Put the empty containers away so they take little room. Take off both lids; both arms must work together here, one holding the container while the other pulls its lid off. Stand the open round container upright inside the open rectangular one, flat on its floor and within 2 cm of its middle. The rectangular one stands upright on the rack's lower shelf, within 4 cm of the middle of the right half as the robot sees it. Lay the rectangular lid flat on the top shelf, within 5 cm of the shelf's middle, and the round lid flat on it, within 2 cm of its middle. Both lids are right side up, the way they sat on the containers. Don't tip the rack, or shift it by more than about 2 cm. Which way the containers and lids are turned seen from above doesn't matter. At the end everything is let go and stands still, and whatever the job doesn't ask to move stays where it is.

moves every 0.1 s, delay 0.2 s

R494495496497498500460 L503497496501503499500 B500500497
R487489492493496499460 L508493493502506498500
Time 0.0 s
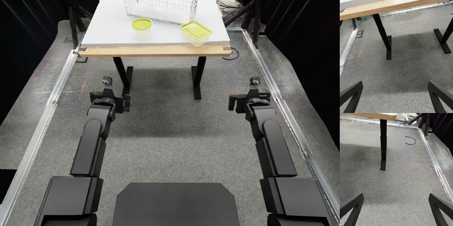C560 R577631345511554583599486496099e579607227 L441631347495554584599516496099e430607230

R474474486488493498460 L510487483504511497500
R461465480484490497471 L512483476506514496500
R454453479484488498487 L514477468508518495500
R451448479483487498500 L521473464509522493500
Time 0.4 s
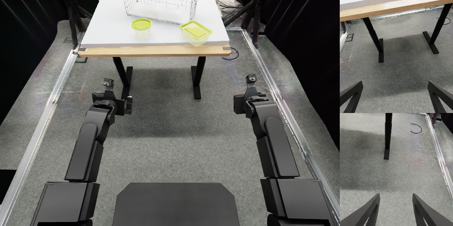C560 R570629339507570571599485504044e579607229 L446629343508551586598510485099e427606226

R451443483483486498500 L519471462510523494500
R451447481482487499500 L520471462510523494500
R465465493493492500500 L510482478506513498500
R486476474482489487500e616351625 L511485480505512497500
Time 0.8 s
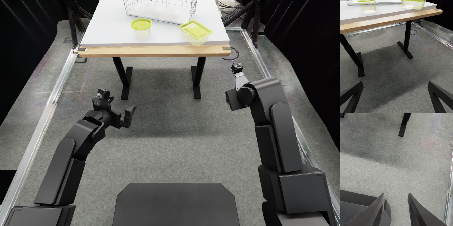C560 R550612329495588548596492525036e582603240 L456619329542537583589501455099e416602215

R484478459473487485500e567326631 L520479474507518494500
R470470456471487488500e520341618 L515482471506517496500
R477466456471488485500e495355599 L514486475505515497500
R497472468478492484500e489386566 L513490481504511497500
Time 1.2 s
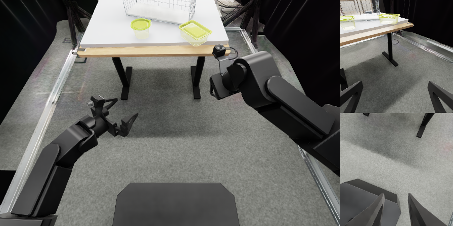C560 R533600325485593533592501540036e605573272 L462612320561525575578499437099e408598211

R503476487490495488500e488428535 L509493486502508498500
R500492496497498495500 L505497492501504500500
R499505496 L503499496
R498503498 L503498497
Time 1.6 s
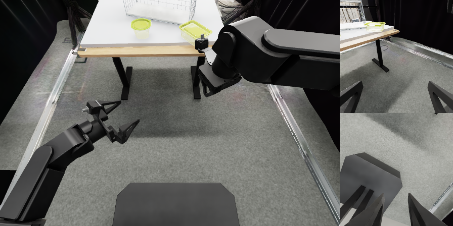C560 R528589315494600508587501549036e603537296 L465608314571519567569499427099e404595210

R499502499 L503499496
R499502500 L503499496
L501500498
hold
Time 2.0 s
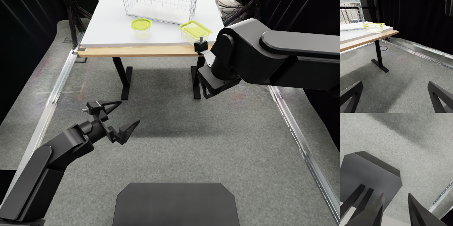C560 R528589315495600507587501549036e602537296 L466608313572518567568499427099e404594210

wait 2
B505501501
B510501501
B515502501
B518502501
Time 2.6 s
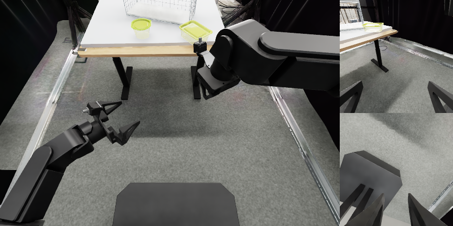C560 R528590315496600507587500549036e602537297 L466608313572519566568500426099e403594210

B520503501
B520503501
B520503500
B520503500
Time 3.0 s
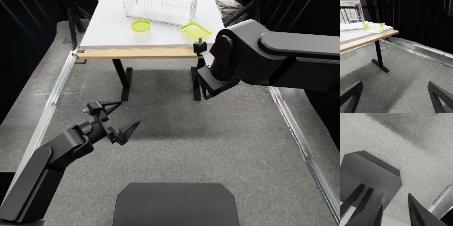C560 R529592314495600507586500551036e603539297 L467610311571519567569500427099e405596208

B520503501
B521503501
B521503501
B521503501
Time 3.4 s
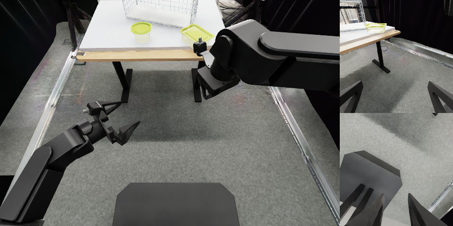C560 R526591316496600507587501550036e600538299 L464609314572519567568500427099e402596211

B520503501
B520503501
B520503501
B520503501
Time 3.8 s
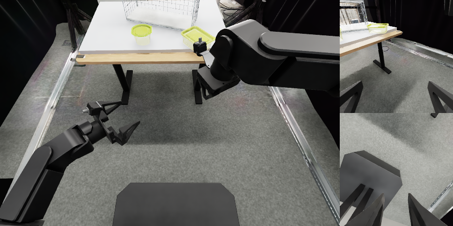C559 R531586316495600507586501551036e606533299 L469604313571519567569500427099e408590209

B520503501
B520503501
B520503501
B520503501
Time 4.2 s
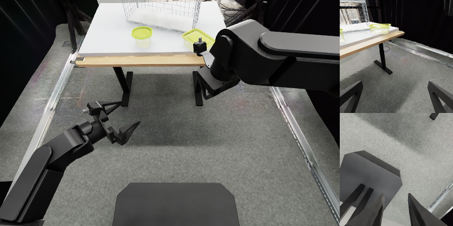C560 R530586317495600507586501551036e604534300 L468605314571519568569500427099e407591210

B521503501
B521503501
B521503501
B520503501
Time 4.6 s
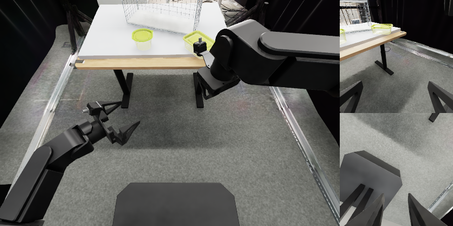C560 R528590318496600507587501550036e603538300 L466609316572519566568500426099e404595213

B520504501
B520504501
B520503501
B520503501
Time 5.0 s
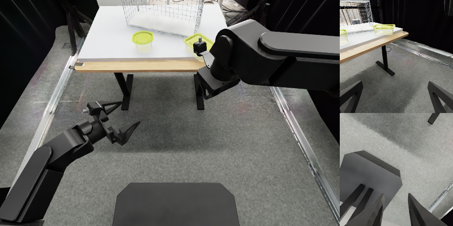C560 R527588318495600507586500551036e602536301 L465606315571519568569500428099e404593211

B520503501
B520503501
B521503501
B521503501
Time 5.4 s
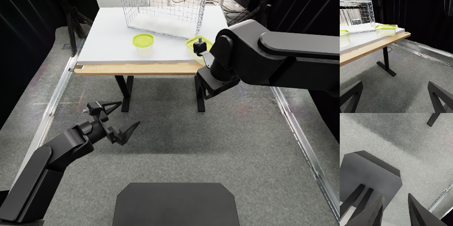C559 R529590315495600507586501551036e604538298 L467608313571519567569500427099e406595209

B521503501
B520503501
B520503501
B520503501
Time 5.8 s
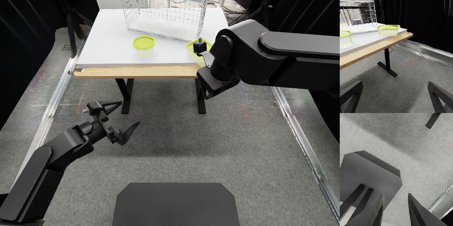C560 R530590319495600507586501550036e604537301 L468608316572519567568500427099e406594213

B520503501
B520503501
B520503501
B520503502
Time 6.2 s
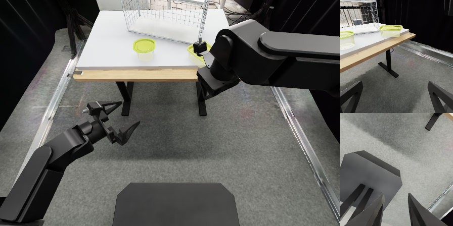C560 R529589315495600507586500550036e603536298 L467607312572519567568500427099e405593209

B520503502
B521503501
B521503501
B521503501
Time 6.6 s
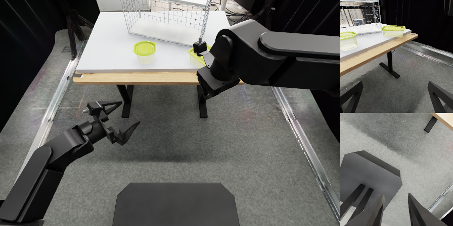C560 R528587315496600507586500550036e602534297 L466605312572519567568500427099e404591209

B521503501
B520503501
B520503501
B520503501
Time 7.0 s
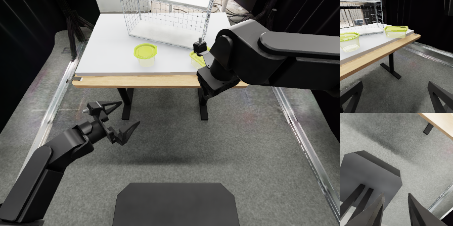C560 R529588318495600507586500551036e604535300 L467606315571519567569500427099e406592212

B520503501
B520504501
B520504501
B520503501
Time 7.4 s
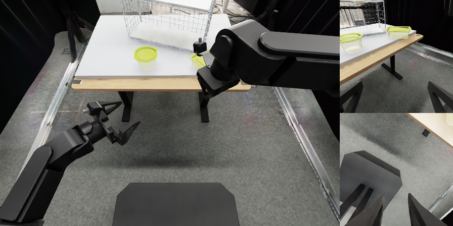C559 R529585319496600507587500550036e603532302 L467603317572519567568500427099e405590214

B520503501
B520503501
B521503501
B521503501
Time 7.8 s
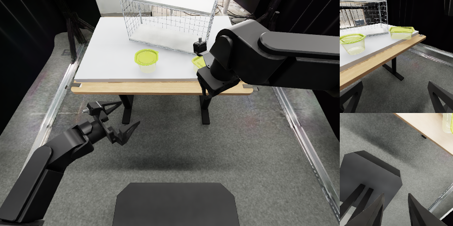C560 R530587318496600507586500550036e605535301 L468606316572519567568500427099e406592213

B521503501
B520503501
B520503501
B520503501
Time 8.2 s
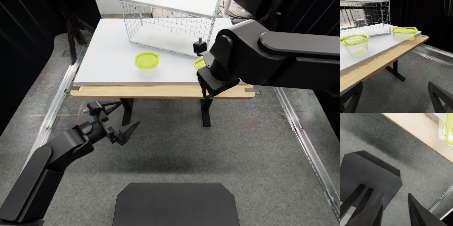C560 R531589318495600507586500551036e606537301 L469607315571519567569500427099e408594212

B520503501
B520503501
B520503501
B520503501
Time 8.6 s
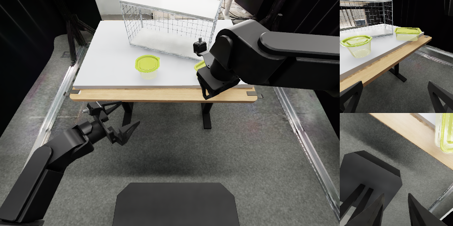C560 R531588317495600507586500551036e605535300 L469606314571519568569500427099e408592211

B520503501
B521503501
B521503501
B521503501
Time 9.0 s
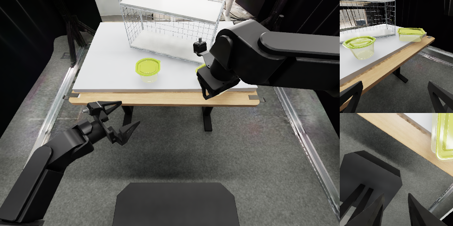C560 R530586314495600507586500551036e604534298 L468605311571519568569500428099e407591208

B521503501
B520503501
B520503501
B520503501
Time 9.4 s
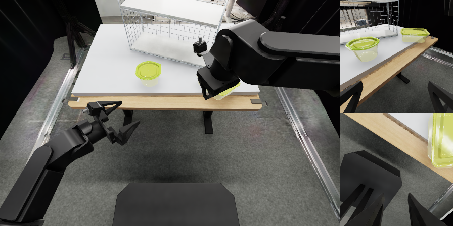C560 R529589316496600507587500550036e603537298 L467607314572519567568500427099e405594210

B520503501
B520503501
B520503501
B520503501
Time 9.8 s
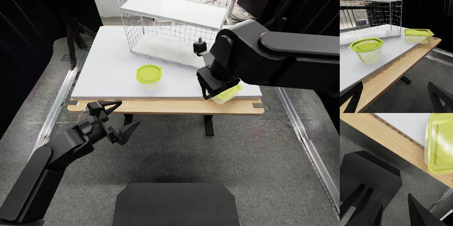C559 R529589318495600507586500551036e604536302 L467607315571519568569500428099e406593212

B520503501
B520503501
B521503501
B521503501
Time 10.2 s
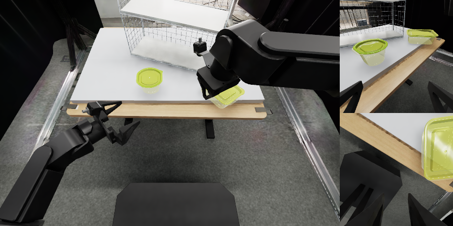C559 R527589317496600507587500550036e602536299 L465607315572519567568500427099e403593212

B521503502
B520504501
B520504501
B520503501
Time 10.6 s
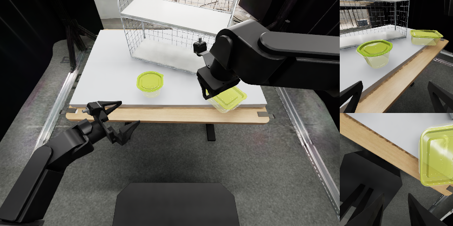C560 R527588313495600507586500551036e602536296 L465606310571519567569500427099e404593206

B520503501
B520503501
B520503501
B520503501
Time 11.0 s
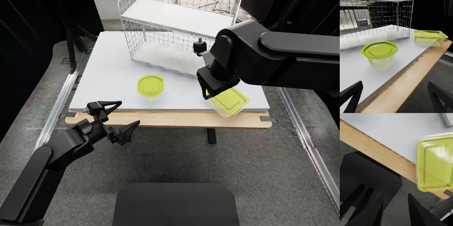C560 R530588318496600507587500550036e604535300 L468606315572519567568500427099e406592212

B521503501
B521503501
B521503501
B521503501
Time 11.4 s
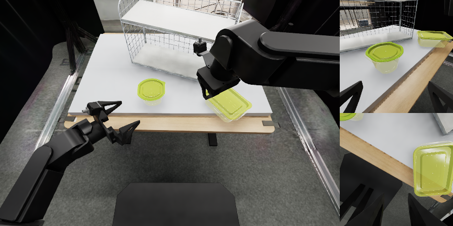C560 R528589317495600507586500551036e602536300 L466607314571519567569500427099e405593211

B520503502
B515503501
B510502501
B506501500
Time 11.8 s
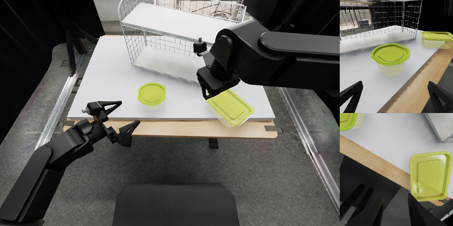C560 R528588316496600507586500550036e602536299 L466606314572519567568500427099e404593210

hold
hold
hold
hold
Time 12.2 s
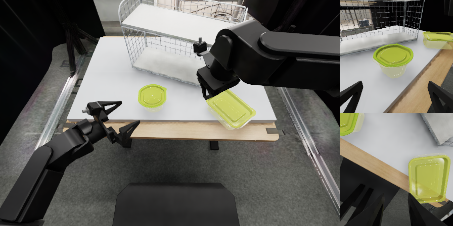C560 R533592318495600507586500551036e607539301 L471610315571519568569500427099e410596211

L505505504
L509510509
L517517519499501498500
L523522528
L525520527498501498500
L523516522498501498500
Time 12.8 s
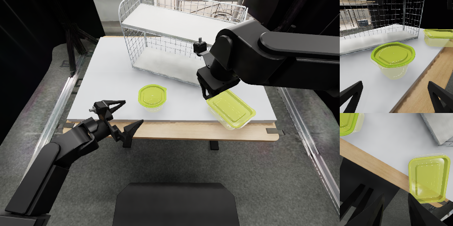C560 R533592318495600507586500551036e607539301 L474614319572519567568502427099e412598215

L520511520
L522508520
L522505517
L518504515
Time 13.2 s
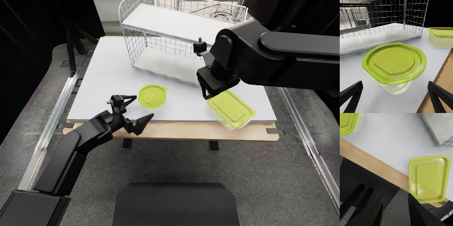C560 R533592318495600507586500551036e607539301 L481618327573519566567501426099e417602225

L511504509
L506504505
L505503502
L505503502
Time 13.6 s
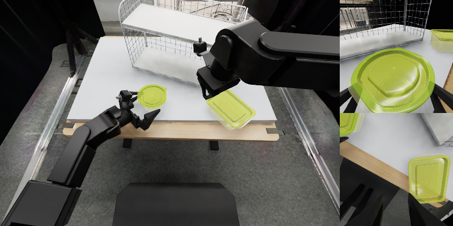C560 R533592318495600507586500551036e607539301 L486618331573519566567501426099e421604229

L505502502
L505502502
L504501502
L502501502
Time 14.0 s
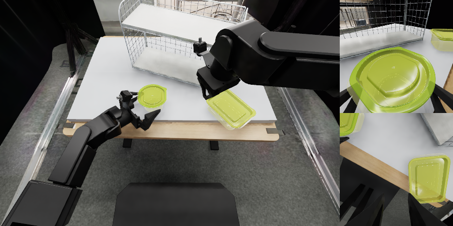C560 R533592318495600507586500551036e607539301 L486619331573519566567500426099e421604229

hold
hold
hold
hold
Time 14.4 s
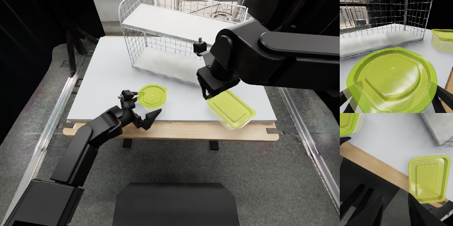C560 R533592318495600507586500551036e607539301 L487619331573519566567500426099e422604230

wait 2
R494501503 L500500500500500500460
R488503507500499500500 L500500500500500500460
R474508516 L500500500500500500460
R467511523501498500500e465491520 L500500500500500500460
R458514529e455489523 L500500500500500500460
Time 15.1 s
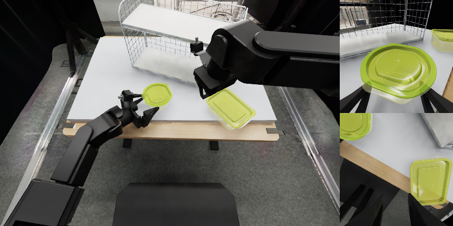C560 R529592319495600507586501552036e603539303 L487619331573519566567499426068e422604230

R458511536502498498500 L500500500500500500460
R455512537 L500500500500500500460
R458514533499500499500
R467515527e459493510
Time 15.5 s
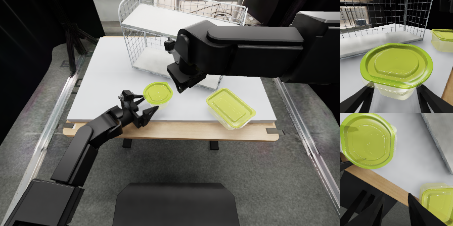C560 R512598329494600507583501556036e587538310 L487619331573519566567499426064e422604230

R475516523e466491508
R492515517502501498500
R498514511
R502510503
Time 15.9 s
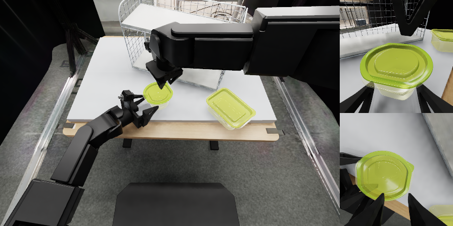C560 R498604338494600506582502557036e573538313 L487619331573519566567499426064e422604230

R501507499e497499501
R500504498
R500502499
hold
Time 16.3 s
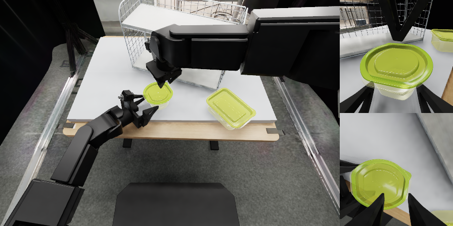C560 R499606339494600507583502556036e571538314 L487619331573519566567499426064e422604230

hold
hold
hold
hold
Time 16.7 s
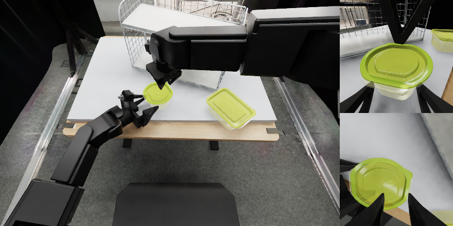C560 R498607339494600506583502556036e571538314 L487619331573519566567499426064e422604230

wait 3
R500492500 L500500500500500500536
R500486500 L500500500500500500536
R499482500 L503500503500500500532
R499482498e500481502 L507500506500500500512
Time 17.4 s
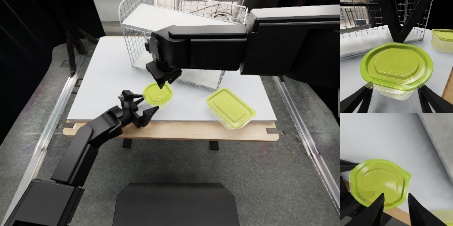C560 R499606340495600507583501556036e571537314 L487619331573519566567499426077e422604230

R499489497e500484502 L512500509
R502494501 L514501510
R501501497 L512501508
R501503496 L509502507
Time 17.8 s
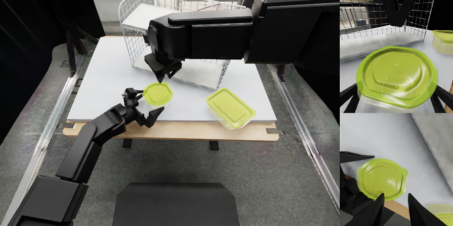C560 R498600340494600507583501556036e570531315 L490619334573519566567500426098e424605232

R501503496 L504502504
R501503496e499496500 L501501502
R501502497e499495501
R502500500
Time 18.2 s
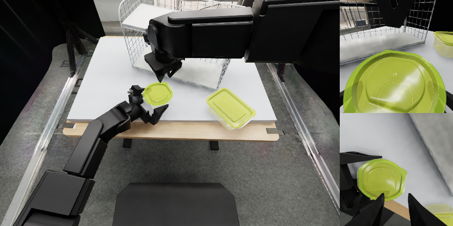C560 R498600340494600507583501556036e570531315 L493619336573519566567499426098e427606235

R500496503
R500497502
hold
hold
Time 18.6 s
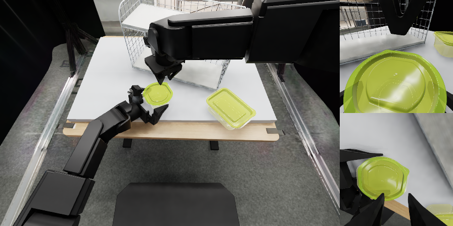C560 R498601339494600506583501556036e570530315 L493619336573519566567499426098e427606235

hold
hold
hold
hold
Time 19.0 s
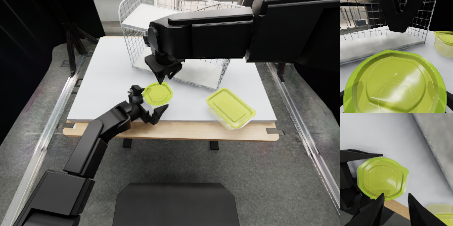C560 R498600339494600507583501556036e570530315 L493619336573519566567499426098e427606235

L500500500500500500460
L500500500500500500460
L500500500500500500460
L500500500500500500460
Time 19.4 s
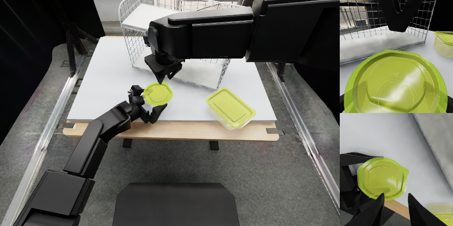C560 R498600339494600507583501556036e570530315 L493619336573519566567499426081e427606235

L500500500500500500460
L500500500500500500460
hold
hold
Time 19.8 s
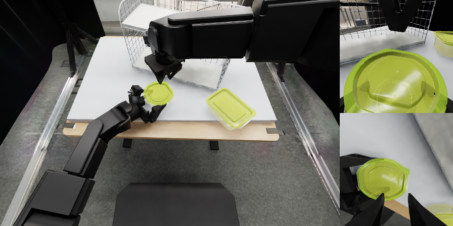C560 R498600339494600506583501556036e570530315 L493619336573519566567499426078e427606235

L498494499
L497487499500501500490
R494497502500495500500 L485486496501507500490
R487495504500489499500 L474485494502513500490
R482504507501486499500 L462498499502511504490
R478515508501485499500 L464510501501508504490
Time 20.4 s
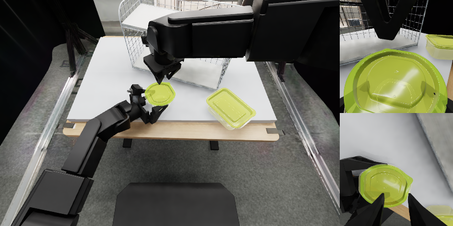C560 R497599339493600506579502561036e569529315 L494616334579517559560496420078e425605236

R488523505500491499500e480505501 L480517499499504502490
R497525504e488508500 L489519500
R503518500 L494511499
R499509498 L495505500
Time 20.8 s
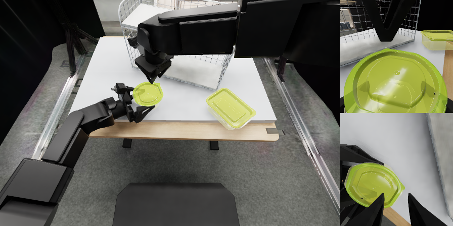C560 R490603342492599506568501574036e563528315 L484618334584517552552499415078e415599240

R497505497 L495501500
R497505497 L495501500
R497505497 L495501500
R497505497 L495501500
R498504498 L495501500
R500503499 L496501501
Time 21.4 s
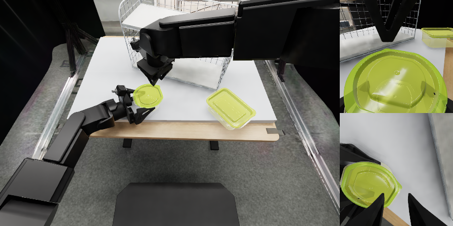C560 R491605342492600505568501573036e563529315 L484619333584518551552499415078e415599240

L497501500
hold
hold
hold
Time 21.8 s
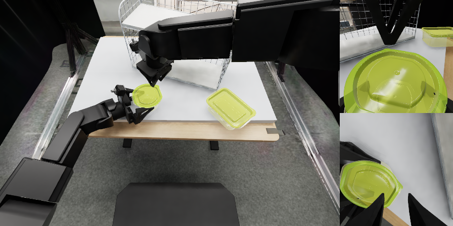C560 R491606342493600505568501573036e562530315 L483619334584518551552499415078e415599241

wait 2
R500506501500497499500
R499511503500494499500
R499513503500495500500
R500511502
R500509501
R500509500
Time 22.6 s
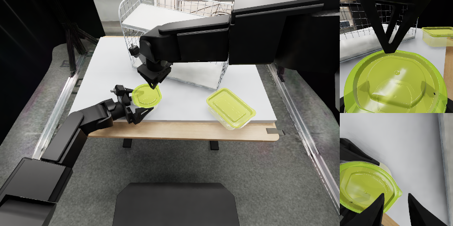C560 R490610342493600505563501578036e561531315 L483619334584518551552499415078e414599240

R499505500
R499502499
R499502499
R499502499
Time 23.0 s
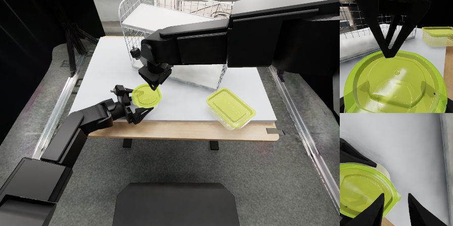C560 R491612343493600505563501578036e561533315 L483619334584518551552499415078e414599240

R499502499
R499502499
R499502499
R499502499
R499502499500499500464
R499502499500499500464
R502502500500500499479
R502502499499501499482
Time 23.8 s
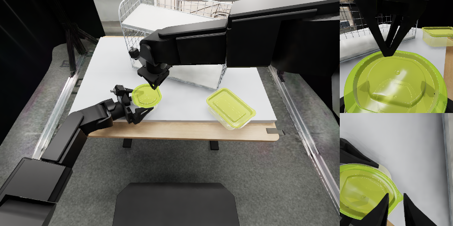C560 R490612343492600505562501579020e560533315 L483619334584518551552500415077e414599240

R501502499499500500482
R501502500500500500482
R502502500
R502502499
R502498499
R501495499
R501491499
R501487501
R501484501
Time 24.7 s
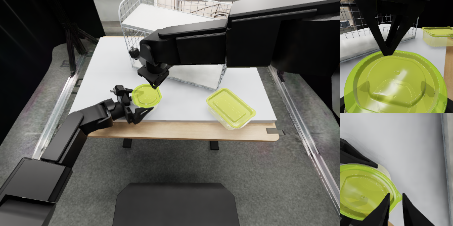C560 R490612343493600505562501578018e560533315 L483619334584518551552500415077e414599240

R500481501
R499479501
R498477501
R497479502
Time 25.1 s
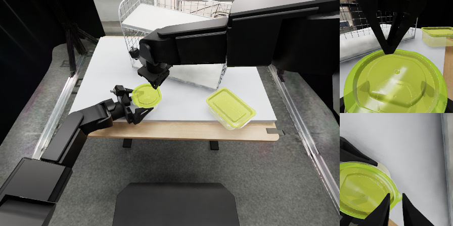C560 R491611342495600505563500578018e560532315 L483619333584518551552500415077e414599240

R497482502
R499489502
R500491501
R500491502
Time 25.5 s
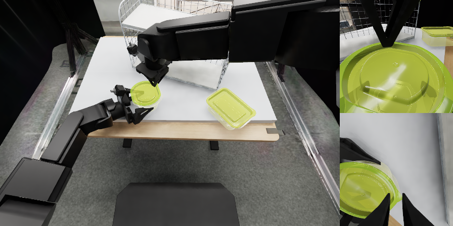C560 R490608342494600505562500579018e561530315 L483619333584518551552500414077e414599240

R500491502
R502493503
R502495503
R502499501
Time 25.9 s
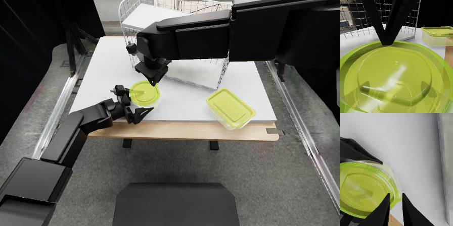C560 R489606342493600505562500579018e561529315 L483619333584519551552500415077e414599240

R501499501
hold
R508498497499502500490 L500500500500501500523
R514498493499505500490 L500500500500501500523
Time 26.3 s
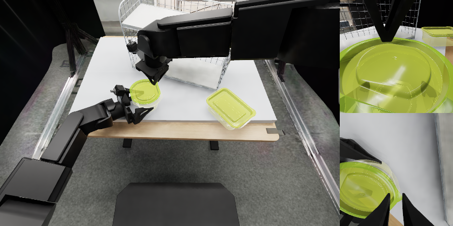C560 R490606342493600505562500579018e562529315 L483619333584518551552500415077e414599240

R529497485499508499490 L501500500500500500521
R538497478499510500490 L502498500
R547496471499511500490 L502498499
R550497468498513500490 L501498499
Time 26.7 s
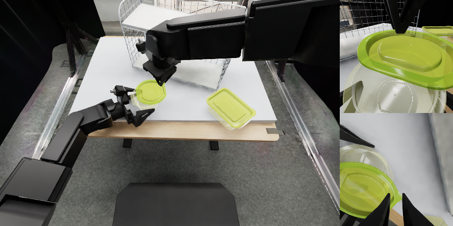C560 R498605339495600505570500571018e570528315 L483620334584519551552499415098e414599240

R550499465498512500490 L495498496
R550500466498512501490 L489498493
R552502466497512501490 L475496486
R553506466497512500490 L464496479
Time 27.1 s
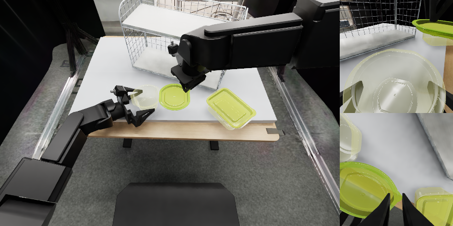C560 R520602330497600506584499554018e590528310 L483620333584518551552499415098e413598240

R554508467497513500490e551516470 L461491479
R553507469497513500490e550516466 L465483482
R553508476498513501490 L477481488
R551506483498513500490 L483485491
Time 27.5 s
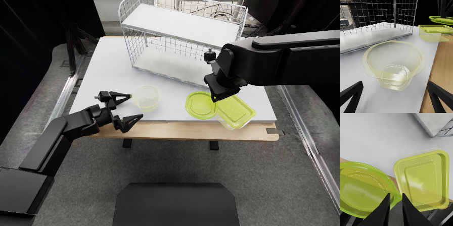C560 R543603320498600504593500536018e610530300 L472618326584519550552498414098e407595234

R540504500499512500490 L492490494
R528505511499509500490 L495495496
R518508522499507499490 L496497498
R514511527499506499490 L496497498
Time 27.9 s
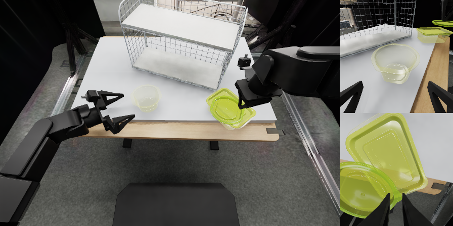C560 R561604316499600502598501520018e625531288 L467614324584519550552499414098e402592231

R510515521499505499490 L496497498
R505519513499503499490 L496497498
R500522503 L497498498
R496522499e495519502 L498499499
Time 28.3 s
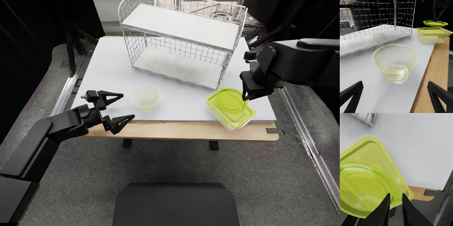C560 R567607325499600503599500513018e626531288 L467614324584519551552499414098e402592230

R494515498e496515501
R494509498
R495504501
R495503501
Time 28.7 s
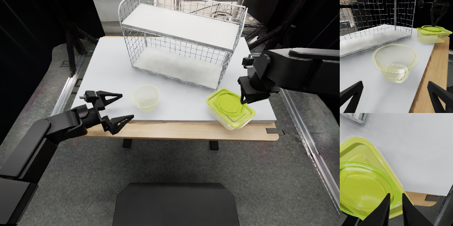C560 R568612325500600502599500512018e625535287 L466614323584519551552500414098e402591230

R495503501
R495503501
R496503500
R498503499
R499502499
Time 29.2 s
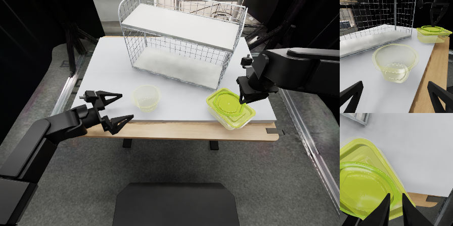C560 R567612325499600502599500512018e625536288 L466614323584519551552500414098e402591230

R500502499
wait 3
R500501499500500500514
R500501499500500500513
R500501499500500500511
R500498501
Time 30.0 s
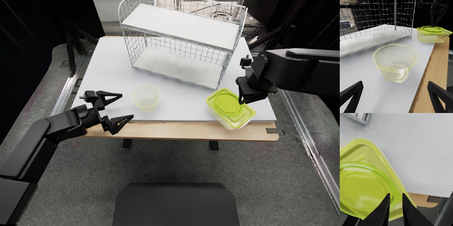C560 R566613325499600501599501512023e624536288 L466614323584519551552500414098e402591230

R500498502
R499498502
R500498501
R500492501
R500486500
R503479499501502500500
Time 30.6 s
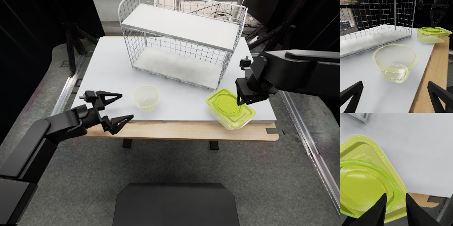C560 R566613325499600501599501512029e624536288 L466614323584519551552500414098e402591230

R505475497502504500500
R511484490504509501500
R520492484505515501500
R522503478502515501500
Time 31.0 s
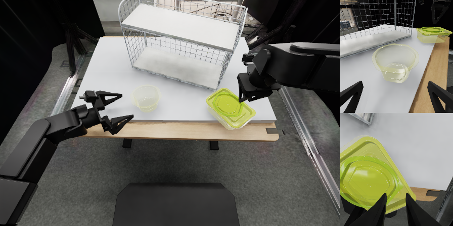C560 R566607324500600503600499508029e625534287 L466614323584519551552500414098e402591230

R517511476501513501500
R510512485500508501500
R505512491499503501500
R505507497
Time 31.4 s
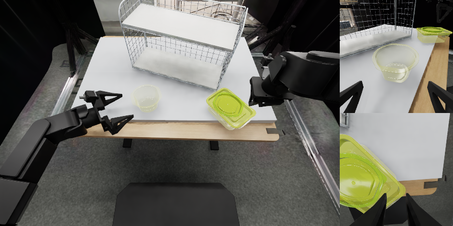C560 R573608319501600508599500489029e630537281 L466614323584519551552500414098e402591230

R504503497
R504500499
R504500499
R504500499
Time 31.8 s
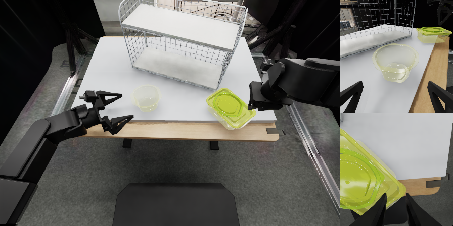C560 R573610318501600508599500488029e630540280 L466614323584519551552500414098e402591230

R504500499
R504501499
R504501499
R503501499
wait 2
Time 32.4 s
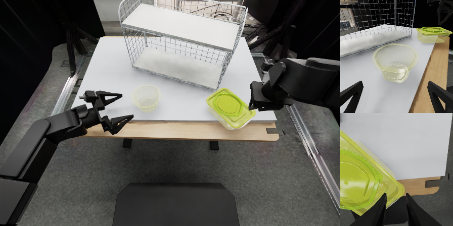C560 R573610317501600508599500487029e631540280 L466614323584519551552500414098e402591230

hold
R503504499500500500509
R504508499500501500509
R505510499500501500505
R502509500
R501508500
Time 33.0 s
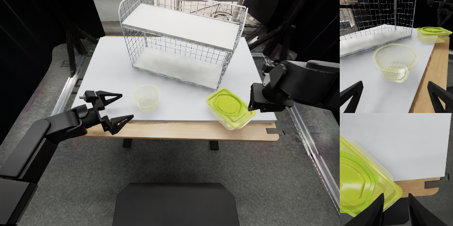C560 R575612317501600508599500487037e631541279 L466614323584519551552500414098e402591230

R500508500
R499505500
R498501501
hold
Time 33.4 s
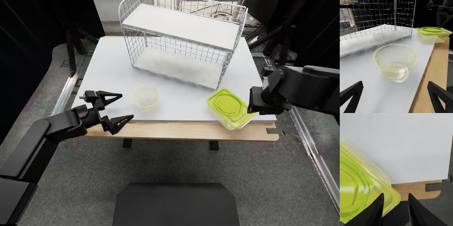C560 R575615317501600508599501486037e631542278 L466614323584519551552500414098e402591230

hold
R498501501
R498501501
R498501501
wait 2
R500501500500500500463 L506493501499502501500
R500500500499500500463 L511486501499504502500
R500500499499500500478 L527475503501508503500
R500500501500500500482 L541467506501511504500
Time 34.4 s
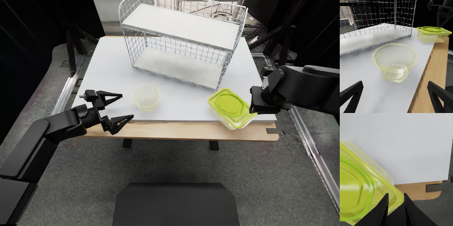C560 R575615317500600509599501486020e631542278 L467613323584521550551498414098e402591231

R500492500500500500482 L558468506502513504500
R500483500500500500482 L568475504501512503500
R505477504501495500490 L578486500500511500500
R509473510502489500490 L581492498501511500500
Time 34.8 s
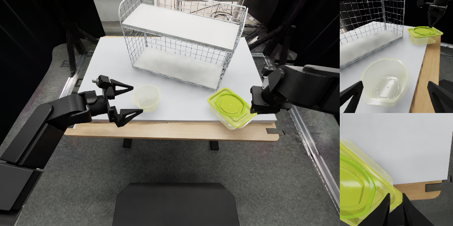C560 R576615317501600507599500485018e632541278 L479605325587530539540500409098e403591240

R526479519502482499490 L577502498500510501500
R535488525501475499490 L575505499500510501500
R532497526501473498490 L572514501498509502500
R519501525501472498490 L569521502497509503500
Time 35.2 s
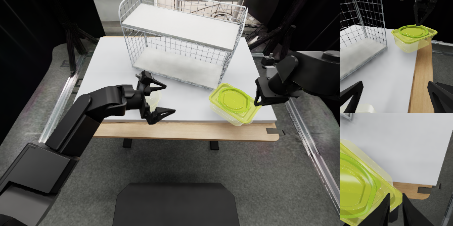C560 R578607322496600508599503511018e634533276 L507604323591533527528501404098e417597252

R504503525501470498490 L559522502497508503500
R500503528501469498490e490502514 L551521501497507502500
R496502529501472499490e487504517 L536517501498505502500
R495500530501478501490 L527513501498504502500
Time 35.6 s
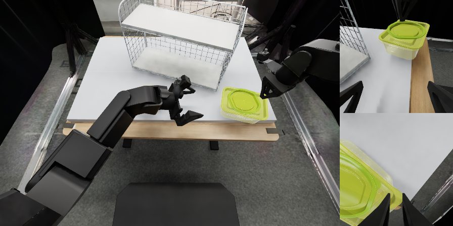C560 R584609330494600506584502555018e636528276 L530612323591537516517501401098e432600262

R500499522501485500490 L517506501
R501497519502491499490 L512501502
R500496511501495499490 L510498501
R498498505 L510498501
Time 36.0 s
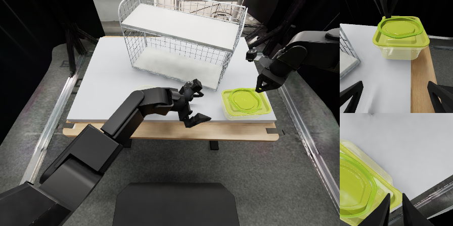C560 R583610338492600504564502577018e632529281 L536616323591539512514499401098e438600266

R496497502 L508498500
R495496502 L504500500
R495496502
R495496502
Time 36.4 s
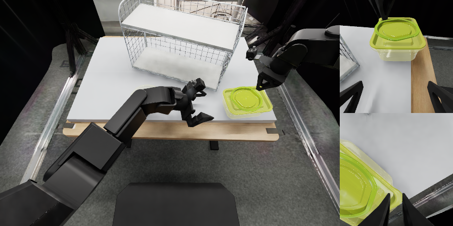C560 R584610340492600504562502578018e631529282 L538616324591539512513499401098e439600267

R495497501
R497498500
hold
hold
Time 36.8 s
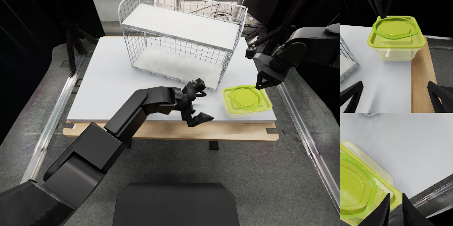C560 R583609341492600505562501579018e631529282 L538616324591539511513499401098e440600267

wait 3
L507501500500500499500
L513502501
L521503501500500498500
L524504502501500497500
L523504502
L519503502
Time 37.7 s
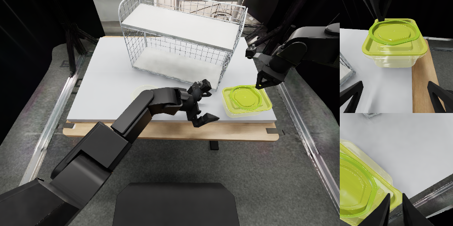C560 R583609341492600505562501579018e631529283 L544616324592537512512500401098e444600268

L517501503
L517500503
L516500502
L514500502
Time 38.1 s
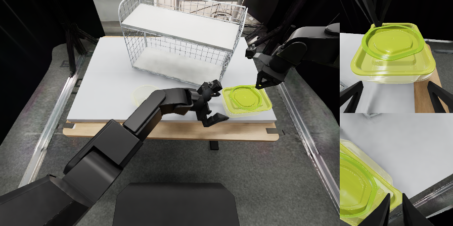C560 R583609341492600505562501579018e631529283 L552617325593536511512500401098e450600270

L507501502
L502501500
hold
hold
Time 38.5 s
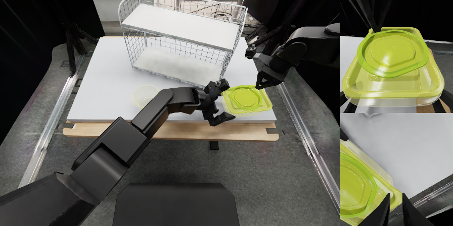C560 R583609340492600504562501579018e631529283 L557617325593536511512500401098e454599272

L499501500500499500460
L499501500500499500460
L499501499500500500460
L500501499500500500460
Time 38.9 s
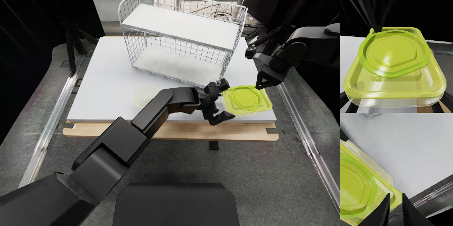C560 R583609340492600504561501579018e631529283 L557617326593536512513500401094e454599272

L499501499500500500460
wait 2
R500496500
R500493500
R500489500
R500487500
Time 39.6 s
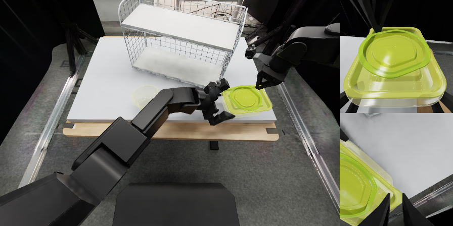C560 R583609340493600504561501579018e631528283 L557617326593536512513500401094e454599272

R500485500
R499484501 L499503501
R498483501 L499504501e495496505
R498483501 L498504501e494496506
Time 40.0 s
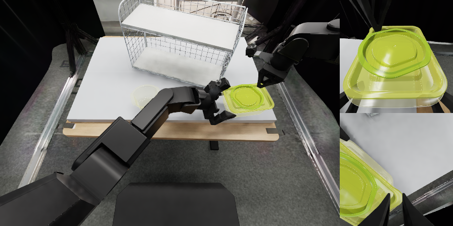C560 R583607340495600503561501579018e631527283 L557616325593535512512501401094e454599272

R497487501502500503490 L497506499
R496490502502499503490 L495508500
R496492501502499502490 L495508500
R496492502 L495508500
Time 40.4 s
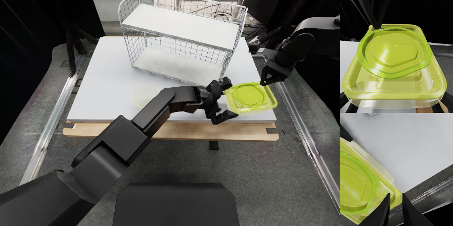C560 R584604340495600503562501579018e631526282 L559614325594533512512501401094e454598273

R497493501 L495507500
R499494502 L497504501
R500496501
R503501499
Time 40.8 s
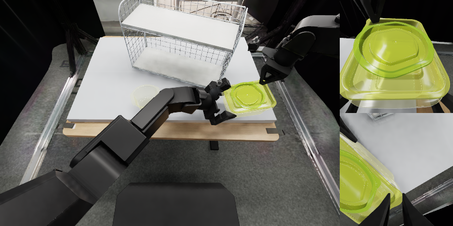C560 R582602340493600505560500580017e632525282 L558616325593535512512501401094e453598273

R503502499
R503502499
R503502499
R503502499
R502502499
R502502499
R502501499
hold
R502492500
R502484501
R510469508501502501490
R516456515502503501490
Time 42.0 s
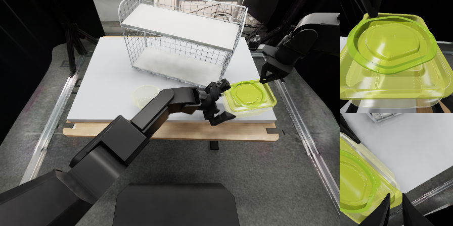C560 R583601340493600504561501579017e632524281 L558617325593536511512500401094e453598273

R526446523503506500490
R531444525502507500490
R530443527503508500490
R527442528503510501490e495469501 Le496497504
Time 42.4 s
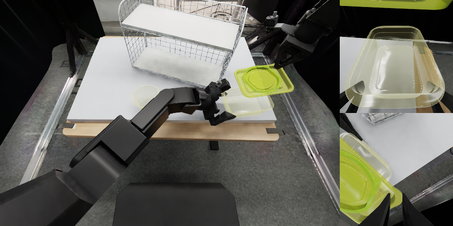C560 R589585344492600503563503578017e634518279 L558617325593536511512500401094e453598273

R510446529502514501490e489468509 Le496496505
R498452530501517498490 L499501499
R463468527500518500490 L493496498500496500490
R442479525501520501490 L488495495500492500490
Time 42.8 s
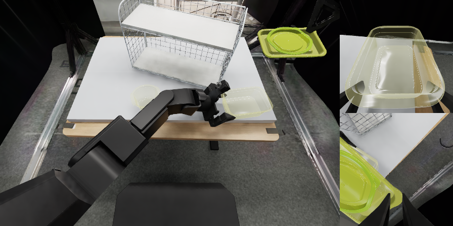C560 R599562354492599507577502564017e632507279 L557618325592536511512499401094e452598273

R430487520501517501490e462479533 L475491481500484498490
R427492516501515500490e457477534 L463493472500477498490
R431498514500515497490 L452490467501473497490
R429504513499515500490 L447484472501471496490
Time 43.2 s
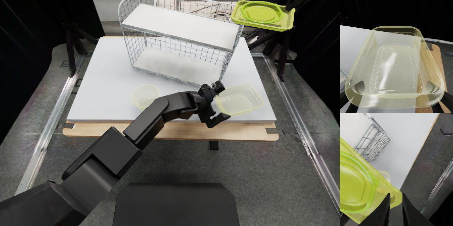C560 R581555363492599509594505533017e621502289 L550618324587540528531500405094e448603263

R431507514500512500490 L445481481502470496490
R433509516500511500490e442495531 L444484488502470497490
R438515517499509501490e441500528 L452487492501474497490
R445517520500506498490 L460490493501478498490
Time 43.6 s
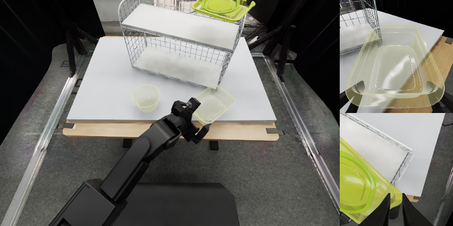C560 R555556369494599510599505509017e603498302 L527618317567540563568500427094e441610232

R454520518500504499490 L474490496501485498490
R461524515 L485490496500490496490
R475521510 L496488498501494496490
R483517507 L502490497501497496490
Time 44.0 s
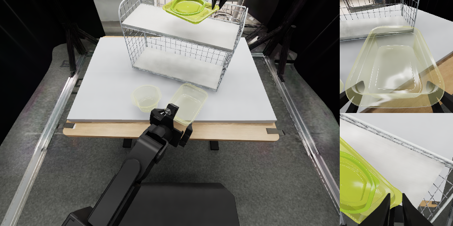C560 R535562375495599510600504501017e583500310 L511619315547541578585502448094e441610217

R490517504e485505504 L505491497501499497490
R490518502e487505503 L505492498501499497490
R494517500 L505491498501499497490
R494516500 L505492498500499497490
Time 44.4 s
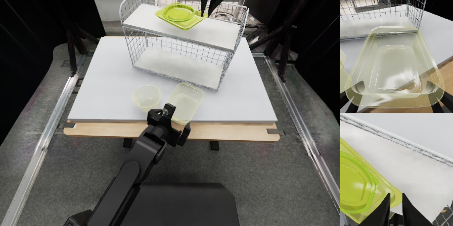C560 R531568378494599510600506499017e577504312 L509618315545541580587502451094e442610215

R494513498 L504494498
R494507499 L503497498
R494504499 L502499498
R494504499
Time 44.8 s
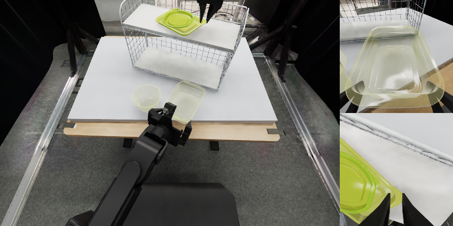C560 R530572378494599510600506499017e576505313 L510616315545539580587500451094e443611215

R494504499
R494504499
R494504499
R496504498
R498504498
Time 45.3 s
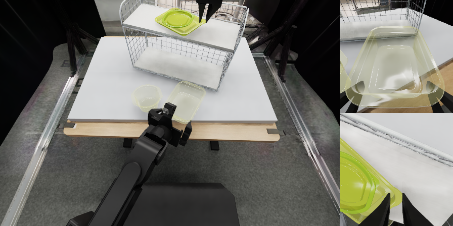C560 R530572378495599510600506500017e575505313 L510616315545539581588500452094e443611214

R500504498
R500504499
R500503499
R500502499
hold
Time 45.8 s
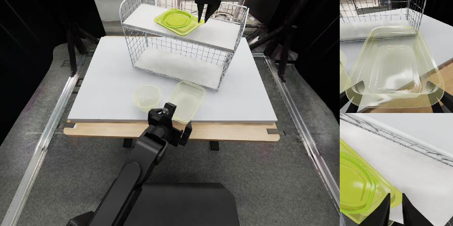C560 R529573378495599511600505500017e575506313 L510616315544539581588500452094e443611214

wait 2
R500501500500501500514
R500501500500501500513
R499500500500500500512
R500492502
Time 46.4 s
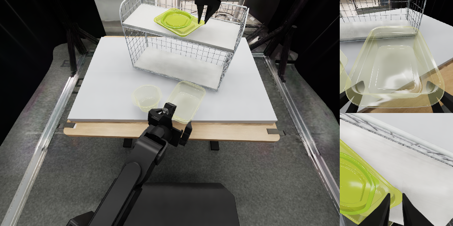C560 R529574378495599510600505500022e574506313 L510616315544539581588500452094e443611214

R500492502
R500493502
R500496502
R500488501
R501480501
R498473496501499501500
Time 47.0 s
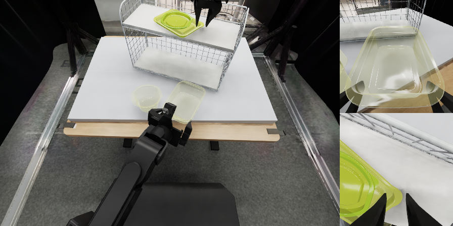C560 R529575377496599509600504500029e574506313 L510616315544539581588500452094e443611214

R495473490501497500500
R485484471500491500500
R481492458500488500500
R475506447499485500500
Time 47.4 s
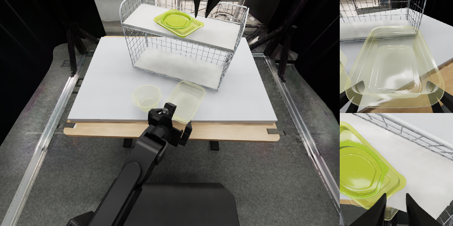C560 R526567374497599510600503503029e575501312 L510616315544539581588500452094e443611214

R469514444499483500500
R466527447498484500500
R466537453498486500500
R466551458497487499500
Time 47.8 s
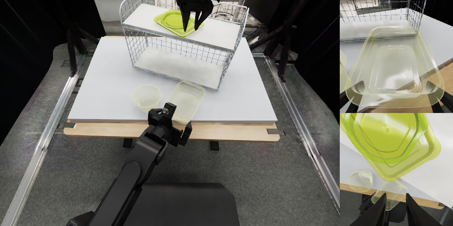C560 R516568357496599511598502522029e577501312 L510616315544539581588500452094e443611214

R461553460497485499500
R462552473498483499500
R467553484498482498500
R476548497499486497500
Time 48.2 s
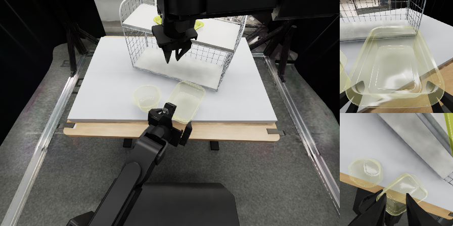C560 R503585343494599509592502540029e571511314 L510616315544539581588500452094e443611214

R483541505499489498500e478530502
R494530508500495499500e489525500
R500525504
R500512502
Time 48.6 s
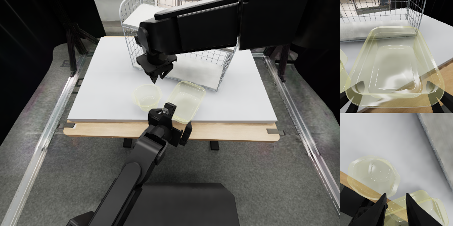C560 R492602340494600507581501559029e561521316 L510616315544539581588500452094e443611214

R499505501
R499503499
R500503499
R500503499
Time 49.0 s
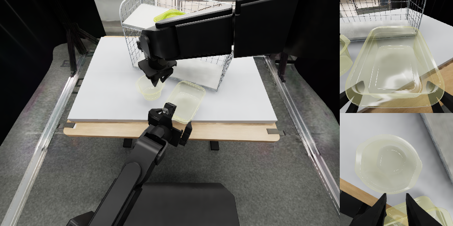C560 R492606341494600506581501558029e560525316 L510616315544539581588500452094e443611214

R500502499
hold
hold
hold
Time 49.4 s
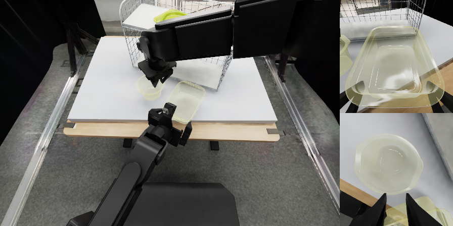C560 R492607341494600506581501558029e560525316 L510616315544539581588500452094e443611214

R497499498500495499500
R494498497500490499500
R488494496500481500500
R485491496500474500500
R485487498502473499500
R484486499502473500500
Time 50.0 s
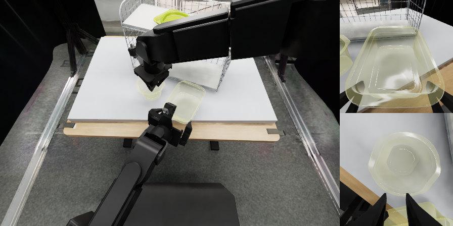C560 R488608337492600503566503575029e558525316 L510616315544539581588500452094e443611214

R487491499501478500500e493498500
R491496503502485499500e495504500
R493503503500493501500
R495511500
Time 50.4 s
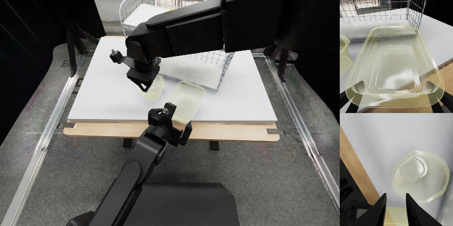C560 R483604335492600502533500594029e554522315 L510616315544539581588500452094e443611214

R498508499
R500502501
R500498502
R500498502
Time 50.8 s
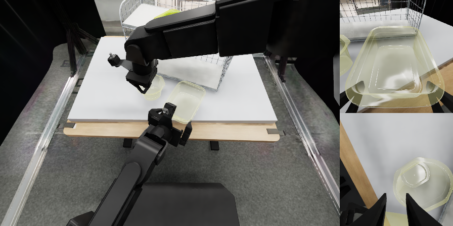C560 R481607335492600501529501596029e553525315 L510616315544539581588500452094e443611214

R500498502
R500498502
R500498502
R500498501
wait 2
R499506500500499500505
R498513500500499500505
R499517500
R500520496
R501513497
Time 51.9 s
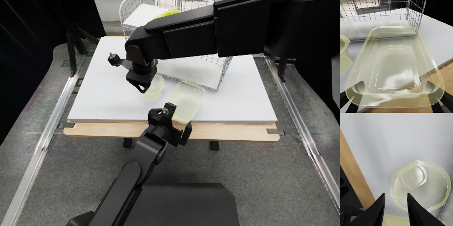C560 R481609336491600502528501596033e552525315 L510616315544539581588500452094e443611214

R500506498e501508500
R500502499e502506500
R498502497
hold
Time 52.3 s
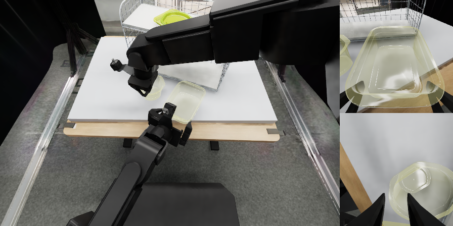C560 R481613336492600503528500596033e552528315 L510616315544539581588500452094e443611214

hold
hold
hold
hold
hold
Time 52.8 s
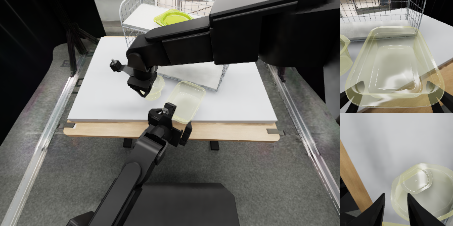C560 R481613336491600502528501596033e552529315 L510616315544539581588500452094e443611214

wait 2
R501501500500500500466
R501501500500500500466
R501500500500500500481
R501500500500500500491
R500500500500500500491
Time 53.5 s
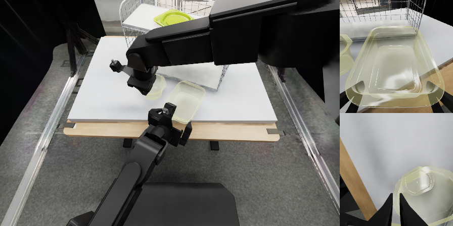C560 R480613336491600502528501596010e552529315 L510616315544539581588500452094e443611214

R500500499500500500491
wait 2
R500492500
R500483500
R501465498501505501491
R505450499502510501491
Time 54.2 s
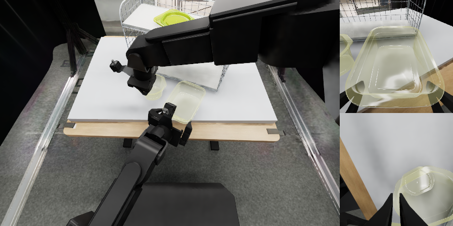C560 R481613335492600501528501596010e552528315 L510616315544539581588500452094e443611214

R515444495502520501491
R521447490501529501491e531477500
R523465484500529501491e527489500
R521479485500530502491
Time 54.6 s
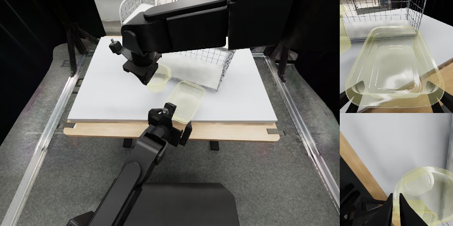C560 R485596334494600505553499585010e558521316 L510616315544539581588500452094e443611214

R523492486500530501491
R523498486500530501491
R522504485499526501491
R519506483498522501491
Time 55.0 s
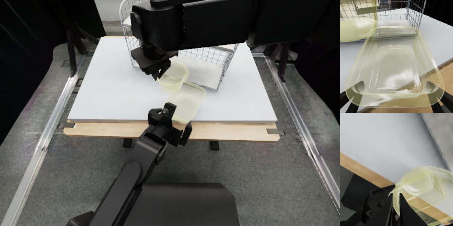C560 R494588331497600509587499550010e565520315 L510616315544539581588500452094e443611214

R514503488499516501491
R509501492499510501491
R505500496499505501491
R503499499
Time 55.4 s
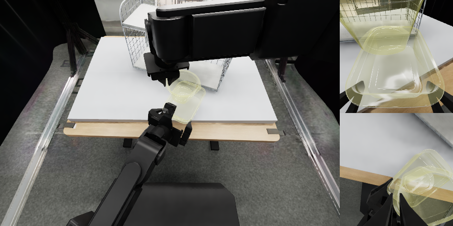C560 R501590326499600508598499522010e568526315 L510616315544539581588500452094e443611214

R503499500
R503500500
R503500500
R503500500
R502500500
hold
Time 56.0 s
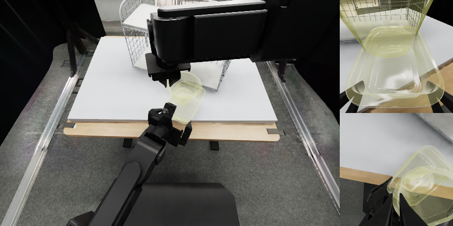C560 R502590326499600508598500519010e569527315 L510616315544539581588500452094e443611214

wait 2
R503508499501500499491
R506516499501500498491
R506525498
R505529500
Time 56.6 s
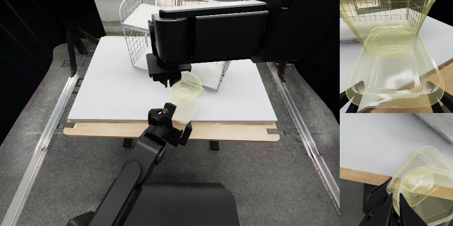C560 R502592325498600508598500519010e570529315 L510616315544539581588500452094e443611214

R504527500
R504524502
R504518504
R504515504
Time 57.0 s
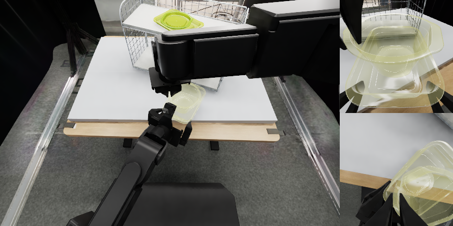C560 R503601324498600507598500520010e570536314 L510616315544539581588500452094e443611214

R503509504
R503504504
R503502504
R502502504
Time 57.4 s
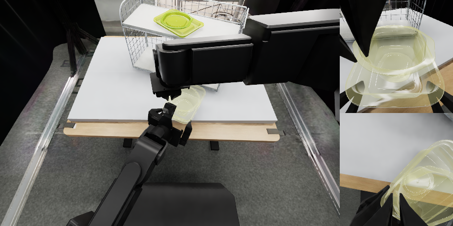C560 R503605324499600507598500520010e570539313 L510616315544539581588500452094e443611214

R502502504
R502501502
hold
hold
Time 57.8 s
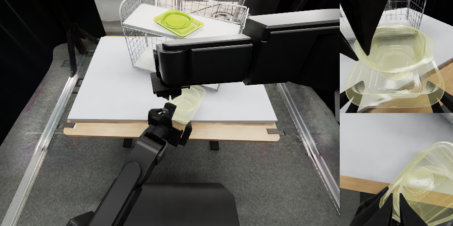C560 R503605325499600508598499519010e570539313 L510616315544539581588500452094e443611214

hold
R500500501501500499515
R500500501501500499515
R499500500500500500513
R498499499
R498498500
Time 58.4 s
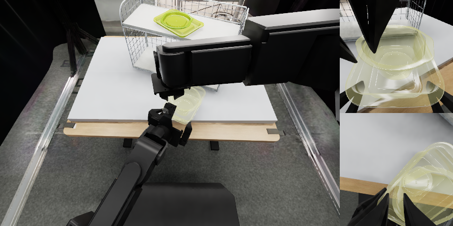C560 R504606325500600508598498519022e570539313 L510616315544540580588500452094e443611214

R498499500
hold
R499491499
R499483500
R503469501500499502500
R508458501500499504500
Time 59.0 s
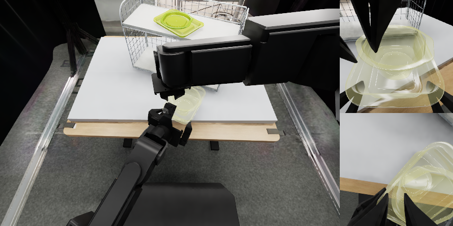C560 R504606325501600508598497518023e570538314 L510616315544539580588500452094e443611214

R530459498
R547466493
R554478479 L503499509
R551484470 L505499517
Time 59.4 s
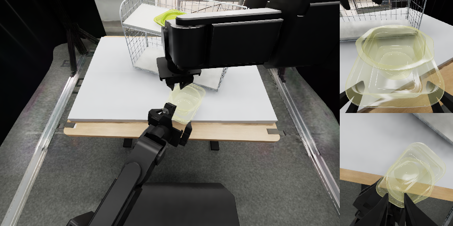C560 R511592325498600508598500519023e578529313 L510616315544539580588500452094e443611215

R541492465499497500500 L511499534500501500490
R535495469 L517500547
R524497477 L517501555500501501490
R518498483 L517503555
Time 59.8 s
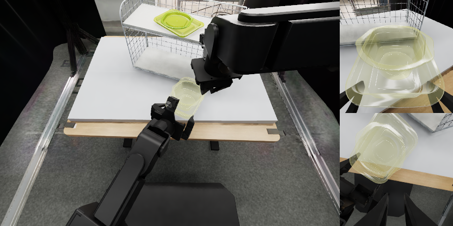C560 R530587316499600508598500518023e597525308 L513615322546539580587500451094e446611222

R509499490 L516506554498501502490
R504500495 L517505554497501502490
R502500498 L515504551
R502500498 L514504548498501501490e507484551
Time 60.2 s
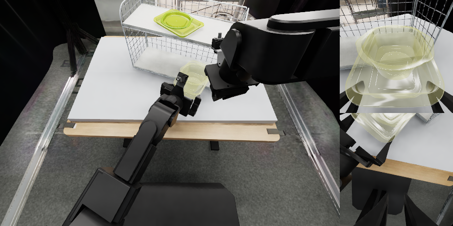C560 R536586311498600508598500519023e603525305 L520614342547539579586501449094e452610242

R502500498 L510510534e501486539
R502501498 L505515525499501503490
R502501498 L501521511498500502490
R501500499 L500524504497500502490
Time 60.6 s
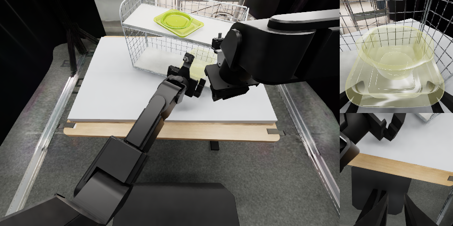C560 R536586311498600508598500519023e603525305 L525612359548538579585501448094e456606259

L501514501
L501508501e496497505
L502504501e496497505
L500503502
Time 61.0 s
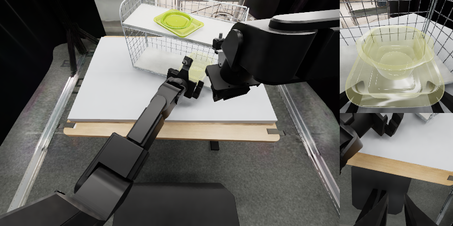C560 R536586310498600508598500519023e603525305 L525618360547540579586500448094e456605261

L496503504
L496503504
L496503503
L496503501
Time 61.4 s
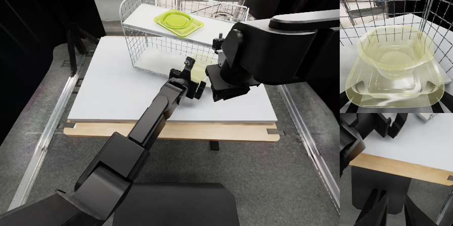C560 R536586310498600508598500519023e603525305 L527618360548540578585499447094e456605261

L497503500
L497502500
hold
hold
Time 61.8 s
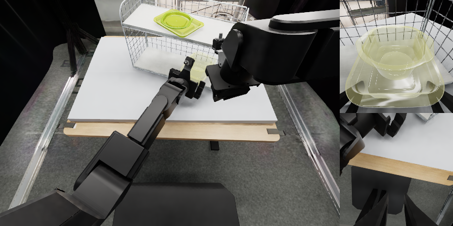C560 R536586310498600508598500519023e603525305 L526619361548540578585500448094e456605262

hold
hold
L500500500500500500514
L500500500500500500506
L500500500500500500506
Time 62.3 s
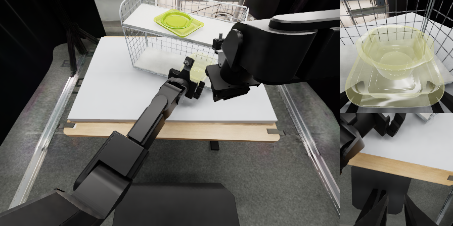C560 R536586310498600508598500519023e603525305 L526619361548541578585500448094e455605262

hold
hold
hold
hold
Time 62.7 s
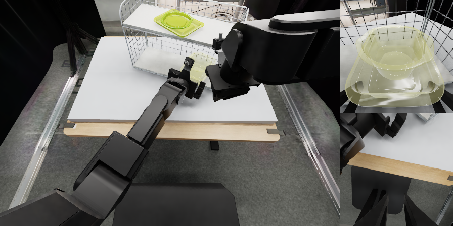C560 R536586310498600508598500519023e603525305 L526619361548541578585500448098e455605261

L496500493
L492499487
L483495473
L479495460
L478491457
L480483462
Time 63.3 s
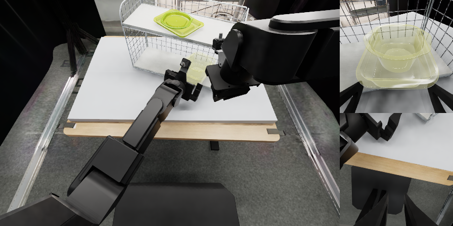C560 R536586310498600508598500519023e603525305 L521618355547541578585501448098e451606257

L487479473502500498500
L491483480
L494490489
L496495494
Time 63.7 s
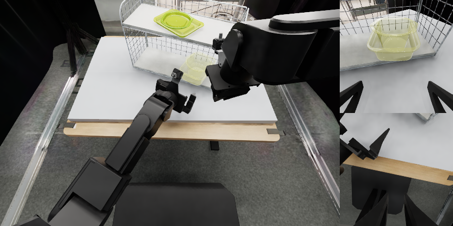C560 R536586310498600508598500519023e603525305 L515615343548542577585502447098e444609246

L497498497
L497499497
L497499497
L497499497
L498500498
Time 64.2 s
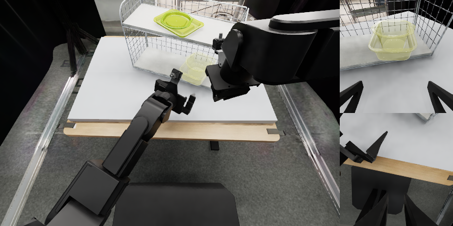C560 R536586310498600508598500519023e603525305 L515613341548541577585502447098e443609245

hold
hold
hold
hold
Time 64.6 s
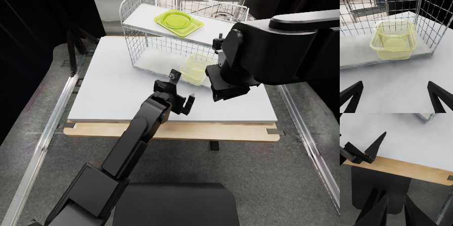C560 R536586310498600508598500519023e603525305 L514613341548541578585501447098e443609244

hold
hold
hold
hold
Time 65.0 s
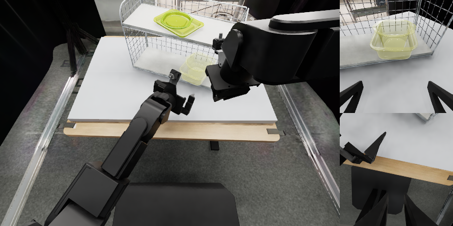C560 R536586310498600508598500519023e603525305 L514613341548541578585501447098e443609244

hold
hold
hold
hold
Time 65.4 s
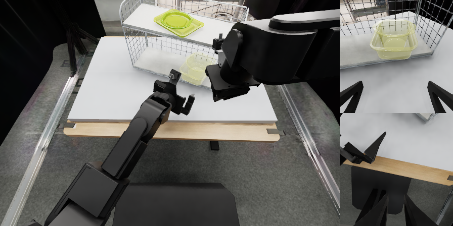C560 R536586310498600508598500519023e603525305 L514613341548541578585501447098e443609244

hold
hold
hold
hold
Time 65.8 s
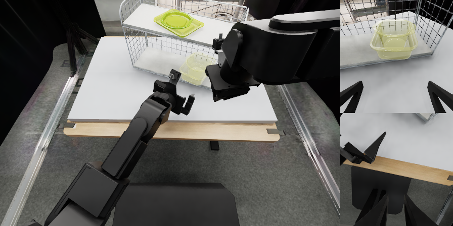C560 R536586310498600508598500519023e603525305 L514613341548541578585501447098e443609244

done
